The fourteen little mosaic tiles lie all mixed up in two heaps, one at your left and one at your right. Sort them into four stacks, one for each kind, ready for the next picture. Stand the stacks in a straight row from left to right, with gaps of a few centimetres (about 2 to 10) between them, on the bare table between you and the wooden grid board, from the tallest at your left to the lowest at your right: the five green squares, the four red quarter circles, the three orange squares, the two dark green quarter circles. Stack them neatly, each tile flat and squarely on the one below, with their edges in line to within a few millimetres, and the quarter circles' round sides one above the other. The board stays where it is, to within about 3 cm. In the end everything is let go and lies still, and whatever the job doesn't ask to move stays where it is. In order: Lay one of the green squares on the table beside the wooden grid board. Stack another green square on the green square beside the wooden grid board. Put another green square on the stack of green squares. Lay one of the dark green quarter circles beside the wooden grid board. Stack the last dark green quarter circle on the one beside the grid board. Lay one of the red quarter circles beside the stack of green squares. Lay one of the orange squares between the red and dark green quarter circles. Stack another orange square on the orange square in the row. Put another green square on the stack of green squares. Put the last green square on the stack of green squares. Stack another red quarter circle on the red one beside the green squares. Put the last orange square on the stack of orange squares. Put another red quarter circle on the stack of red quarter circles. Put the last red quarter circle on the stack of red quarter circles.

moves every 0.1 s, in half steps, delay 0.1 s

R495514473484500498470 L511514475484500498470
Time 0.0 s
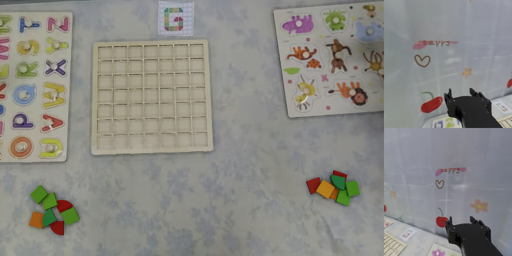C578 R575661353464527589592498538064e587651231 L413659337513525596599502486064e433652217

R488528446466502494470 L522528450466498498470
R487540422455502487482 L527544427451498502482
R485548406449504486500 L530552411445496502500e459486485
R485550400448506484500e535484508 L529554407445496504500e455484493
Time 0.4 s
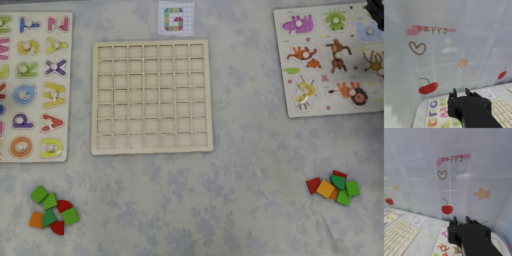C578 R571668337467555577593507535035e591650230 L421666323513554583599493488035e430651216

R485548402449506484500e534480522 L525554404447496504500
R489542404454504483500 L531548407449494504500
R485542406455504485500 L535546409451496504500
R481542405459506485500 L534544411455496503500
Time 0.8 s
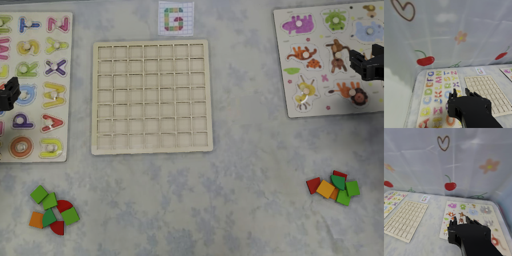C578 R567679316477582552596510527035e594647235 L428678303510581557600491496035e425648218

R481542405461506485500 L534544411457494503500
R477544403463506488500 L537546410461494506500
R477544403465506488500 L541546410463494504500e493496505
R477542403469506488500e493500505 L541546410466494502500e490496497
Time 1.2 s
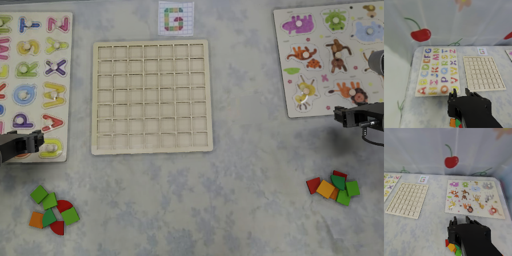C578 R564688297487594531598507520035e592647239 L435687286506594534600493503035e426648222

R477542405471506491500e500500498 L531544409467496506500
R483544403473504489500 L533546407471496505500
R479544403477506491500 L541546408473496503500
R475544402481504494500 L541548406478494501500e505510460
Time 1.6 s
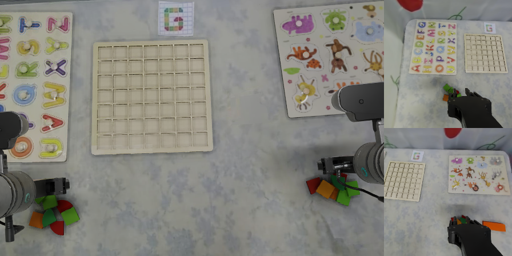C578 R559698274497600509599502513035e589649237 L443697264501600510600498508035e427649219

R475544401483504494500e505508460 L541548410482496502500e496506451
R480538415488504497500e520500464 L527540421488498503500
R489530434494500497500 L523532436494498501500
R496516465 L514518465e493498471
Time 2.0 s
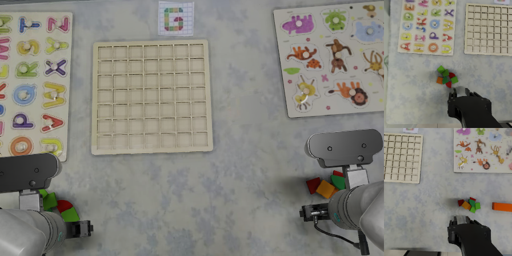C578 R555705258500600500599500511035e589651230 L450705250500600501599500510035e428651212

R497504492 L505506491e487494494
hold
hold
hold
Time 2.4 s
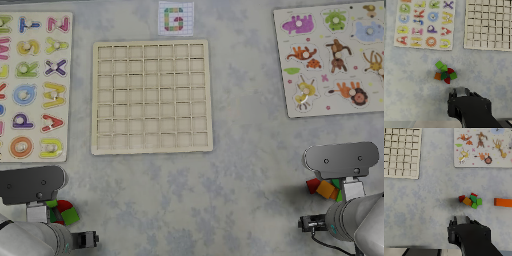C578 R555707255500600500599500511035e589651227 L451707247500600500599500511035e427650209

L477500522493478493500
L455500543485456486500
L441504554483450486500
L443506558482448486500e451466559
L443512562477446487500e448456568
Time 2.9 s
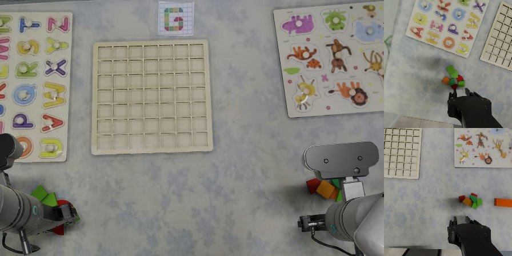C578 R554707255500600500599500511035e589651227 L442708255511599490591494542035e425648217

L434514565477448489500
L452514551483460494500
L465512538486472496500
L483506522492486497500
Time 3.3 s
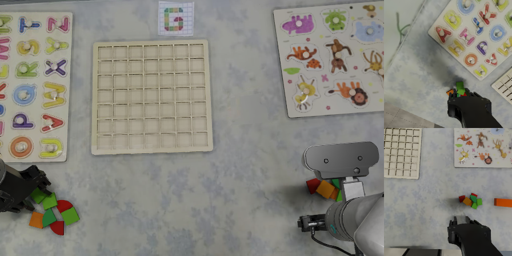C578 R554707255500600500599500511035e589651227 L430712266523595480569498572035e418640230

L495498511
hold
hold
hold
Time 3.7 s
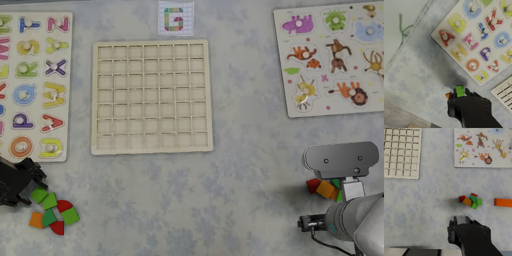C578 R554707255500600500599500511035e589651227 L430712268524595480568498573035e417639232

L502510496504498498500
L505520494508498497500
L507522491
L505514494
L502508498
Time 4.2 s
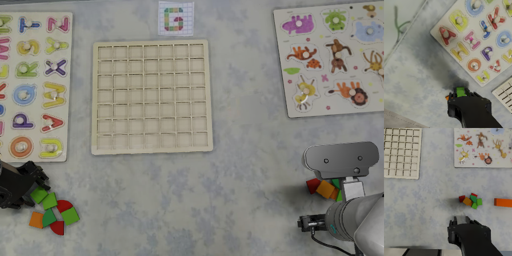C578 R554707255500600500599500511035e589651227 L430715267525595484568495574035e418640229

L502506496
L502506496500500500480
L500504496500500500480
L500504498500500500488
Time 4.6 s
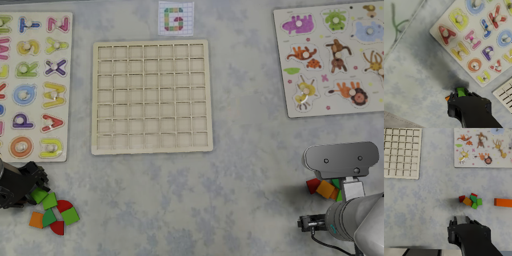C578 R554707255500600500599500511035e589651227 L431715267525595484567494574025e418641229

L500502498500500500493
L500502498500500502492
L500502498500500502492
L502502496
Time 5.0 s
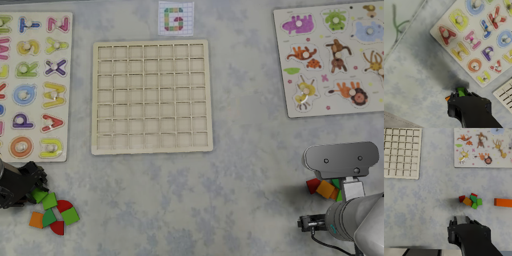C578 R554707255500600500599500511035e589651227 L430715267525596484568495574024e418641229

L500502496
L500502496
L500502496
L500502496
L500502496
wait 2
L500488498
L498474500
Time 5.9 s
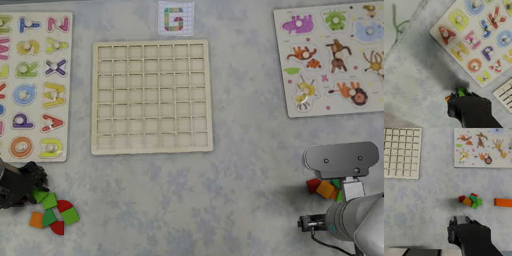C578 R554707255500600500599500511035e589651227 L431715267525596484568495574024e418641229

L512468501504506500490
L528468501508514503490
L570484490513530506490
L603498484519542508490
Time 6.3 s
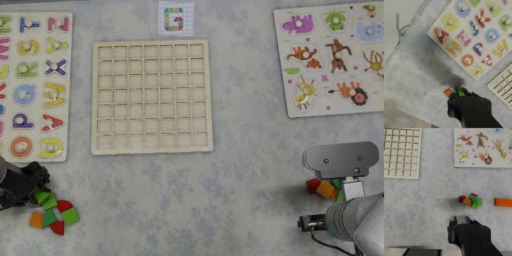C578 R554707255500600500599500511035e589651227 L437709266519597487576494565023e420643227

L617502479517546508490e534526486
L613502483517546510490e528514501
L610500487517548512490
L612498489517548512490
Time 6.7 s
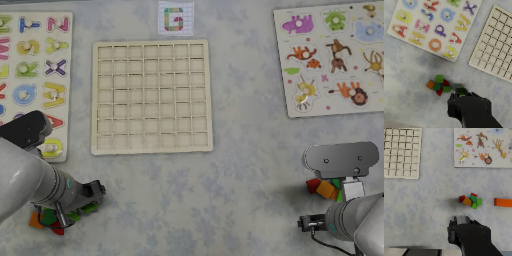C578 R554707255500600500599500511035e589651227 L457710262509599493592494539023e426647226

L598496491513542512490
L581496493509534509490e536490553
L546496499506518505490e512486538
L511498505502508502490
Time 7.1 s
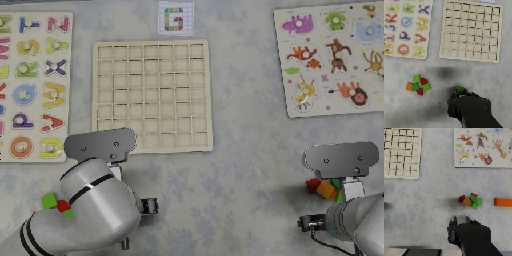C578 R554707255500600500599500511035e589651227 L476709260501600499599499513023e436648233

L496500504
hold
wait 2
R510502521500530500500 L503502510
R519504544500560500500 L505504523
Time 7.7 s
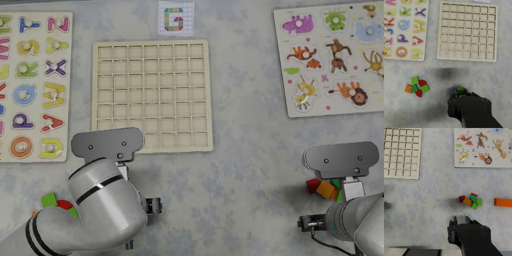C578 R555707256500600500600500506035e588651227 L476709260500600499599500511023e436647235

R524514551500570500500 L509512529e489482527
R524522553500572500500e504496519 L511522529e485480528
R519524542498558500500e516492522 L501524526
R520522537500538498500 L502524518
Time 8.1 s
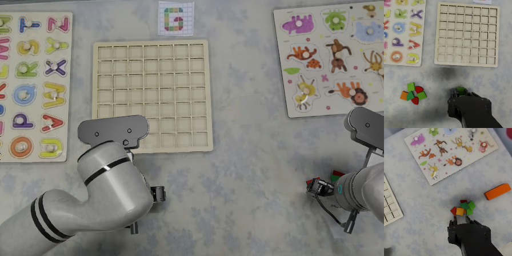C578 R559710266500600500590500456035e586652229 L478713265500600499599500511023e435644239

R508514517500518500500 L503514508
R502504504 L504502504e493494505
L504500502e493494505
hold
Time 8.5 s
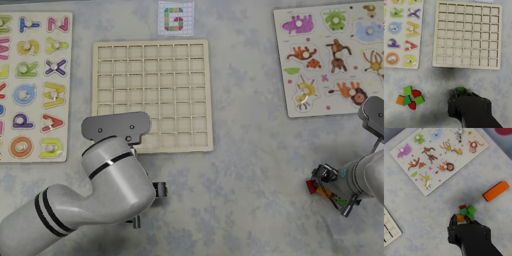C578 R561712270500600500584500445035e587651230 L478715267500600499599500511023e435643240

hold
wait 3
R524494501494536513500 L500502500
R546486501491570527500 L500504500
R561490497483584528500
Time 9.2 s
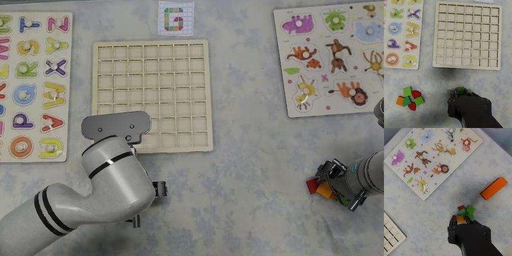C578 R564711271492600499572505431035e588651229 L478715267500600500599500511023e435643241

R559494497476586531500e548480487 L500504500e487490509
R546494499479566526500e551478496 Le485488510
R542494501484548516500
R510520499491524507500
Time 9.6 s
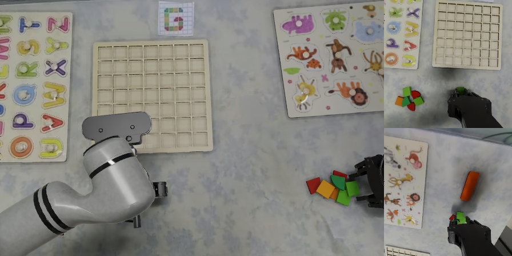C578 R575709270470595495524502403035e595648226 L478716267500600500599500511023e434642242

R490546497
R486536496
R494516495e507496493 Le489490509
R498506498e513494493 Le487488511
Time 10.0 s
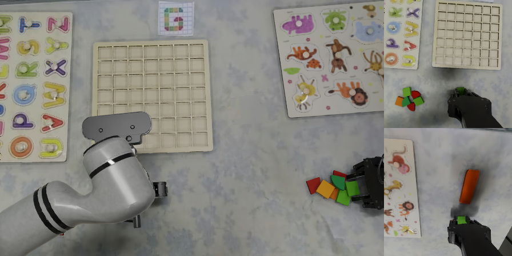C578 R574715270468595494518500402035e594649225 L478716267500600500599500511023e433641242

R502502498
R502502498500500500480
R502502498500500500480
R502502498500500500488
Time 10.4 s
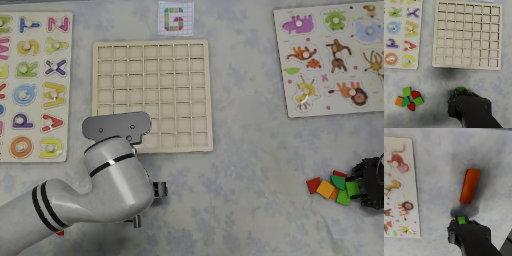C578 R574716270468595494518500402025e596648224 L478716267500600500599500511023e432640244

R500502498500500500493
R500502498498500500493
R500502498498500500492
hold
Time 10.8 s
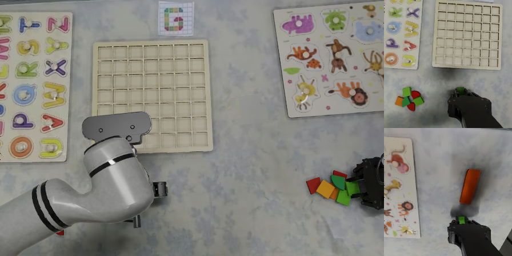C578 R574716270468595494518500402023e596648224 L478716267500600500599500511023e432640244

hold
hold
L498500500502500500514
L498500500502500500512
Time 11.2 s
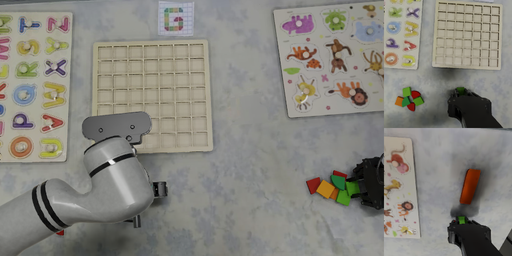C578 R574716270468595494518500402023e596648224 L478716267500600500599500511026e432640244

L498500500500500500508
hold
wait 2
R504480498 L502484500
R508460499 L502470500
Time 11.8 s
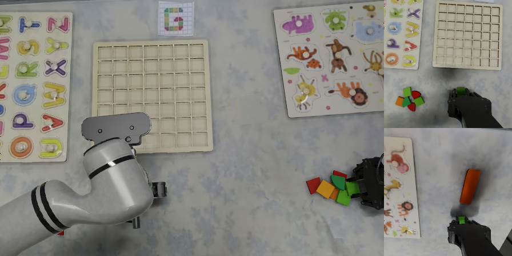C578 R574714270468594493518499402023e596648225 L478715267500600500599500511034e432640244

R488452503504492498490 L494466495500504500500
R464456498506484497490 L485470490500508500500
R418476493513464493490e491504509 L468484478500514500500
R385494489517448492490e478510514 L456496465500520500500
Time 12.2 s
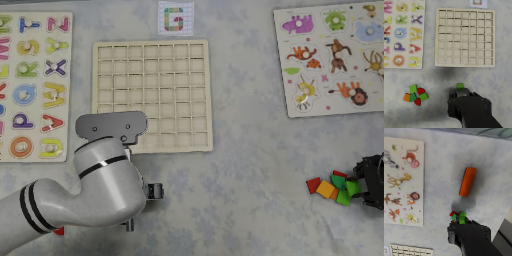C578 R569707269471595494527502404023e596648227 L476709266500600500600500506034e429638244

R372498491519444492490 L449502458500522502500
R372498493519446492490 L450502460500522500500
R370498493517444492490 L450500462500522500500
R370496491515444492490e442494584 L450500462500522500500
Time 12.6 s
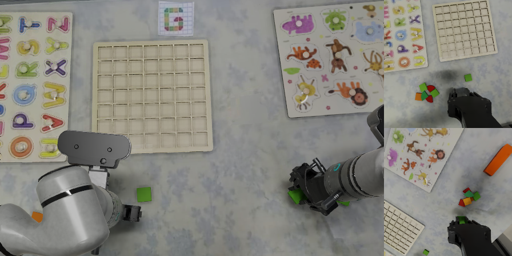C578 R543707267480598496563510423023e587650234 L467709258500600500599500488034e419637238

R368496491513444491490e431484595 L450502460500522500500
R372498493513440489490 L450502460498520502500
R368496493511440491490 L450500460500520502500
R364496488509442491490 L450500460500522500500
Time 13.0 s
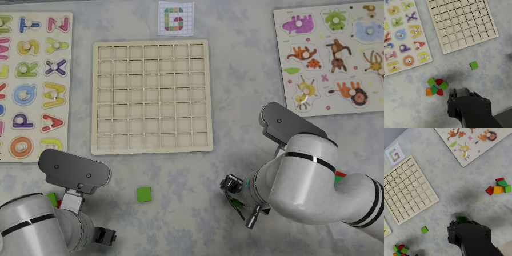C578 R514707264490599497592508462023e567644253 L456709249501600500595500469034e408631228

R365496486507442489490e376426576 L448500460500522500500
R365496484507440491490e372390582 L448500460500520502500
R388506493507448491490 L456498465496518502500
R408518497505458493490 L463496472494514499500
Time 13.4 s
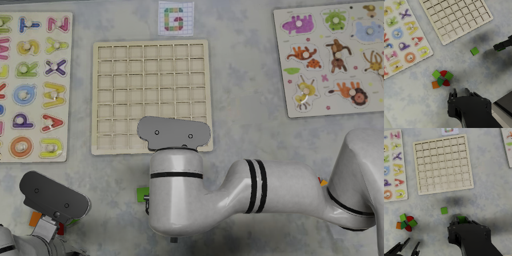C578 R488708262498600499600502501023e544631264 L446709241500600499589499454034e400625220

R450512498504478496490 L482498486498506498500e487486476
R482498502504494500490 L493500495e497502488
hold
hold
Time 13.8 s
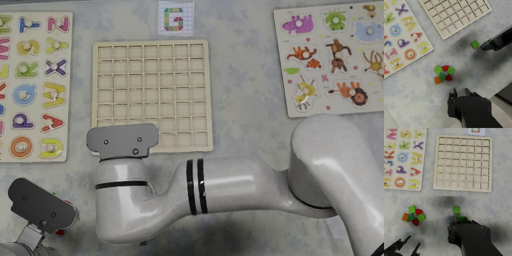C578 R481709261500600500599500511023e533621266 L443709239501600498588498452034e397622216

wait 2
R497502508 L490500537494464495500
R492504517 L475502574489426491500
R485510522 L467510593487410492500
R485516522e480476498 L467516593483406492500
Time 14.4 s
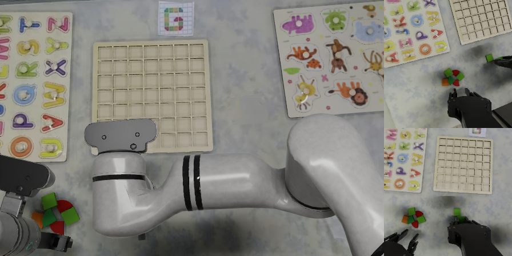C578 R480711264500600500599500511023e532619266 L438710252507600493600493496034e398622219

R488516519 L481518574485428492500
R490514517 L490518553489448495500e524524533
R495512506 L501516526493474495500e518522516
R496510500 L507514505498494498500
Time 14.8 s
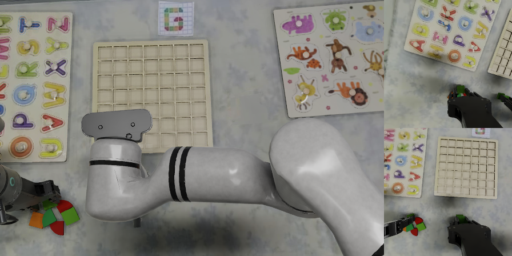C578 R479714268500600500599500511023e529616265 L434714264514598490593490536034e401625225

R498508498 L506510497
R498506500 L502508496
R498504500 L502506496
L502504498
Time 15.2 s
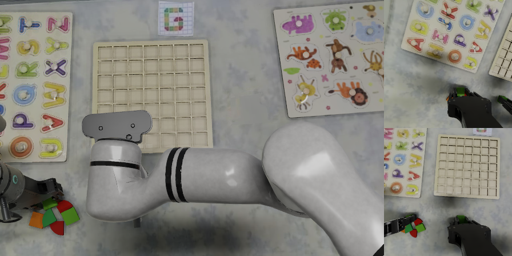C578 R478715267500600500599500511023e528615265 L435715264515598490593490536034e402627225

L500504498498500500481
L500504498498500500481
Re494486501 L502502498500500500488
Re494486501 L504500498500502500492
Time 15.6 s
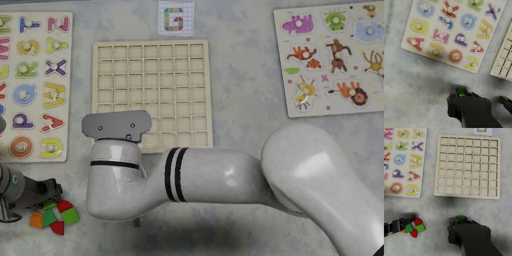C578 R478715267500600500599500512023e527615265 L435716264515598490593490537024e402627225

L502500498500500500492
L502500498498500500492
hold
hold
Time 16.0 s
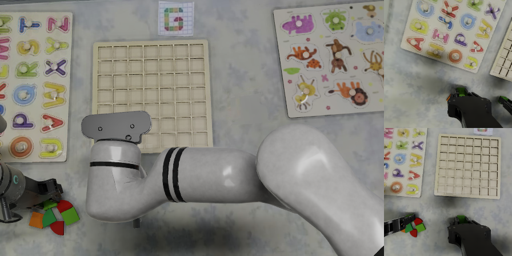C578 R478715267500600500599500511023e527613265 L435716264514598489593490537024e402627225

hold
hold
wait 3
R500500500500500500514
R500500500500500500512
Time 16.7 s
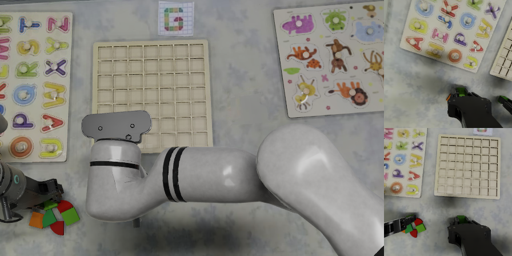C578 R478715267500600500599500511025e527613265 L435716264515598489593490536024e402627225

R500500500500500500508
hold
hold
hold
R500486500 L498484502
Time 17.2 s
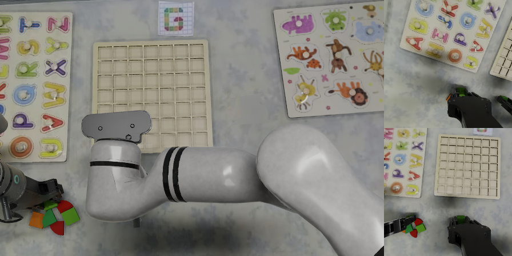C578 R478715267500600500599500511034e527613265 L435716264515598489593490536024e402627226

R500472500 L498468502
R520470498500502500500 L507462505504502502490
R540476499500506500500 L518464502504504502490
R588488504500510500500 L544478499506510505490
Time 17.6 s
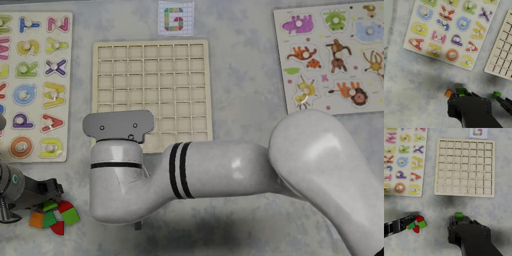C578 R481710266500600500600500509034e531610269 L437710263514598489593490536023e402625227

R622496504500516500500e608480563 L565492495507512507490
R638500506500518500500e621486552 L581500493509516505490
R634498505500516500500 L579500497509516505490
R636496504500518500500 L581498497507516507490
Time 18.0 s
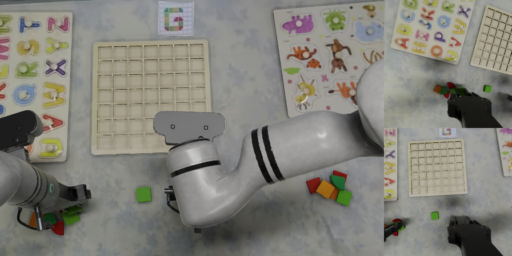C578 R509710266500600500600500497034e555607280 L452708262508599493596494526023e408629232

R634492503500518500500 L583498497507516507490
R636490504500518500500e648512487 L585498496509516505490e568536540
R636490504502518500500e657516468 L583498496509516505490e574534537
R623496500500518498500 L573498494506514505490
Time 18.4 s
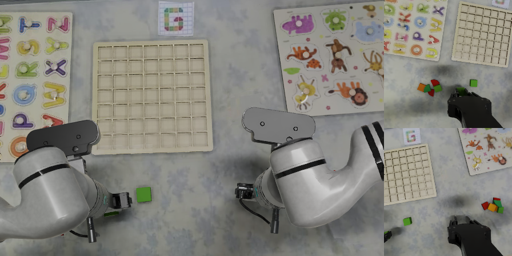C578 R533708266500600500599500486034e579606280 L466708260503600497598498517023e417634240

R601494500500514500500 L563498497506512505490
R552496502502508500500 L532498502504506502490
R518500502e522510486 L512498501
Re507514493
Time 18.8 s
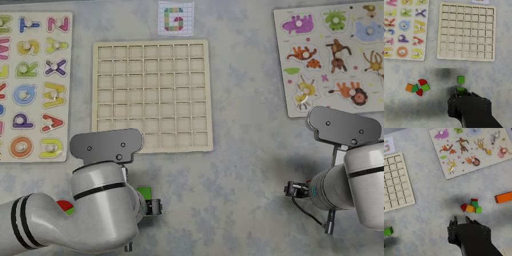C578 R549707266500600500598500478034e597604275 L476708260500600500599500511023e427637245

R501500494
R498500498
hold
hold
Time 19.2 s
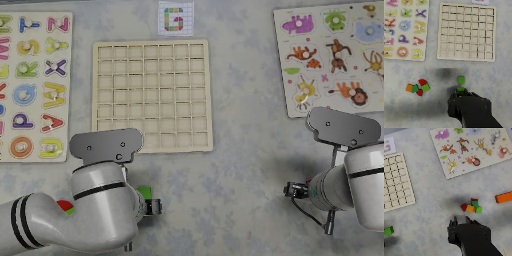C578 R549707265500600500598500478034e598606273 L476708260500600500599500511023e428637245

hold
R529506509500526500500 L504506521
R558514517500554500500 L510512539
R564524518500552498500 L514520538
R547530513500538500500e543522457 L513526528
R523518507500520502500e526520471 L506516515
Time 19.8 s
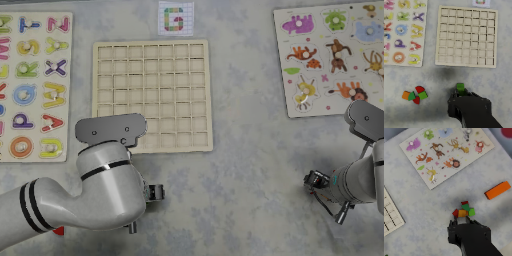C578 R559711269500600500585500447034e606607267 L477712267500600500599500511023e429636247

R510506497498506500500 L504504504
hold
hold
hold
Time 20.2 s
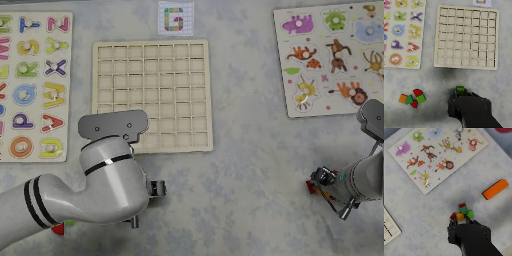C578 R560712269500600500583500445034e608608265 L478713267500600500599500511023e430636247

hold
R509494511487484507500 L502502498
R518488520473468511500 L502504498
R528484535468468514500 L500504500
R523486529466466518500 L500504500
R520492520472478515500
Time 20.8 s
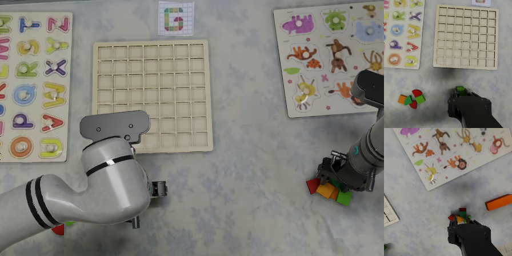C578 R565710273494598479595499470034e608603267 L478713267500600500599500511023e430636247

R509496511478484514500
R500516496489492507500
R493534487
R496528485
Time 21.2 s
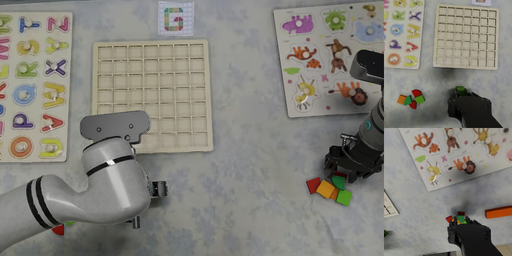C578 R566711275490594467598503479034e605606269 L478713267500600500599500511023e430636247

R501514494
R502506498
R502504496
R502504498500500500481
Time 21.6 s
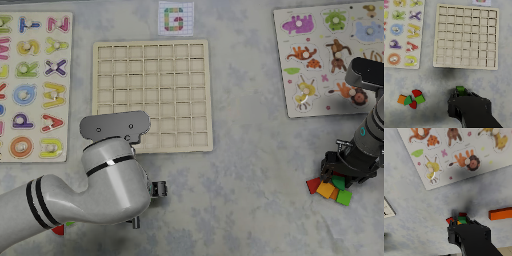C578 R566714273490594467598503479034e604609268 L478713267500600500599500511023e430636247

R502504498500500500481
R502502498500500500488
R502502498500500500493
R502502498500500500493
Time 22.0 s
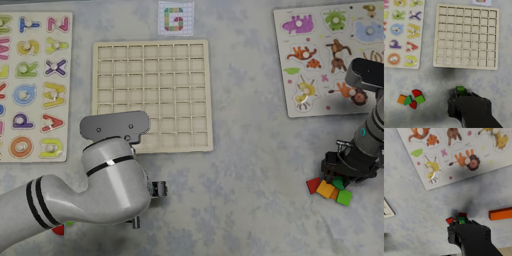C578 R566714273490594467598504479023e604609268 L478713267500600500599500511023e430636247

R502502498500500500493
L500500500500500500514
L500500500500500500512
L500500500500500500508
hold
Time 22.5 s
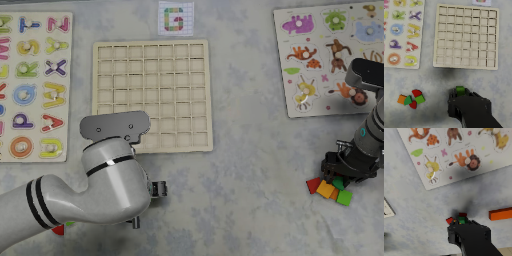C578 R566714273489594467598504479023e605608268 L478713267500600500599500511034e430636247

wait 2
R502484502 L500486500
R504468504 L500472500
R486462502504498498490 L483476492500512500500
R470464497508494499490 L466486482500524502500
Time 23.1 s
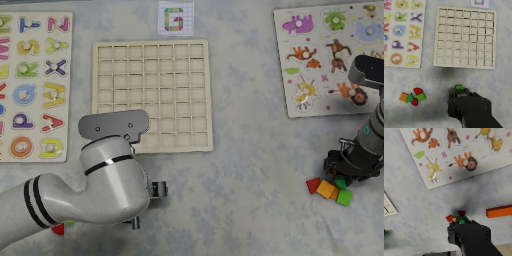C578 R566710273490594467598503479023e605606268 L478710267501600500600499509034e428635247

R435478488516484500490 L428496458500548502500
R409494483524480499490 L400498440500568500500
R390500475524474501490 L383500432500570502500
R390500477524474499490 L383500432500570502500
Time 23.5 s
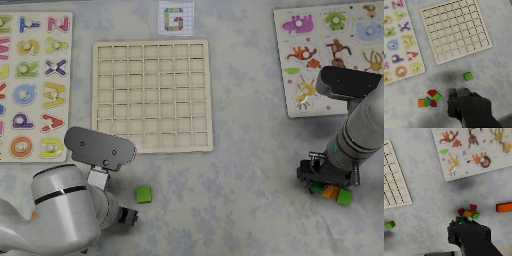C578 R549707270494598480599504490023e597604273 L461709255501600500592499460034e411628238

R388500477525474497490 L385500430500570504500
R388498475525472497490e384538531 L383498430500570504500e415418400
R404508477521476496490e391544516 L400496442500560502500e436420406
R420518477514480498490 L413496450500546502500
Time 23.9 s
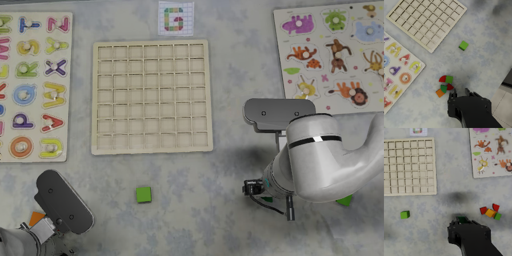C578 R530707266499600495600501504023e581608279 L443709243501600500562499422034e396616223

R459514487508488499490 L453496474500522502500
R487504494 L481498492
hold
hold
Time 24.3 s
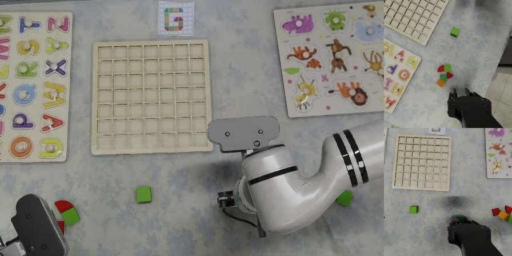C578 R522709264500600500599501510023e570612280 L434709238500600499550500413034e391608217

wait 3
R495502511 L503500527502504500500
R489504523 L508502555502508500500
R484512530 L512508572500508500500
R484518530 L514514572500508498500
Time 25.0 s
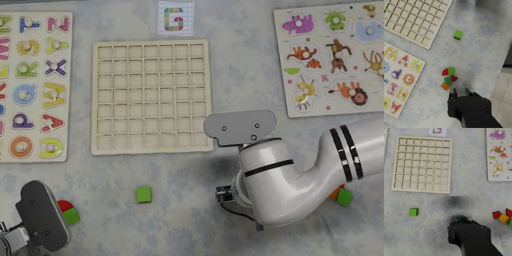C578 R521711268500600500599500511023e569613280 L435710247499600500547500411034e393609222

R487520523 L513516558500506498500
R490522515 L513516542500504500500
R495518506 L510516521
R498512500 L504514504
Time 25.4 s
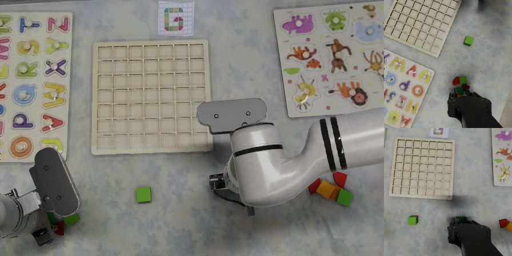C578 R519714272500600500599500511023e568614279 L437713256500600500544500410034e396611229

R500508500e501518494 L500512500
R500508502e503518492 L500510500
R500506500 L500506498
L500504498
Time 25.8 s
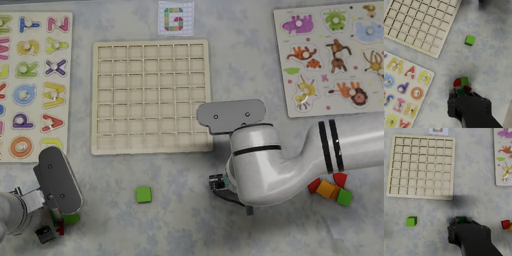C578 R519716272500600500599500511023e568616279 L437715257500600500543500410034e396613229

L500504498500500498481
L500502498500500498481
L498500498500500500488
L498500500500500502493
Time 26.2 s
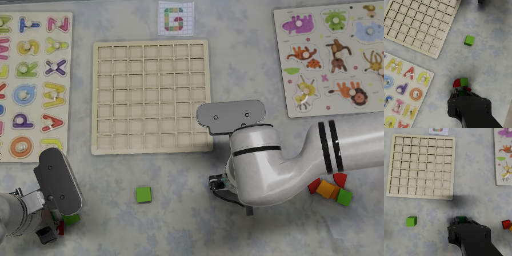C578 R519716272500600500599500511023e568617278 L437715257501600500543500410023e396613229

L498500500500500502493
L500500500500500500493
hold
hold
R500500500500498500514
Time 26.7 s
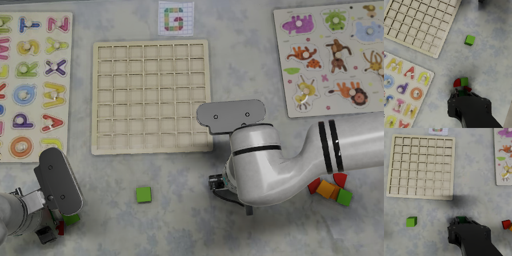C578 R519716272500600500599500511023e568617278 L437715257500600500543500410023e396613229

R500500500500498500512
R500500500500500500508
hold
hold
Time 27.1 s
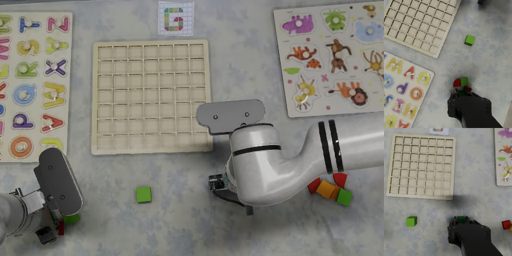C578 R519716272500600500599500511034e568616279 L437715256500600500543500410023e396613229

hold
R500486500 L500484500
R500470500 L500468500
R510466499500502500500 L516464504500492500490
R520468498500506498500 L534466506500484500490
R543482493500512498500 L581480509500468500490
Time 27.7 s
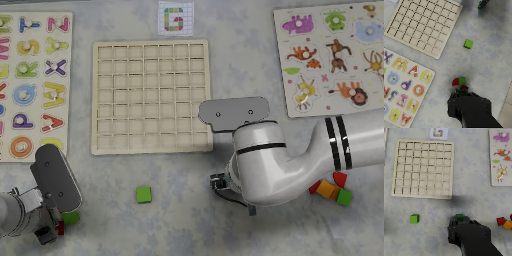C578 R520711272500600500600500510034e570614279 L439709257500600500548500412023e397612232

R560494489500518500500 L617496514500454500490
R572500490500520500500 L639500516500454498490
R570500490500520500500 L635500514500452498490
R568500490500520500500e569508476 L637498514500454498490e623574548
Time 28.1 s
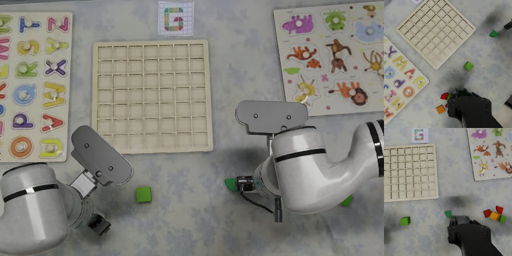C578 R533709269500600500600500495034e583613277 L464708260500600500580500440023e415625245

R568500488500520498500e570508472 L636498512500452498490e633564537
R570500488500520498500 L638500508500452498490
R568500488500520500500 L636498510500452500490
R570500488500520500500 L636498508500452500490
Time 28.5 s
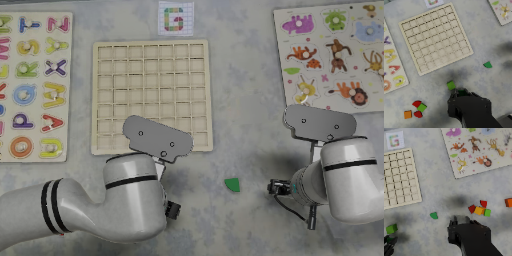C578 R546709267500600500598500480034e596613272 L491708263500600500597500477023e440634252

R570500486500520500500 L636498506500452498490
R560498489500518500500 L616504503500460498490
R550496490498514498500 L598510503500468500490e586458524
R527498495500508500500 L554506500500484500490e545460525
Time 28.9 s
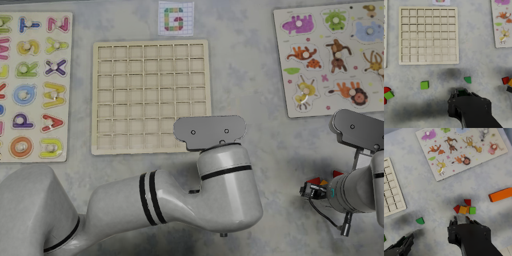C578 R557709265500600500595500469034e607610266 L512709264500600499600500508023e460634254

R508498497e512504487 L518496502
L496500504
hold
hold
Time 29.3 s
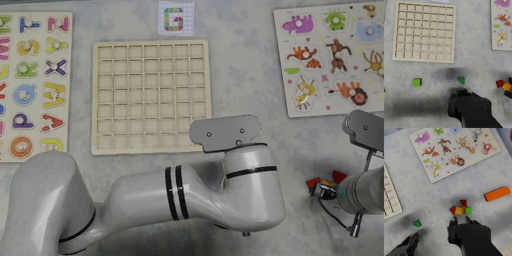C578 R560709264500600500594500467034e610610263 L517709265501600500599499511023e465630257

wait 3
R512502518 L503500512
R526504537 L505502527
R539512549 L508508535502498500490
R539520547 L508514537e512468518
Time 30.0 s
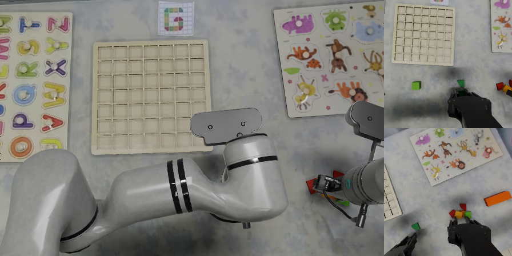C578 R562710269499600500595501469034e611608263 L517710268500600500599500511023e466629257

R530524538 L507516527e512468519
R523522529 L503514527
R511520511 L503512512
R504518500 L502510502
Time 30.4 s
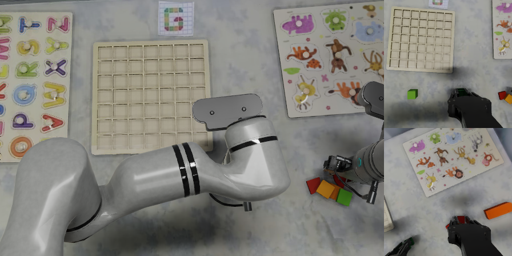C578 R568714276500600501595500468034e612607261 L518713274500600500599500512023e467624260

R500512498 L502508498e505482509
R502508500 L502508498e505478513
R502506500 L501502506
R502506498
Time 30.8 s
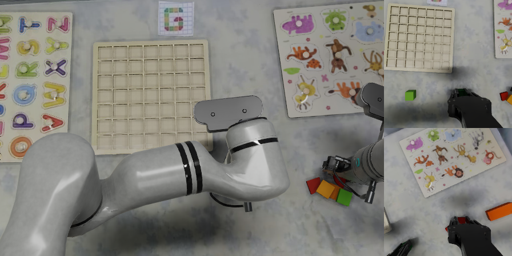C578 R568716276500600500594500467034e612608261 L518715273500600500599500511023e468622261

R502504500498500498481
R502502500498500498481
R500500500500500500489e502506496 Le503482508
R502500498500500500493e503506494 Le503482508
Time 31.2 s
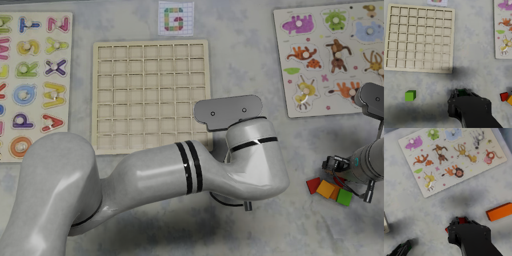C578 R568716276500600500595500467023e612609261 L518715273500600500599500511023e468622261

R502502498500500500493
R500500500500500500493
hold
hold
L500500500500498500514
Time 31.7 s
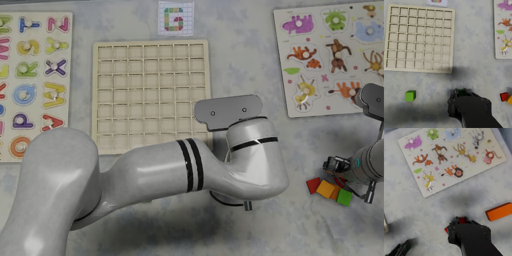C578 R568717276500600500595500468023e612609261 L518715274500600500599500511023e468620262

L500500500500498500512
L500500500500500500508
hold
hold
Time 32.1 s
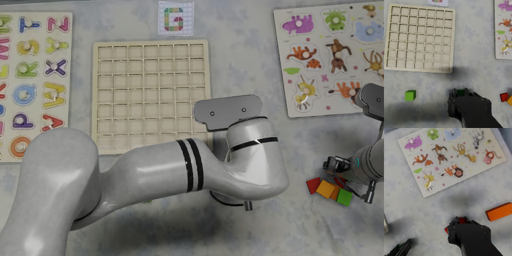C578 R568717276500600500595500468023e612609261 L518715274500600500599500512034e468620262

hold
R500482500 L500486500
R500462500 L500472500
R486458500500498500490 L484470496500492500500
R470462497500494498490 L467474492500484500500
R427478488502486500490 L423488485500466502500e422490517
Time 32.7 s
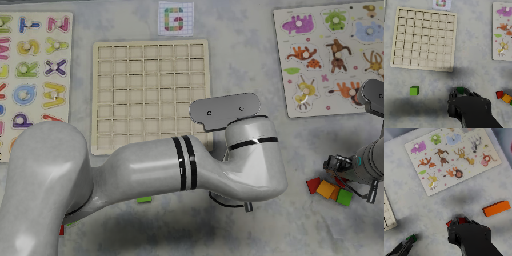C578 R566710275500600499595499468023e610607263 L516710273501600500599499516034e464618264

R393494482500480500490 L392498479500452502500e390500509
R378502476500476502490 L378500478500448500500
R380502478500478502490e397556538 L378502476500446500500
R382502476500478500490e390552530 L376502476500446502500
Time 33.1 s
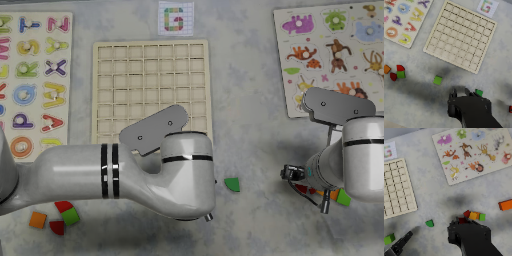C578 R545708272500600500598500480023e595612272 L496709268501600500587499549034e444618264

R378502474500478500490 L376502476500448502500
R376500474500478502490 L378502474500448500500
R378500474500478502490 L378502472500446500500e388514421
R380500472500478500490 L378502472500444502500e396510407
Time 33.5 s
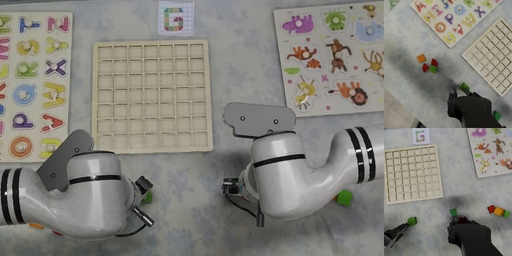C578 R521708268500600500600500495023e572619277 L472709262501600501562499579034e420619254

R380500472500478500490 L377504470498444502500
R398506474498482500490e398506478 L394502474498454502500
R416510478498486500490 L412500478500460502500
R455508487500492500490 L455498487500478500500
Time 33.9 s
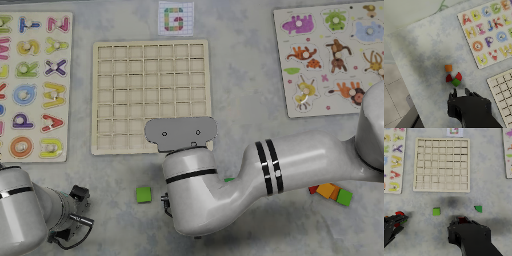C578 R497709263500600500600500509023e550620275 L448709257500600500526500596034e403618237

R485502492 L483500494
Le499508492
Le501508492
hold
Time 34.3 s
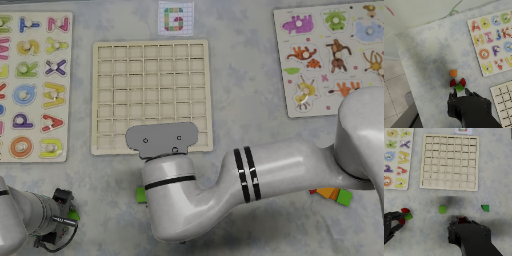C578 R495709262500600500599500511023e546620273 L445709256500600500524500597034e400617233

hold
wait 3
R496502514 L478502499
R491504525 L456502497
R485512528 L438512495
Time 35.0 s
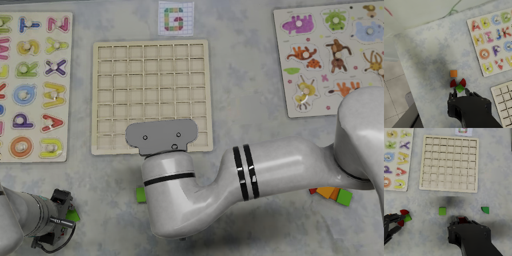C578 R495710264500600500599500511023e545620273 L443709256500600500525500597034e399617230

R483520528 L436520495
R488522521e484490498 L446524496
R490522513e486488500 L460522497
R493516509 L480518496
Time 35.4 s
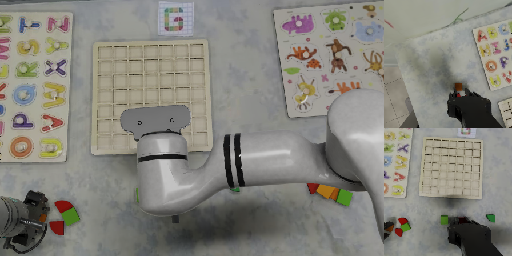C578 R492714270500600500599500511023e543619272 L432713256500600500525500597034e395614223

R498512502 L492516497e503514488
R498508496 L498512500e505514493
R500506498 L502510498
R498504498e494488503 L500506500
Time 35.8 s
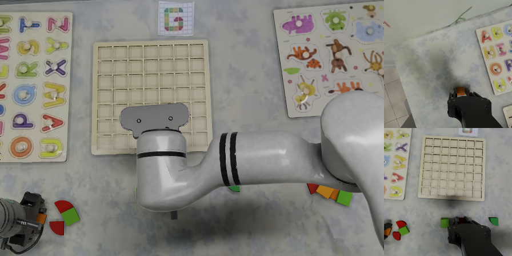C578 R492716270500600500599500511023e542619272 L431716255500600500524500597034e395615222

R498504500e493484505 L500504500
R498500504 L500502500500500500481
L500502498500500500481
L500502498500500500489
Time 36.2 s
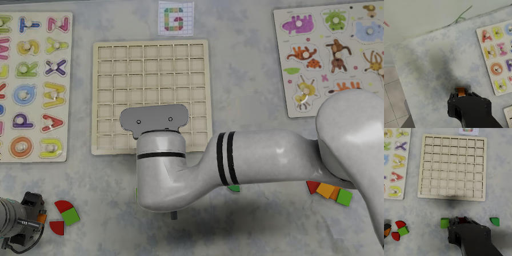C578 R492717270500600500599500511023e541617273 L431716255500600500524500597025e395616222

L500502498500500500492
L500502498500500500492
L500502498500500500492
R500500500500500500514
R500500500500500500512
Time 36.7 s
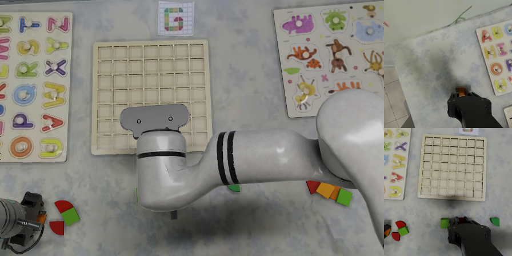C578 R492716270500600500599500511025e541617273 L431716255500600500524500597024e395616221

R500500500500500500508
hold
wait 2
R500484500 L500482498
R500468500 L500462498
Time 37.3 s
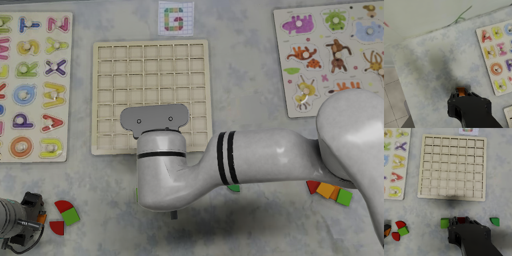C578 R492716270500600500599500511034e542616273 L431716255500600500524500597024e395615222

R517462496500492500500 L512458503500508500490
R537466490500486500500 L530462505500516500490
R585482482500470500500 L571476512500534500490
R622494474500456500500 L603492516500550500490
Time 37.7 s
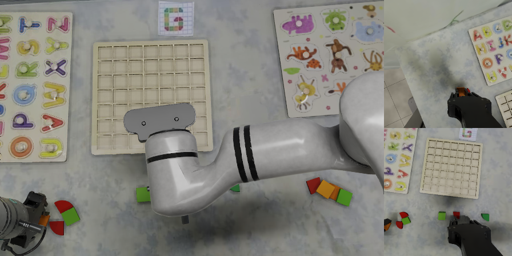C578 R500709267500600500597500525034e551613277 L437708255499600500536501593024e397614228

R636500473500454498500 L623498516500556498490e568554588
R632498475502454500500 L621498516502556498490e583552584
R632498473502454502500 L623500514500556498490
R632500473500454500500e631502481 L621500514500556500490
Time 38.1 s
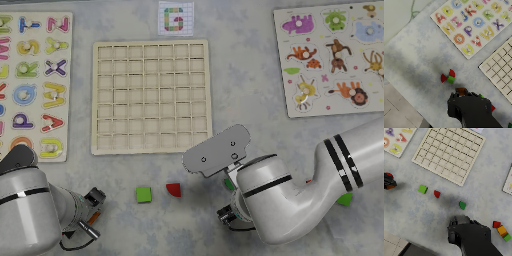C578 R525709260500600500584500554034e570610280 L459708258500600500567500574024e409621243

R632500473500454500500e637506462 L621498512500556500490
R634500469500456500500 L622498510500556500490
R637498467494456499500 L622498510500556500490e616512544
R632498471490456501500e632444421 L620498508500556498490e617508532
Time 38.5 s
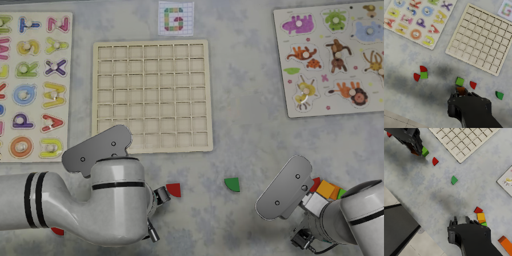C578 R552709253500600498558502582034e597607273 L483708261499600500591500541023e431624257

R615496479494464503500e619452407 L604504506500546498490
R601498475496476504500 L588510506500536500490
R556498488500488504500 L550506502500520500490
R520498500e516490480 L519500496
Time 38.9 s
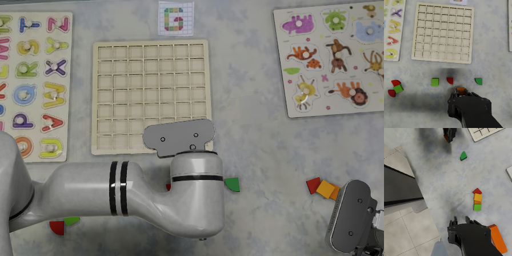C578 R573709248498600493534507594034e617596259 L502709263500600500599500512023e449625262

hold
hold
hold
hold
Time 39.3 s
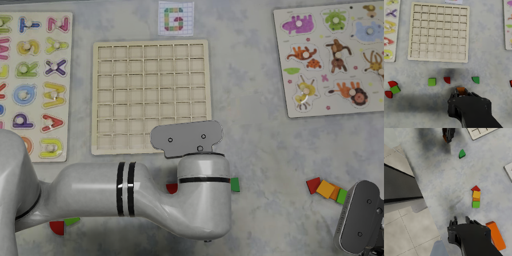C578 R575709248498600493534507594034e618596257 L503709263500600500599500511024e451624262

R478502532502510498500 L503502510
R458502566504520496500 L506504521
R444508586508524497500e468550531 L509514527
R444514584506526497500e467560524 L509524527
R456518553502522498500 L508528521
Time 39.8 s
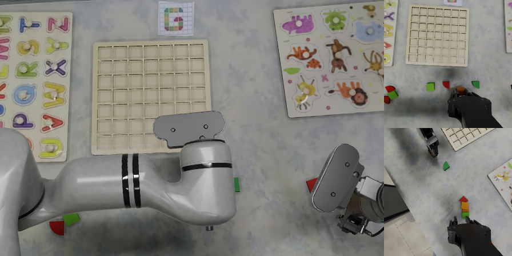C578 R567710262500600498548502588034e613601262 L504711268500600500599500510024e452624262

R463514542504514500500 L506528515e512492503
R481508522502506500500 L503516506e507490507
R493502507 L502500504
hold
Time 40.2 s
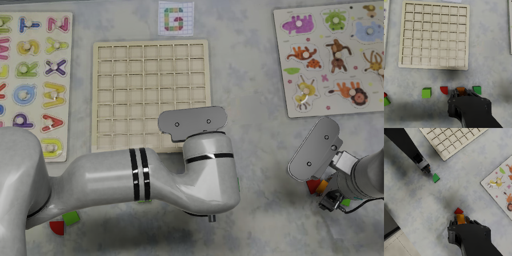C578 R561712270500600500556500583034e608607266 L505715270500600500599500510024e454623262

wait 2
R500508500 L500502502
R500516500 L500504502
R500516500 L500504500
R500512500 L500504498
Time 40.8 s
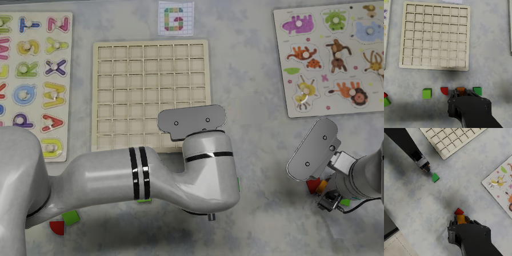C578 R561714270500600500556500583034e608608266 L505716270500600500599500511024e454623263

R500508500 Le503488506
R500506500e505516489 Le503484508
R500504500500498500481e505516489
R502504498498500500481
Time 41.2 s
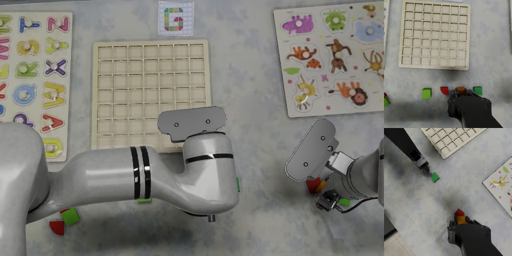C578 R561715270500600500555500583030e608610265 L505716270500600500599500510024e454622263

R502502500500500500489
R500500500500500500493
R500500500500500500493
R500500500500500500493
L500500502500498500514
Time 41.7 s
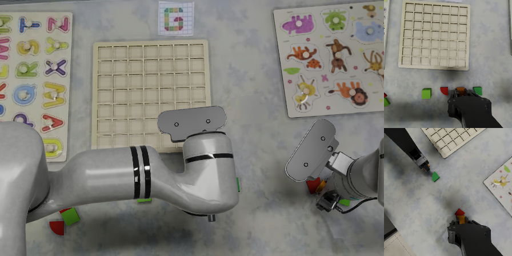C578 R561715270500600500555500583023e608611264 L505716270500600500599500510023e454621264

L500500502500498500512
L500500500500500500508
hold
hold
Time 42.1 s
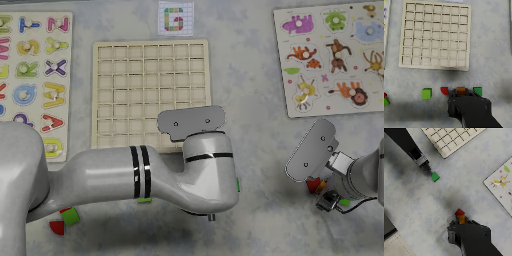C578 R561715270500600500555500583023e608610264 L505716270500600500599500511034e454621264

hold
R500484500 L502484500
R500468500 L502468500
R482464500500508500490 L484464496500496500500
R466468498500518500490 L469468492500492500500
R419482491500534502490 L434484482500484500500
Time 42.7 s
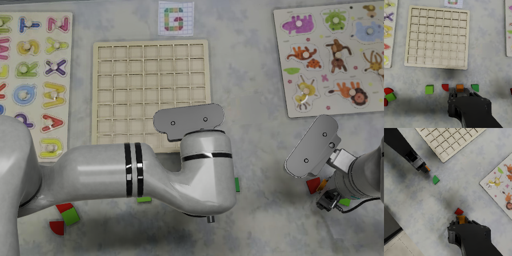C578 R557709269500600500562500579023e604610267 L502709269500600500599500514034e448619264

R385494485500550500490 L406496473500478500500
R365500482500552502490 L389502471500476502500
R367500481500550502490e378576514 L393502471500474502500
R370500479500550500490e373568499 L393502469500474502500
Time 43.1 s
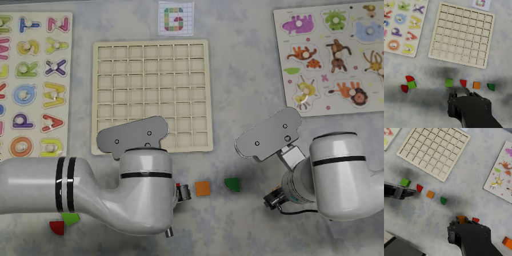C578 R537708268501600500586500551023e588619273 L486709263501600500596499528034e433619261

R368502473500552502490 L391502469500474502500
R386506479500544502490 L406500473500478502500
R406510481500536502490 L422500477500480500500e428500441
R449506488500518500490 L459500489500490500500e460506461
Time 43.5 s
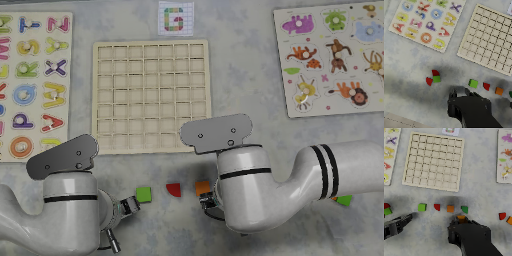C578 R511709264500600500599500511023e565628272 L465708257501600500590499545034e415618252

R483502492 L484502496
hold
hold
hold
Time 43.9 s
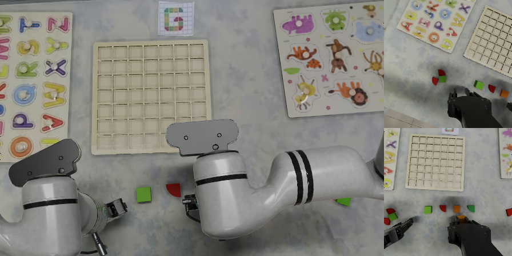C578 R508709263500600500599500511023e560629271 L463709256500600500589500546034e411618248

hold
R495502511 L473502503
R490502521 L445502506
R487508525 L425508507
R485516522 L424516509500496500500
R488516519e491484509 L437518507
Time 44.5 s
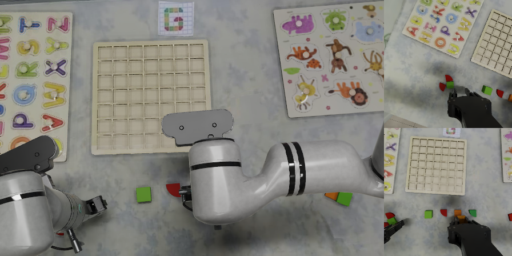C578 R507711268501600500599499511023e559629271 L452710258500600500590500545034e404614243

R488516513e493482511 L453516503
R497512510 L478516499e490508479
R500510504 L492516497e499516488
R500508500 L502512498
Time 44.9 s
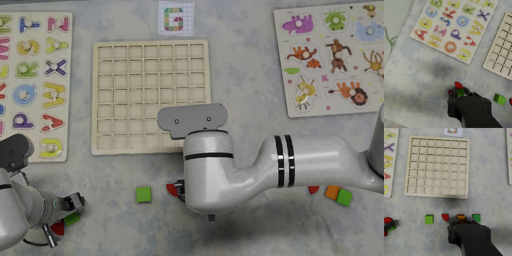C578 R505714270500600500599500511023e557627272 L444714259500600500589500546034e400613237

R500506500 L502508498
R500504500e499488508 L502506498
R500504500e499484510 L500504498
L500502500500500500481
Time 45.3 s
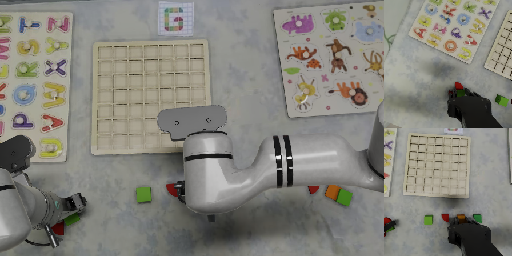C578 R505715269500600500599500511023e557626273 L444715259500600500589500546034e400615237

L500502500500498500481
L500502498500500500488
L500502498498500500493
L500502498498500500493
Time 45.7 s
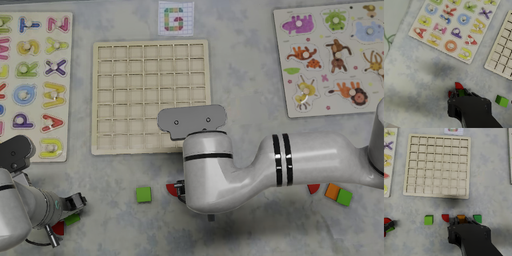C578 R505715270500600500599500511023e557625273 L444715259500600500588500547023e400615237

L500502498500500500493
hold
hold
hold
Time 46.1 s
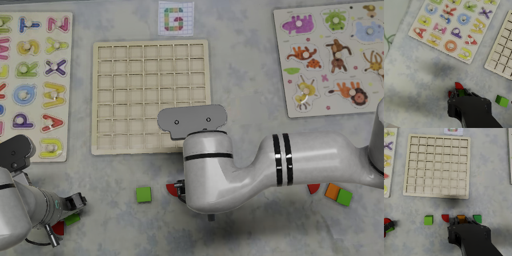C578 R505715270500600500599500511023e557625273 L444715259500600500588500547023e400615237

hold
R500500500500500500514
R500500500500500500512
R500500500500500500508
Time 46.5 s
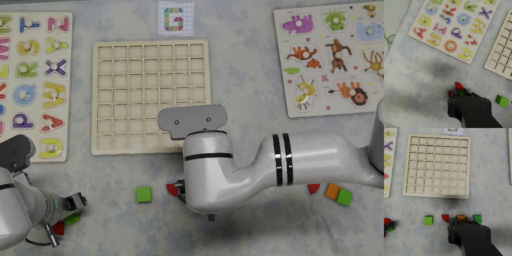C578 R505715270500600500599500511034e557625273 L444715259500600500588500547023e400614237

hold
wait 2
R500486500 L500484498
R500472500 L500468498
R515470496500492500500 L506462503500502500490
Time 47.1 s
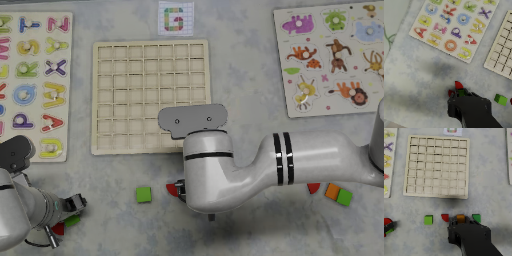C578 R505713270500600500599500511034e558624274 L445713258500600500588500547023e400614237

R533474490500484500500 L512464503500504500490
R573486480500468500500 L532480506500512500490
R602496472500456500500 L543494507500516500490
R614502471500454500500 L556500504500518500490
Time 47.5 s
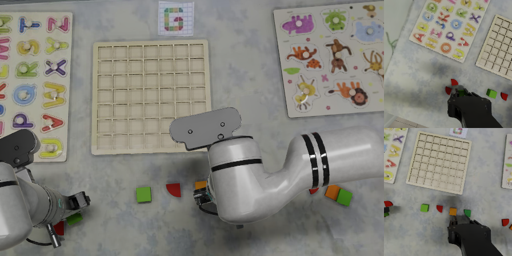C578 R515709266500600500596500529034e566622276 L449708259500600500591500542023e402612241

R612500473500454500500 L552500506500518500490
R614500471500454500500 L554498506500518500490e539526531
R612500471500454500500 L552500504500518500490e541526529
R614498471502454500500 L556500504500518498490
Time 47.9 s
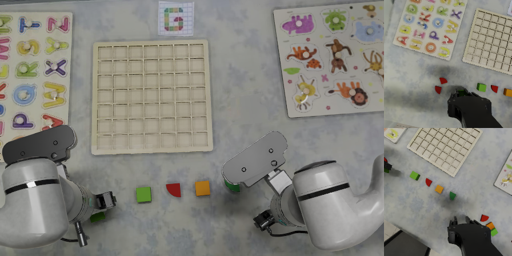C578 R538709259500600499578501562034e588617273 L459708260500600500595500530023e410616248

R612498471502454500500e613474443 L554500506500518500490
R612498469494454499500e615462429 L554498506500518500490
R615498465488458501500 L554494502500518500490
R600496471492466503500 L544494501500516500490
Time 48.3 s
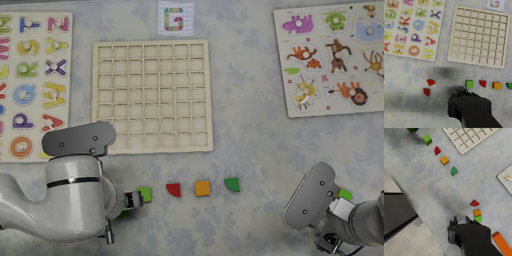C578 R561709252499600496549503587034e609610263 L470708262500600500598500519023e418618254

R585496478496472504500 L538496500500514500490
R546496489500486502500e540476448 L520498500500508500490
R516498500e520504468 L508498499
R499500494
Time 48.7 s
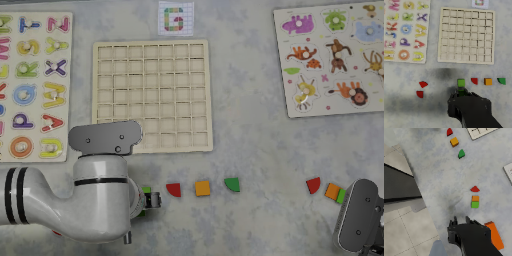C578 R575709249499600494535506594034e621599253 L476707262500600500599500511023e424619258

R496500498
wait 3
R491500525507500511500 L501502510492500497490
R484502551514500520500 L504504521484500496490
R492508568518504520500 L507510529482496496490
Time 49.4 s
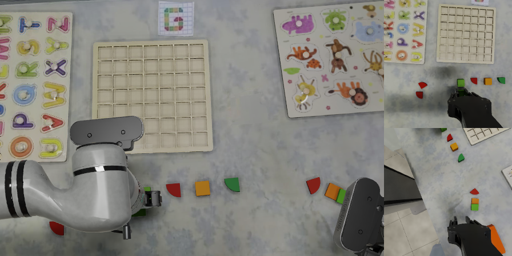C578 R572709253491600498533505594034e623598249 L476707264501600494599499510023e425618258

R490512569520502520500e521502454 L511516527480498496490
R494512556516502516500e517512460 L510520519482498496490
R496516534509504513500 L511518513489498495490
R494508517505502507500 L507510505494498497490
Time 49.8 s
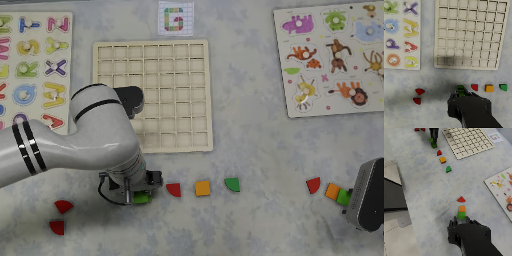C578 R571711264480597509534498594034e626597243 L477711269504599483599498511023e428618260

R498502504 L504502500
hold
hold
hold
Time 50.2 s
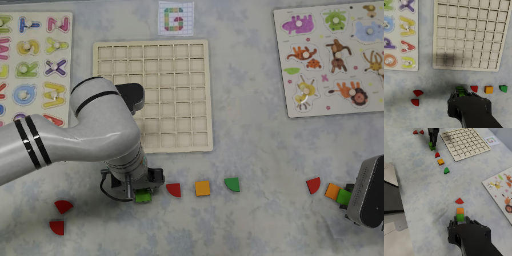C578 R570712266478597511534497594034e626598242 L478711269504598482599498512023e429619260

R498510500 L502502498
R496522502 L502504498
R498520502 L500504498
R498514500 L498504500
R500508500 L500504500
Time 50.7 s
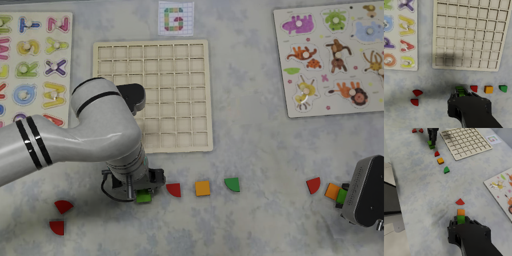C578 R569715266478597511534497594034e625601242 L478712269504598482599498512023e429619260

R502506498
R502504498500500500481
R504504498500500500481
R502502500500500500488
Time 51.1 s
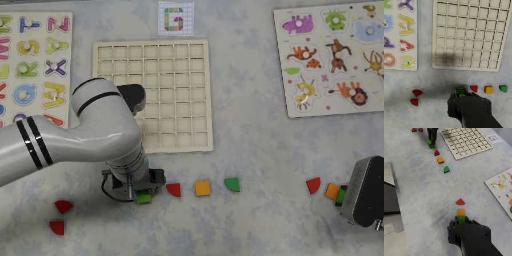C578 R569716266478597511534497594025e625602242 L478712269504598482599498512023e429619260

R502502500500500500492
R502502500500500500492
R504502500500500500492
hold
R504502500
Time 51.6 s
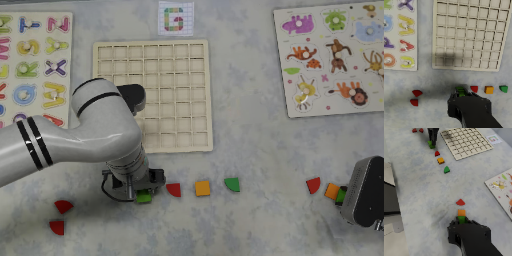C578 R569716266477597511534497594023e625602242 L478712269504598482599498512023e429619260

hold
R504502500
L500500500500500500514
L500500500500500500512
L500500500500500500508
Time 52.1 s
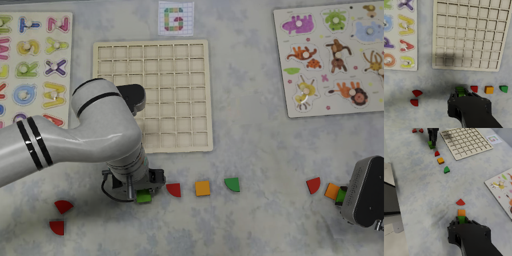C578 R569716266477597511534497594023e625602242 L478712269504598482599498512030e429619260

hold
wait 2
R506484499 L500486502
R508466497 L498472502
R486458498498506498490 L492478499
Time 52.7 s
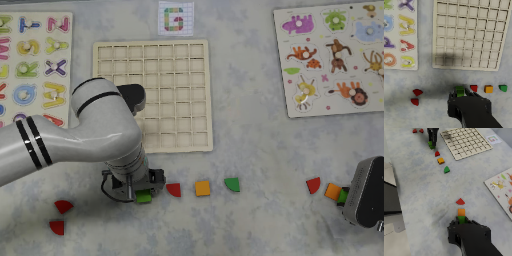C578 R569714266477597511534498594023e625601242 L478711269505598482599498512034e429619260

R468462500496514498490 L485492494502502500500
R422478497492524497490 L468498482504502500500
R392494494488534497490 L455500475508502503500
R364498492490532499490e405634570 L447500472508500503500
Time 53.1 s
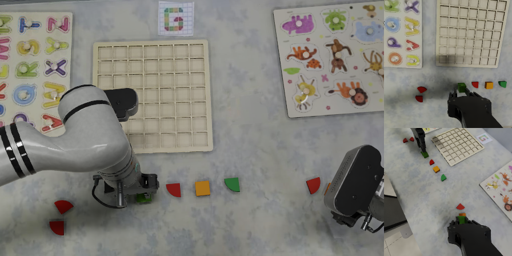C578 R557708265483598509554502584023e618609249 L473709265504599485599498510034e423617257

R366500491490534497490e378628566 L451500472508502501500
R363498486490536499490 L447500472508502503500
R365498486490536497490 L449498470508500503500
R369498487491536495490 L449500472508500503500
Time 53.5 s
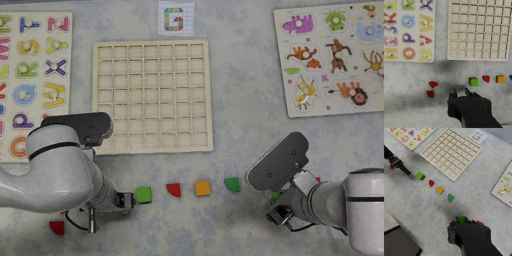C578 R535708264488599507575504566023e597629261 L464709260503599489600498508034e414616251

R369496485490534497490 L449500472506502501500
R369494483493534495490 L449500470506502501500e454498448
R371494481493538493490 L447500470508500503500e458498445
R371492481493536495490 L449500468508500503500
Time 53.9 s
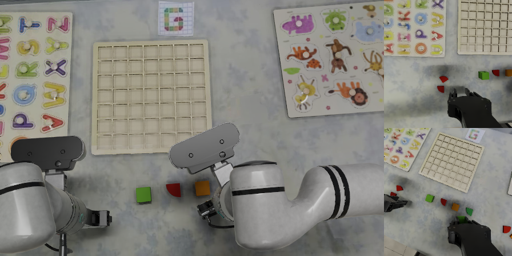C578 R506708263495600503593504536023e561634266 L454709253502600495600498506034e404615241

R375490482493536493490 L449498468506502503500
R393490484495530493490e381416518 L455498473506502503500
R409490489498522496490 L460500479506500503500
R454494501502512498490 L479500490
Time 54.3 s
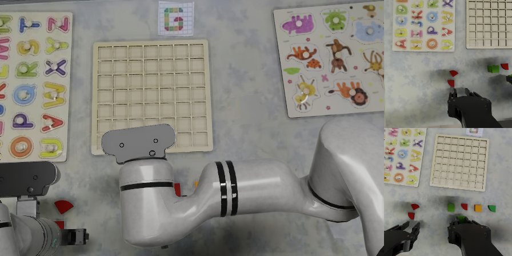C578 R484706260500600499599500511023e539626266 L445709247501600500600499505034e398612233

R486496500 L492498497
hold
hold
hold
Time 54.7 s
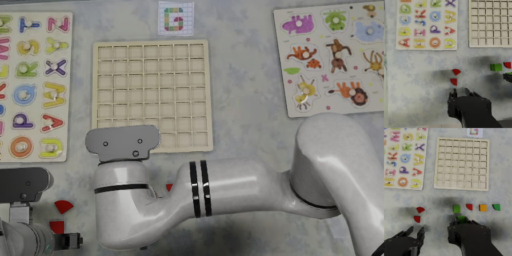C578 R482706260500600500599500511023e534621266 L444709246500600500600500505034e396612231

R492504517 L486506518
R482508536 L474514535
R482516534e478474499 L472522535
R485520524 L481528528
R492516515 L492524513
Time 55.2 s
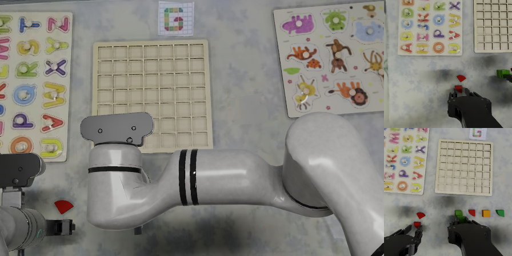C578 R479709266500600500599500511023e531618266 L439712253500600500600500505034e396611230

R496512502 L502518500
R498508496e492484501 L502514496
R498506500e492484503 L500510498
R497502506 L502506498
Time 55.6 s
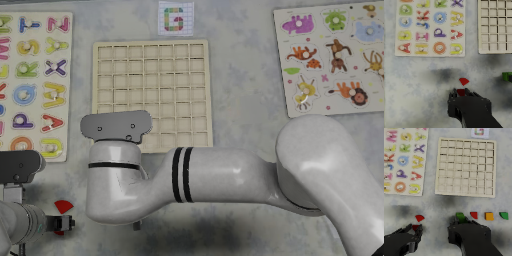C578 R479711266500600500599500511023e530616266 L439716253500600500600500505034e397612230

R500502504 L502504498
L500504498500500500481
Re494484501 L500502500500500500481
Re494484501 L500502500500500500489
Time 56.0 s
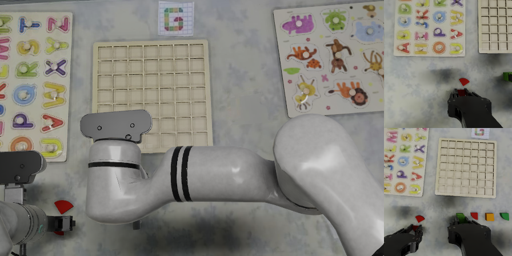C578 R479712267500600500599500511023e529615266 L439716253500600500600500505025e397613230

R498498504 L502502500500500500493
L502500498498500500493
L500500498498500500493
hold
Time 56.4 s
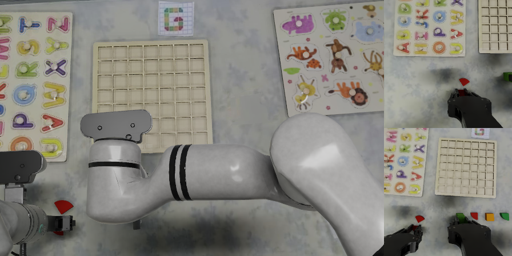C578 R479711267500600500599500511023e529614267 L439716253500600500600500505023e397613230

hold
hold
hold
R500498500500500500514
R500498500500500500512
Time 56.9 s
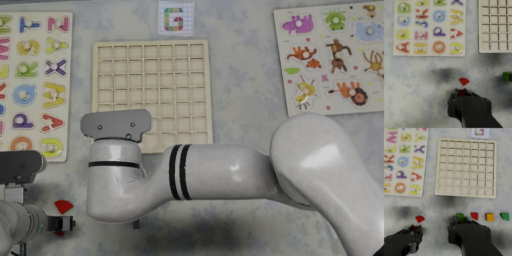C578 R479711267500600500599500511025e529614267 L439716253500600500600500505023e397613231

R500500500500500500508
hold
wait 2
R500486498 L500478500
R500472498 L500456500
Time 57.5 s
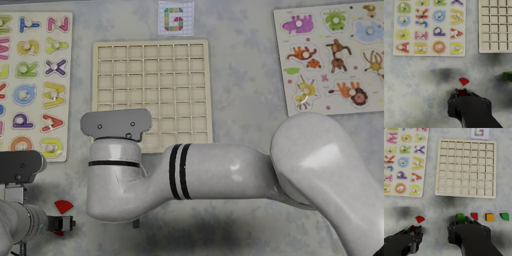C578 R479711267500600500599500511034e530613267 L439716253500600499600500505023e397612231

R516478500500504500500 L511452505
R536492500500508500500 L521456506
R582500501500514498500 L551474510502500500490
R617500501500522500500e602488556 L571492514502498500490
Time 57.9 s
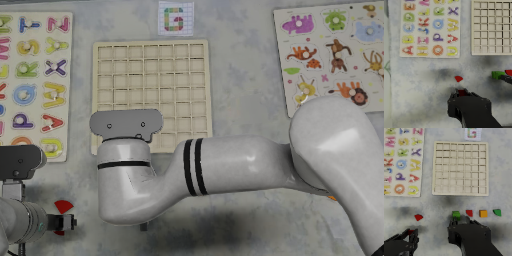C578 R484708266500600500600500506034e536612271 L443707254500600499600500506023e398609235

R630500507500524500500e617486550 L589500514
R628498507500524500500 L587500514e563552552
R628498505500524500500 L587500514500500498490e567550548
R628500505500524500500 L587500512
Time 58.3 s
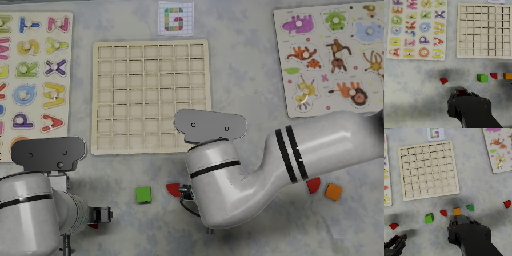C578 R514708265500600499599500487034e562610280 L461707257500600500600500509023e410618247

R628500505502526500500 L587498514
R629500501502526500500e640510474 L587498514500500500490
R631500501500526500500e644508456 L587498512
R633502499500526498500 L587498510
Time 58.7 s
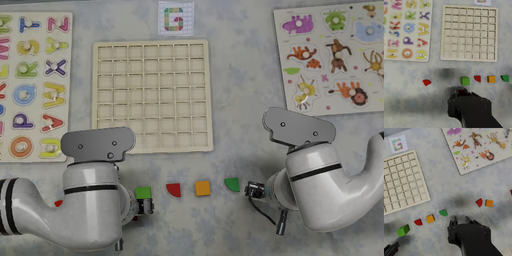C578 R536708265500600500596500472034e585610278 L475707260499600500600501510023e424623254

R615504501500522498500 L575502509500500498490e571524514
R597508499500518500500 L564508505e558524505
R552504502500512500500e553498460 L534506502
R518500500e518510482 L514500500
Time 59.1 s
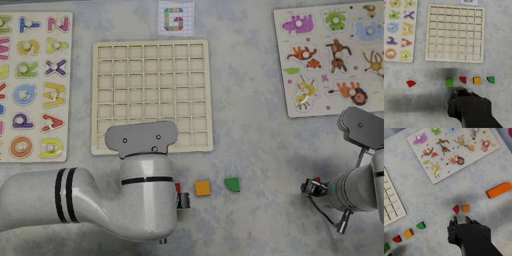C578 R559709265501600500591499458034e606607268 L489708262500600500599500510023e436627258

hold
hold
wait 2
R517508508 L505506523
R534514518 L509514545
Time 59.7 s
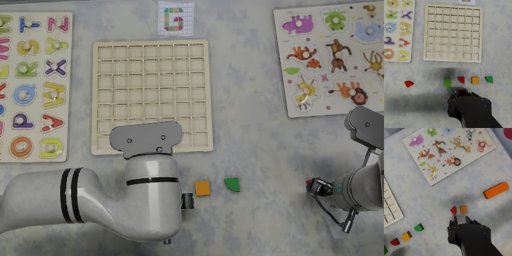C578 R559709265500600499591500458034e608607266 L489708263500600500600500510023e438627258

R538524518 L511524542
R529532513 L510530531
R515526506 L506522515
R504518500e506522487 L504512502
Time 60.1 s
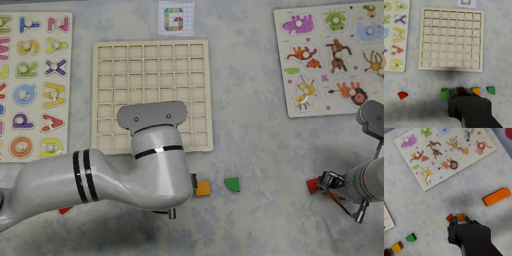C578 R565714268500600499591500458034e611607263 L491713271500600500599500510023e440627259

R498512500e503520488 L502510498
R500510500 L500508498
R500506502 L500506498
L500504498
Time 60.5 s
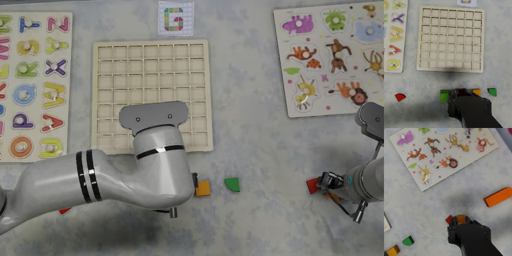C578 R565716268500600499591499458034e611610261 L491714271500600500599500510023e441627259

R500502500502500500481
R500502500502500500481
R498500498500498500488
R498500498500498500492
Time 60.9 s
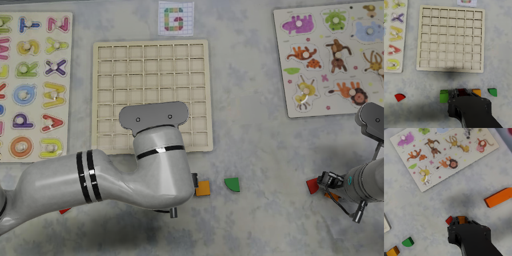C578 R565717269500600500591500458024e611611261 L491714271500600500599500510023e441628259

R498500498500500500492
R500500498500500500492
hold
L500500500500500500514
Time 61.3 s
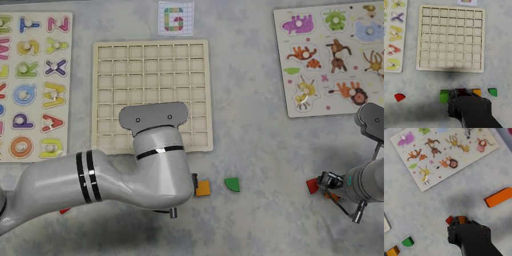C578 R565717269500600500591500458024e611611261 L491715271500600500599500510023e441628259

L500500500500500500512
L500500500500500500508
hold
hold
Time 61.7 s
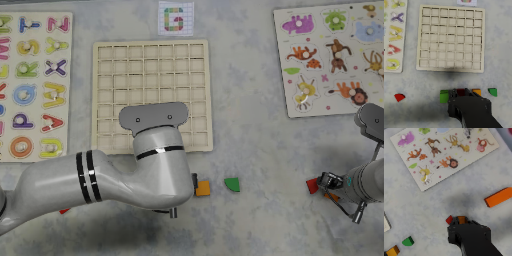C578 R565717268500600500591500458024e611610261 L491715271500600500599500510034e440627259

hold
R500482500 L500482500
R500462500 L500464500
R479456504500494500490 L478458497500514500500
R462460502500490500490 L457462493502526500500
R412478496500476502490 L410478481502552502500
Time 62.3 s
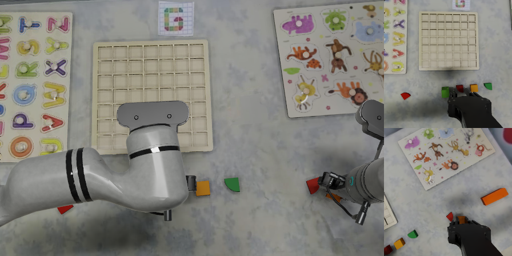C578 R561709268500600500592500461024e607609265 L488707269501600500600499499034e433623258

R377494488500466500490 L375494469500576502500
R355498483500462502490e371560556 L357500465500578502500
R355500483500460502490e365552539 L357500465500580502500
R357500481498462502490 L357500463500580502500e385446414
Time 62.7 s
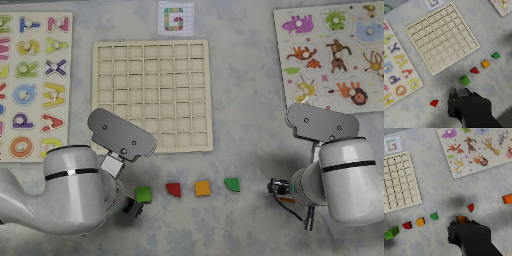C578 R535708266500600501599500486023e586615275 L463707262501600500579499438034e413615250

R357498479498462502490 L357498463500578502500e397438401
R377500482500468500490 L375508467502562502500
R399502482500474500490 L395516472500550502500
R445502488498486500490e447512490 L444510483500526502500
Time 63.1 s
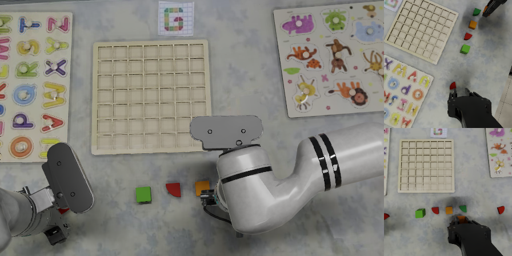C578 R511708264500600500600500509023e563618278 L439708255501600500535499406034e397605235

R481500492e487510492 L478502495
hold
hold
hold
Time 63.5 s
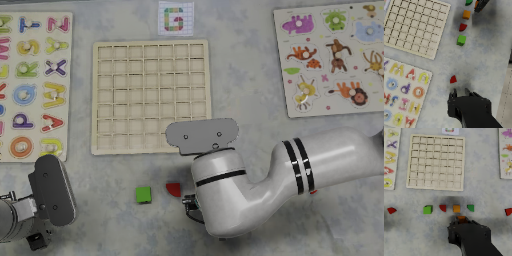C578 R508709263500600499599500511023e558619277 L436709254500600500534500406034e395604233

R492504519 L508506517
R484508536 L520514535
R482516534 L524522533
R483522524 L522530523
R491516509 L513526512
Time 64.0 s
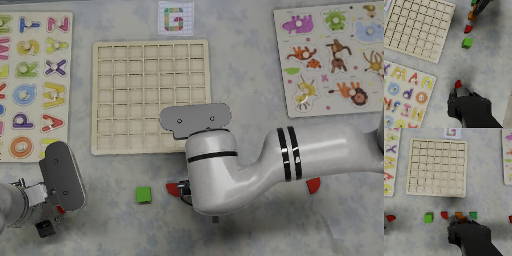C578 R506711270500600500599500511023e557619276 L438712260500600500535500406034e397606236

R498510500 L509516505
R498508498 L502510502
R500508500 L502508500
R500506500 L502506500
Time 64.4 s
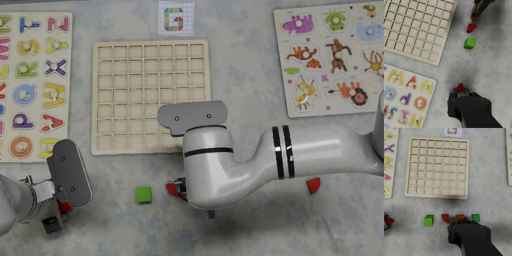C578 R505713270500600499599500511023e556620276 L440716261500600500534500406034e399609238

L502504500
Re497488506 L500502500500500500481
Re495486506 L500502500500500500481
L502502500500500500489
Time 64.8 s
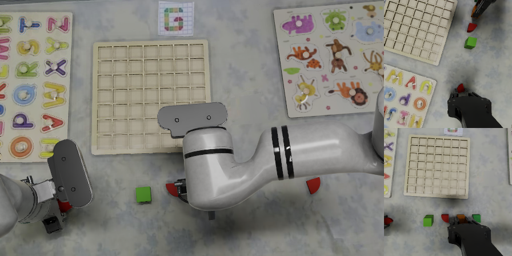C578 R505714270500600499599500511023e556620276 L440716261500600500534500406023e399610238

L502502500500500500493
L502502498500500500493
L502502498500500500493
R500500500502500500514
R500500500502500500512
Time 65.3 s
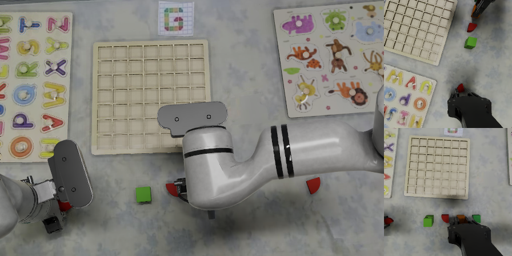C578 R505714270500600500599500511025e556619276 L440716261500600500534500406023e399610238

R498500500500498500508
hold
hold
hold
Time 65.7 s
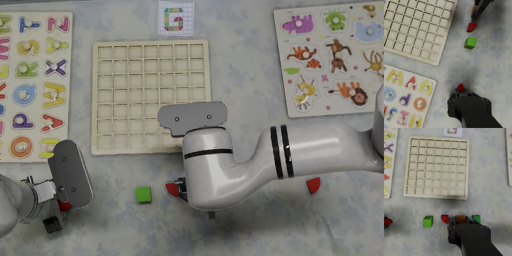C578 R505714271500600500599500511034e555619277 L440716261500600500534500406023e399610238

R498484498 L502476498
R498470498 L502452498
R510476501 L507444507500486500490
R518486500 L515448506500472500490
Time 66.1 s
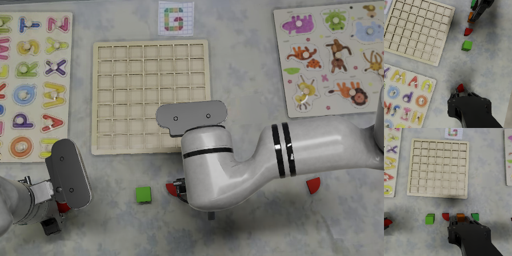C578 R505710270500600500599500512034e557617277 L441709261500600500539500408023e399607239

R541494497500496500500 L544470505500446500490
R557498495500492500500 L566492506500424500490
R563500499500494500500 L582500507500422498490
R561500499500494500500 L582500505500420500490e557572531
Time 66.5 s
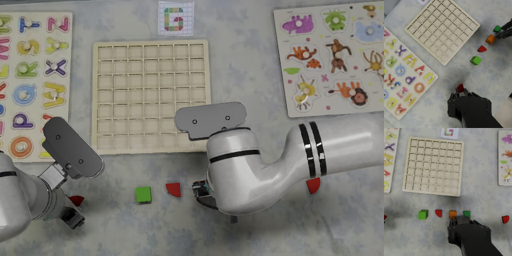C578 R515709269500600499599501516034e565616279 L452705262500600500581500441023e404612243

R563500497502494498500 L580500505500420500490e563574525
R563500497502494500500 L582500501500420498490
R561500497500494500500 L580500505500420498490
R563502499500494500500 L582500505500420498490
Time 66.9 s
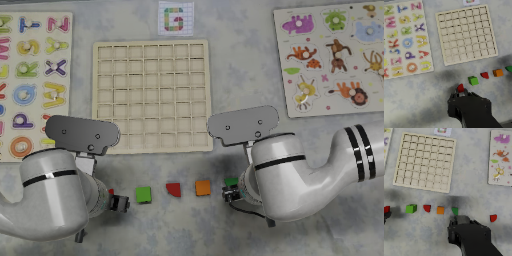C578 R525709267500600500598500520034e576615278 L465705263500600500600500494023e416623248

R561500497500494500500e562500483 L580498503500420500490
R563500497500494498500e563500481 L582498503498420500490
R563500495502494500500 L582500503498420498490e589546500
R563500495502494500500 L580500501500418498490e587540496
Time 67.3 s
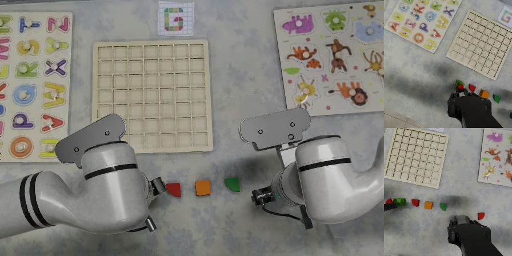C578 R539709266499600500596501527034e589614275 L483705265500600500578500562023e434633251

R565500495500496498500 L581500499500418500490
R563498497500496498500 L580498501500420500490
R555498496500494500500 L570508500500432498490
R545498497 L559522499500446498490e548500502
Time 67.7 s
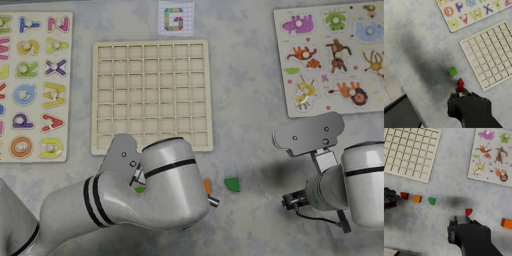C578 R550709265500600500595500531034e599611271 L496706266500600500534500594023e448638250

R527500497e526500481 L534514498498472500490e521492508
R510500499e511508489 L512502499
hold
hold
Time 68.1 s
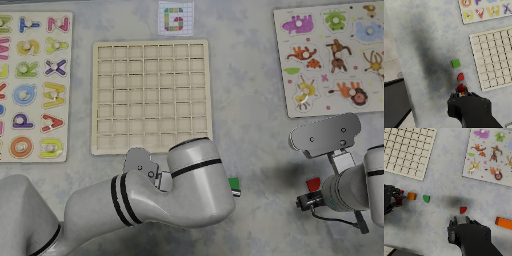C578 R554709265500600500595500531034e604609268 L501708266500600500516500599023e453638251

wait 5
R506506521 L481504510
R511514542 L459510519
R513524544 L455518521
R508530531 L466522514502500500490e458484511
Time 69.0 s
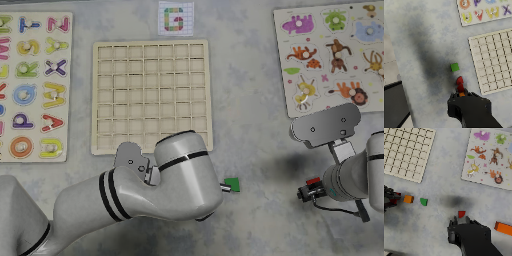C578 R555711270500600500595500532034e604609268 L497710268500600500517500599023e450638251

R505526513 L481518508e470480517
R502518500 L489510509
R500512498 L496508504
R502510500 L496506502
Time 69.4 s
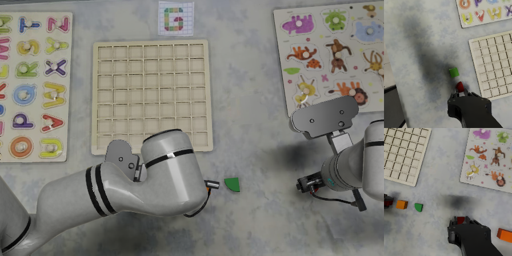C578 R556715273500600500595500531034e604611268 L495713269500600500517500598023e445636253

R502508500 L496504502e492484513
R502506500 L496504502e490480517
R502502500500500500481 L495500506
R502502500500500498481e503510494 L496500504
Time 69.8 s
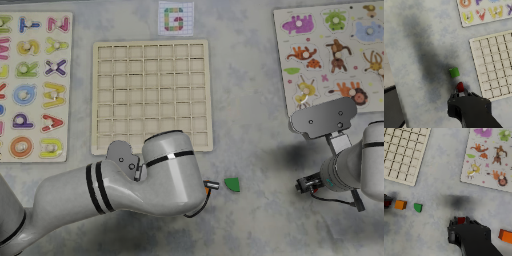C578 R556716273499600500595501531027e604612267 L495713269500600500518500598023e444634254

R502502500500500498488e501510494 L496500502
R500502500500500500493 L496500502
R502500500500500500493 L496502502
R502500500500500500493
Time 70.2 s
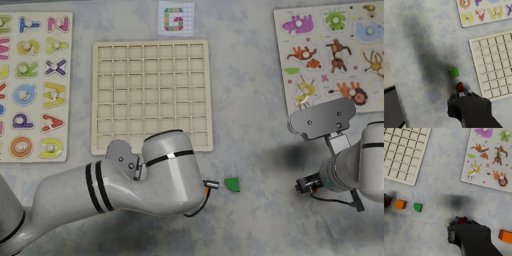C578 R556716273500600500595500532023e604613267 L495713269500600500518500598023e444634255

hold
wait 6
L500500500500500500514
L500500500500500500512
L500500500500500500508
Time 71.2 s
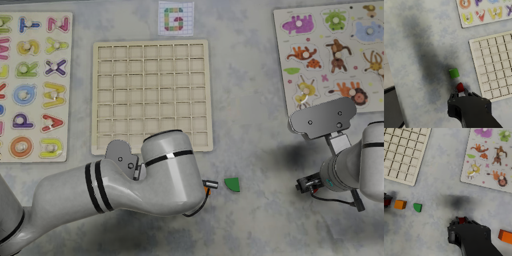C578 R556716273500600500595500532023e604613267 L494714269500600500517500598034e444633255

hold
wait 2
R500476500 L500484500
R500452500 L500468500
R479444504502516500490 L486462496500506500500
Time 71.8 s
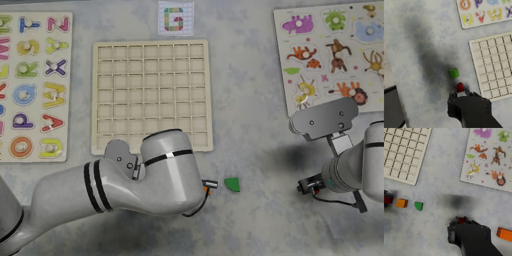C578 R556713272500600499595500532023e603612268 L494712269500600500517500599034e443633255

R462448502500530500490 L471466491500514500500
R412470494500556500490 L436482482500526500500
R375492488500582500490 L408496473500536500500e408484479
R353500481500584502490e371582521 L395502470500538502500
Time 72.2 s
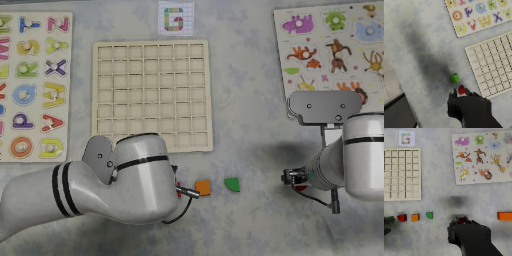C578 R541705272501600500599499486023e591614272 L483706265501600500536499593034e432629253

R355500481500586502490e365576504 L395500470500540502500
R356500475500588502490 L395498470500538502500
R356500475500586502490 L395494470498536500500
R358500478500586502490 L395492470498538500500
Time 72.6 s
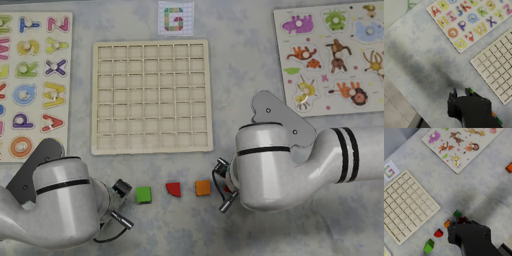C578 R516705270500600500572500431023e568625273 L464706260501600500561499579034e414624246

R360500478500588500490 L393490469500538502500e419458420
R380504478498574500490 L409490471500532502500e436462426
R400510476498558500490 L427492473500524500500
R447508488500530500490 L461496487500512500500
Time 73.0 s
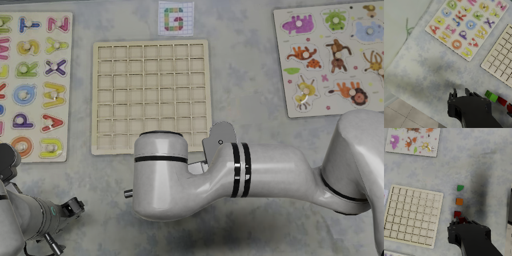C578 R490706267500600500517500402023e543627268 L445704254500600500581500559034e399616233

R481500492 L486498496
hold
hold
hold
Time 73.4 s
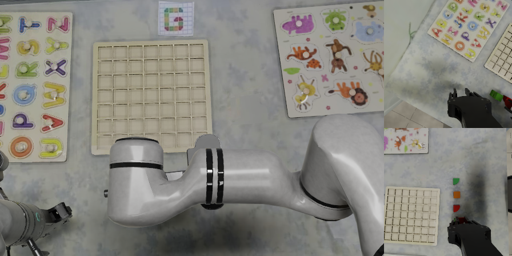C578 R485707266500600500510500401023e538625266 L442704253500600500582500557034e396613229

R521506508
R542510517
R544518521
R534526516
R517520508
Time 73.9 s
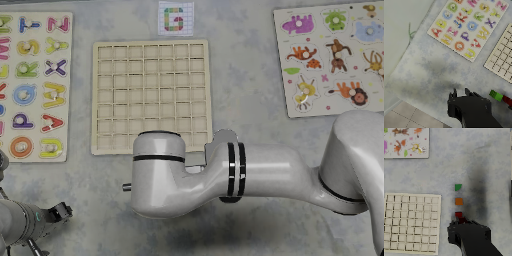C578 R492710268500600500510500401023e544627268 L442704253500600500582500557034e396613229

R506512505
R498508502
R500506500
R500504498
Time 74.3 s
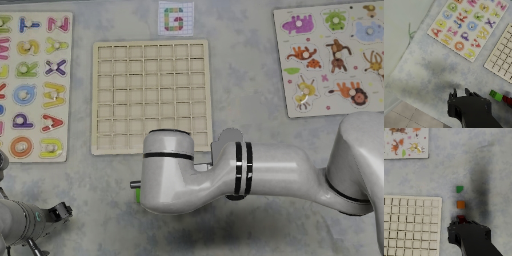C578 R493712269500600500510500400023e546629268 L442704253500600500582500557034e396613229

hold
hold
hold
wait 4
R500502500500500500514
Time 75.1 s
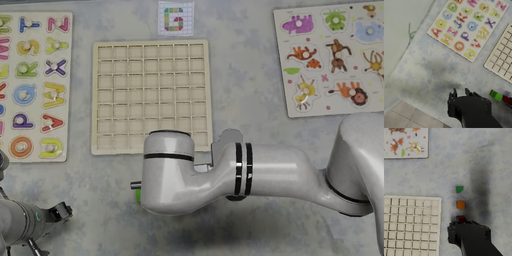C578 R493713269500600500510500400023e546629267 L442704253500600500582500557034e396613229

R500500500500500500512
R500500500500502500508
hold
hold
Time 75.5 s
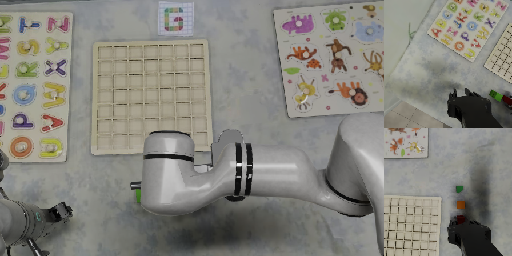C578 R493713269500600500510500400034e546629267 L442704253500600500582500557034e396613229

hold
R500486500
R500472500
R506468499500488500500
R517472496500476500500
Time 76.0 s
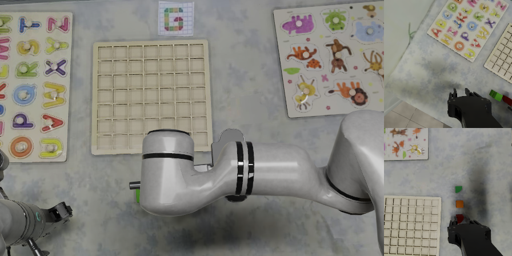C578 R493709268500600500511500401034e546628268 L442704253500600500582500557034e396613229

R533484490500450500500
R548496483500428500500
R554496482500426500500
R552494484500426500500
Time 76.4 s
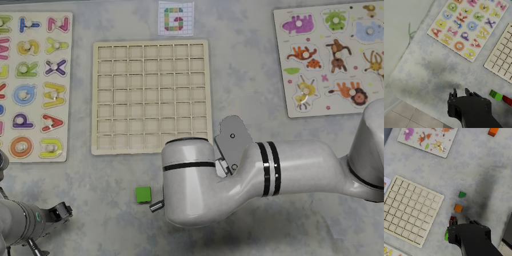C578 R501706265500600500552500414034e553626272 L442704253500600500582500557034e396613229

R552492484500426500500e541472525
R552488482500426500500e542470523
R546486487502436500500
R538490488502450500500
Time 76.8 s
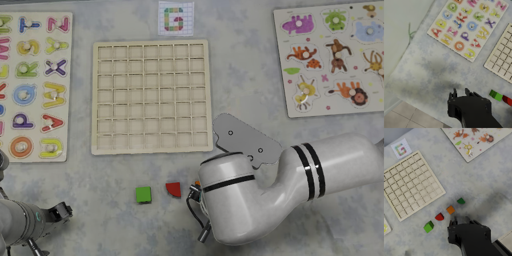C578 R512704261500600500592500461034e561622276 L442704253500600500582500557034e396613229

R521494494500474498500
R508498501
hold
hold
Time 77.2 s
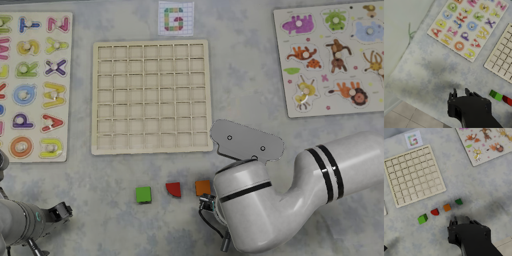C578 R514704260500600500596500471034e564620277 L442704253500600500582500557034e396613229

hold
hold
hold
hold
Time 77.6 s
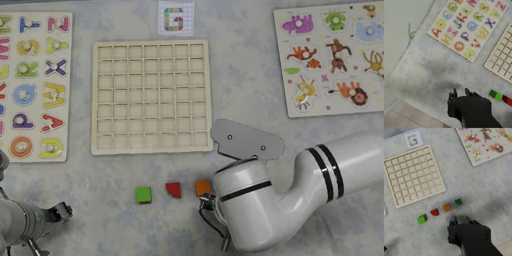C578 R515704260500600500596500471034e564620277 L442704253500600500582500557034e396613229

hold
hold
hold
hold
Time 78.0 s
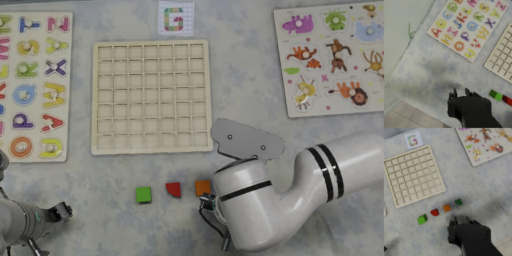C578 R515704260500600500596500471034e564620277 L442704253500600500582500557034e396613229

hold
hold
hold
hold
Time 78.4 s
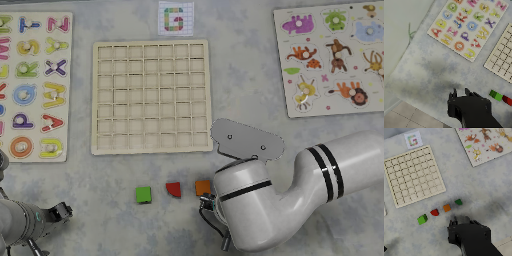C578 R515704260500600500596500471034e564620277 L442704253500600500582500557034e396613229

done
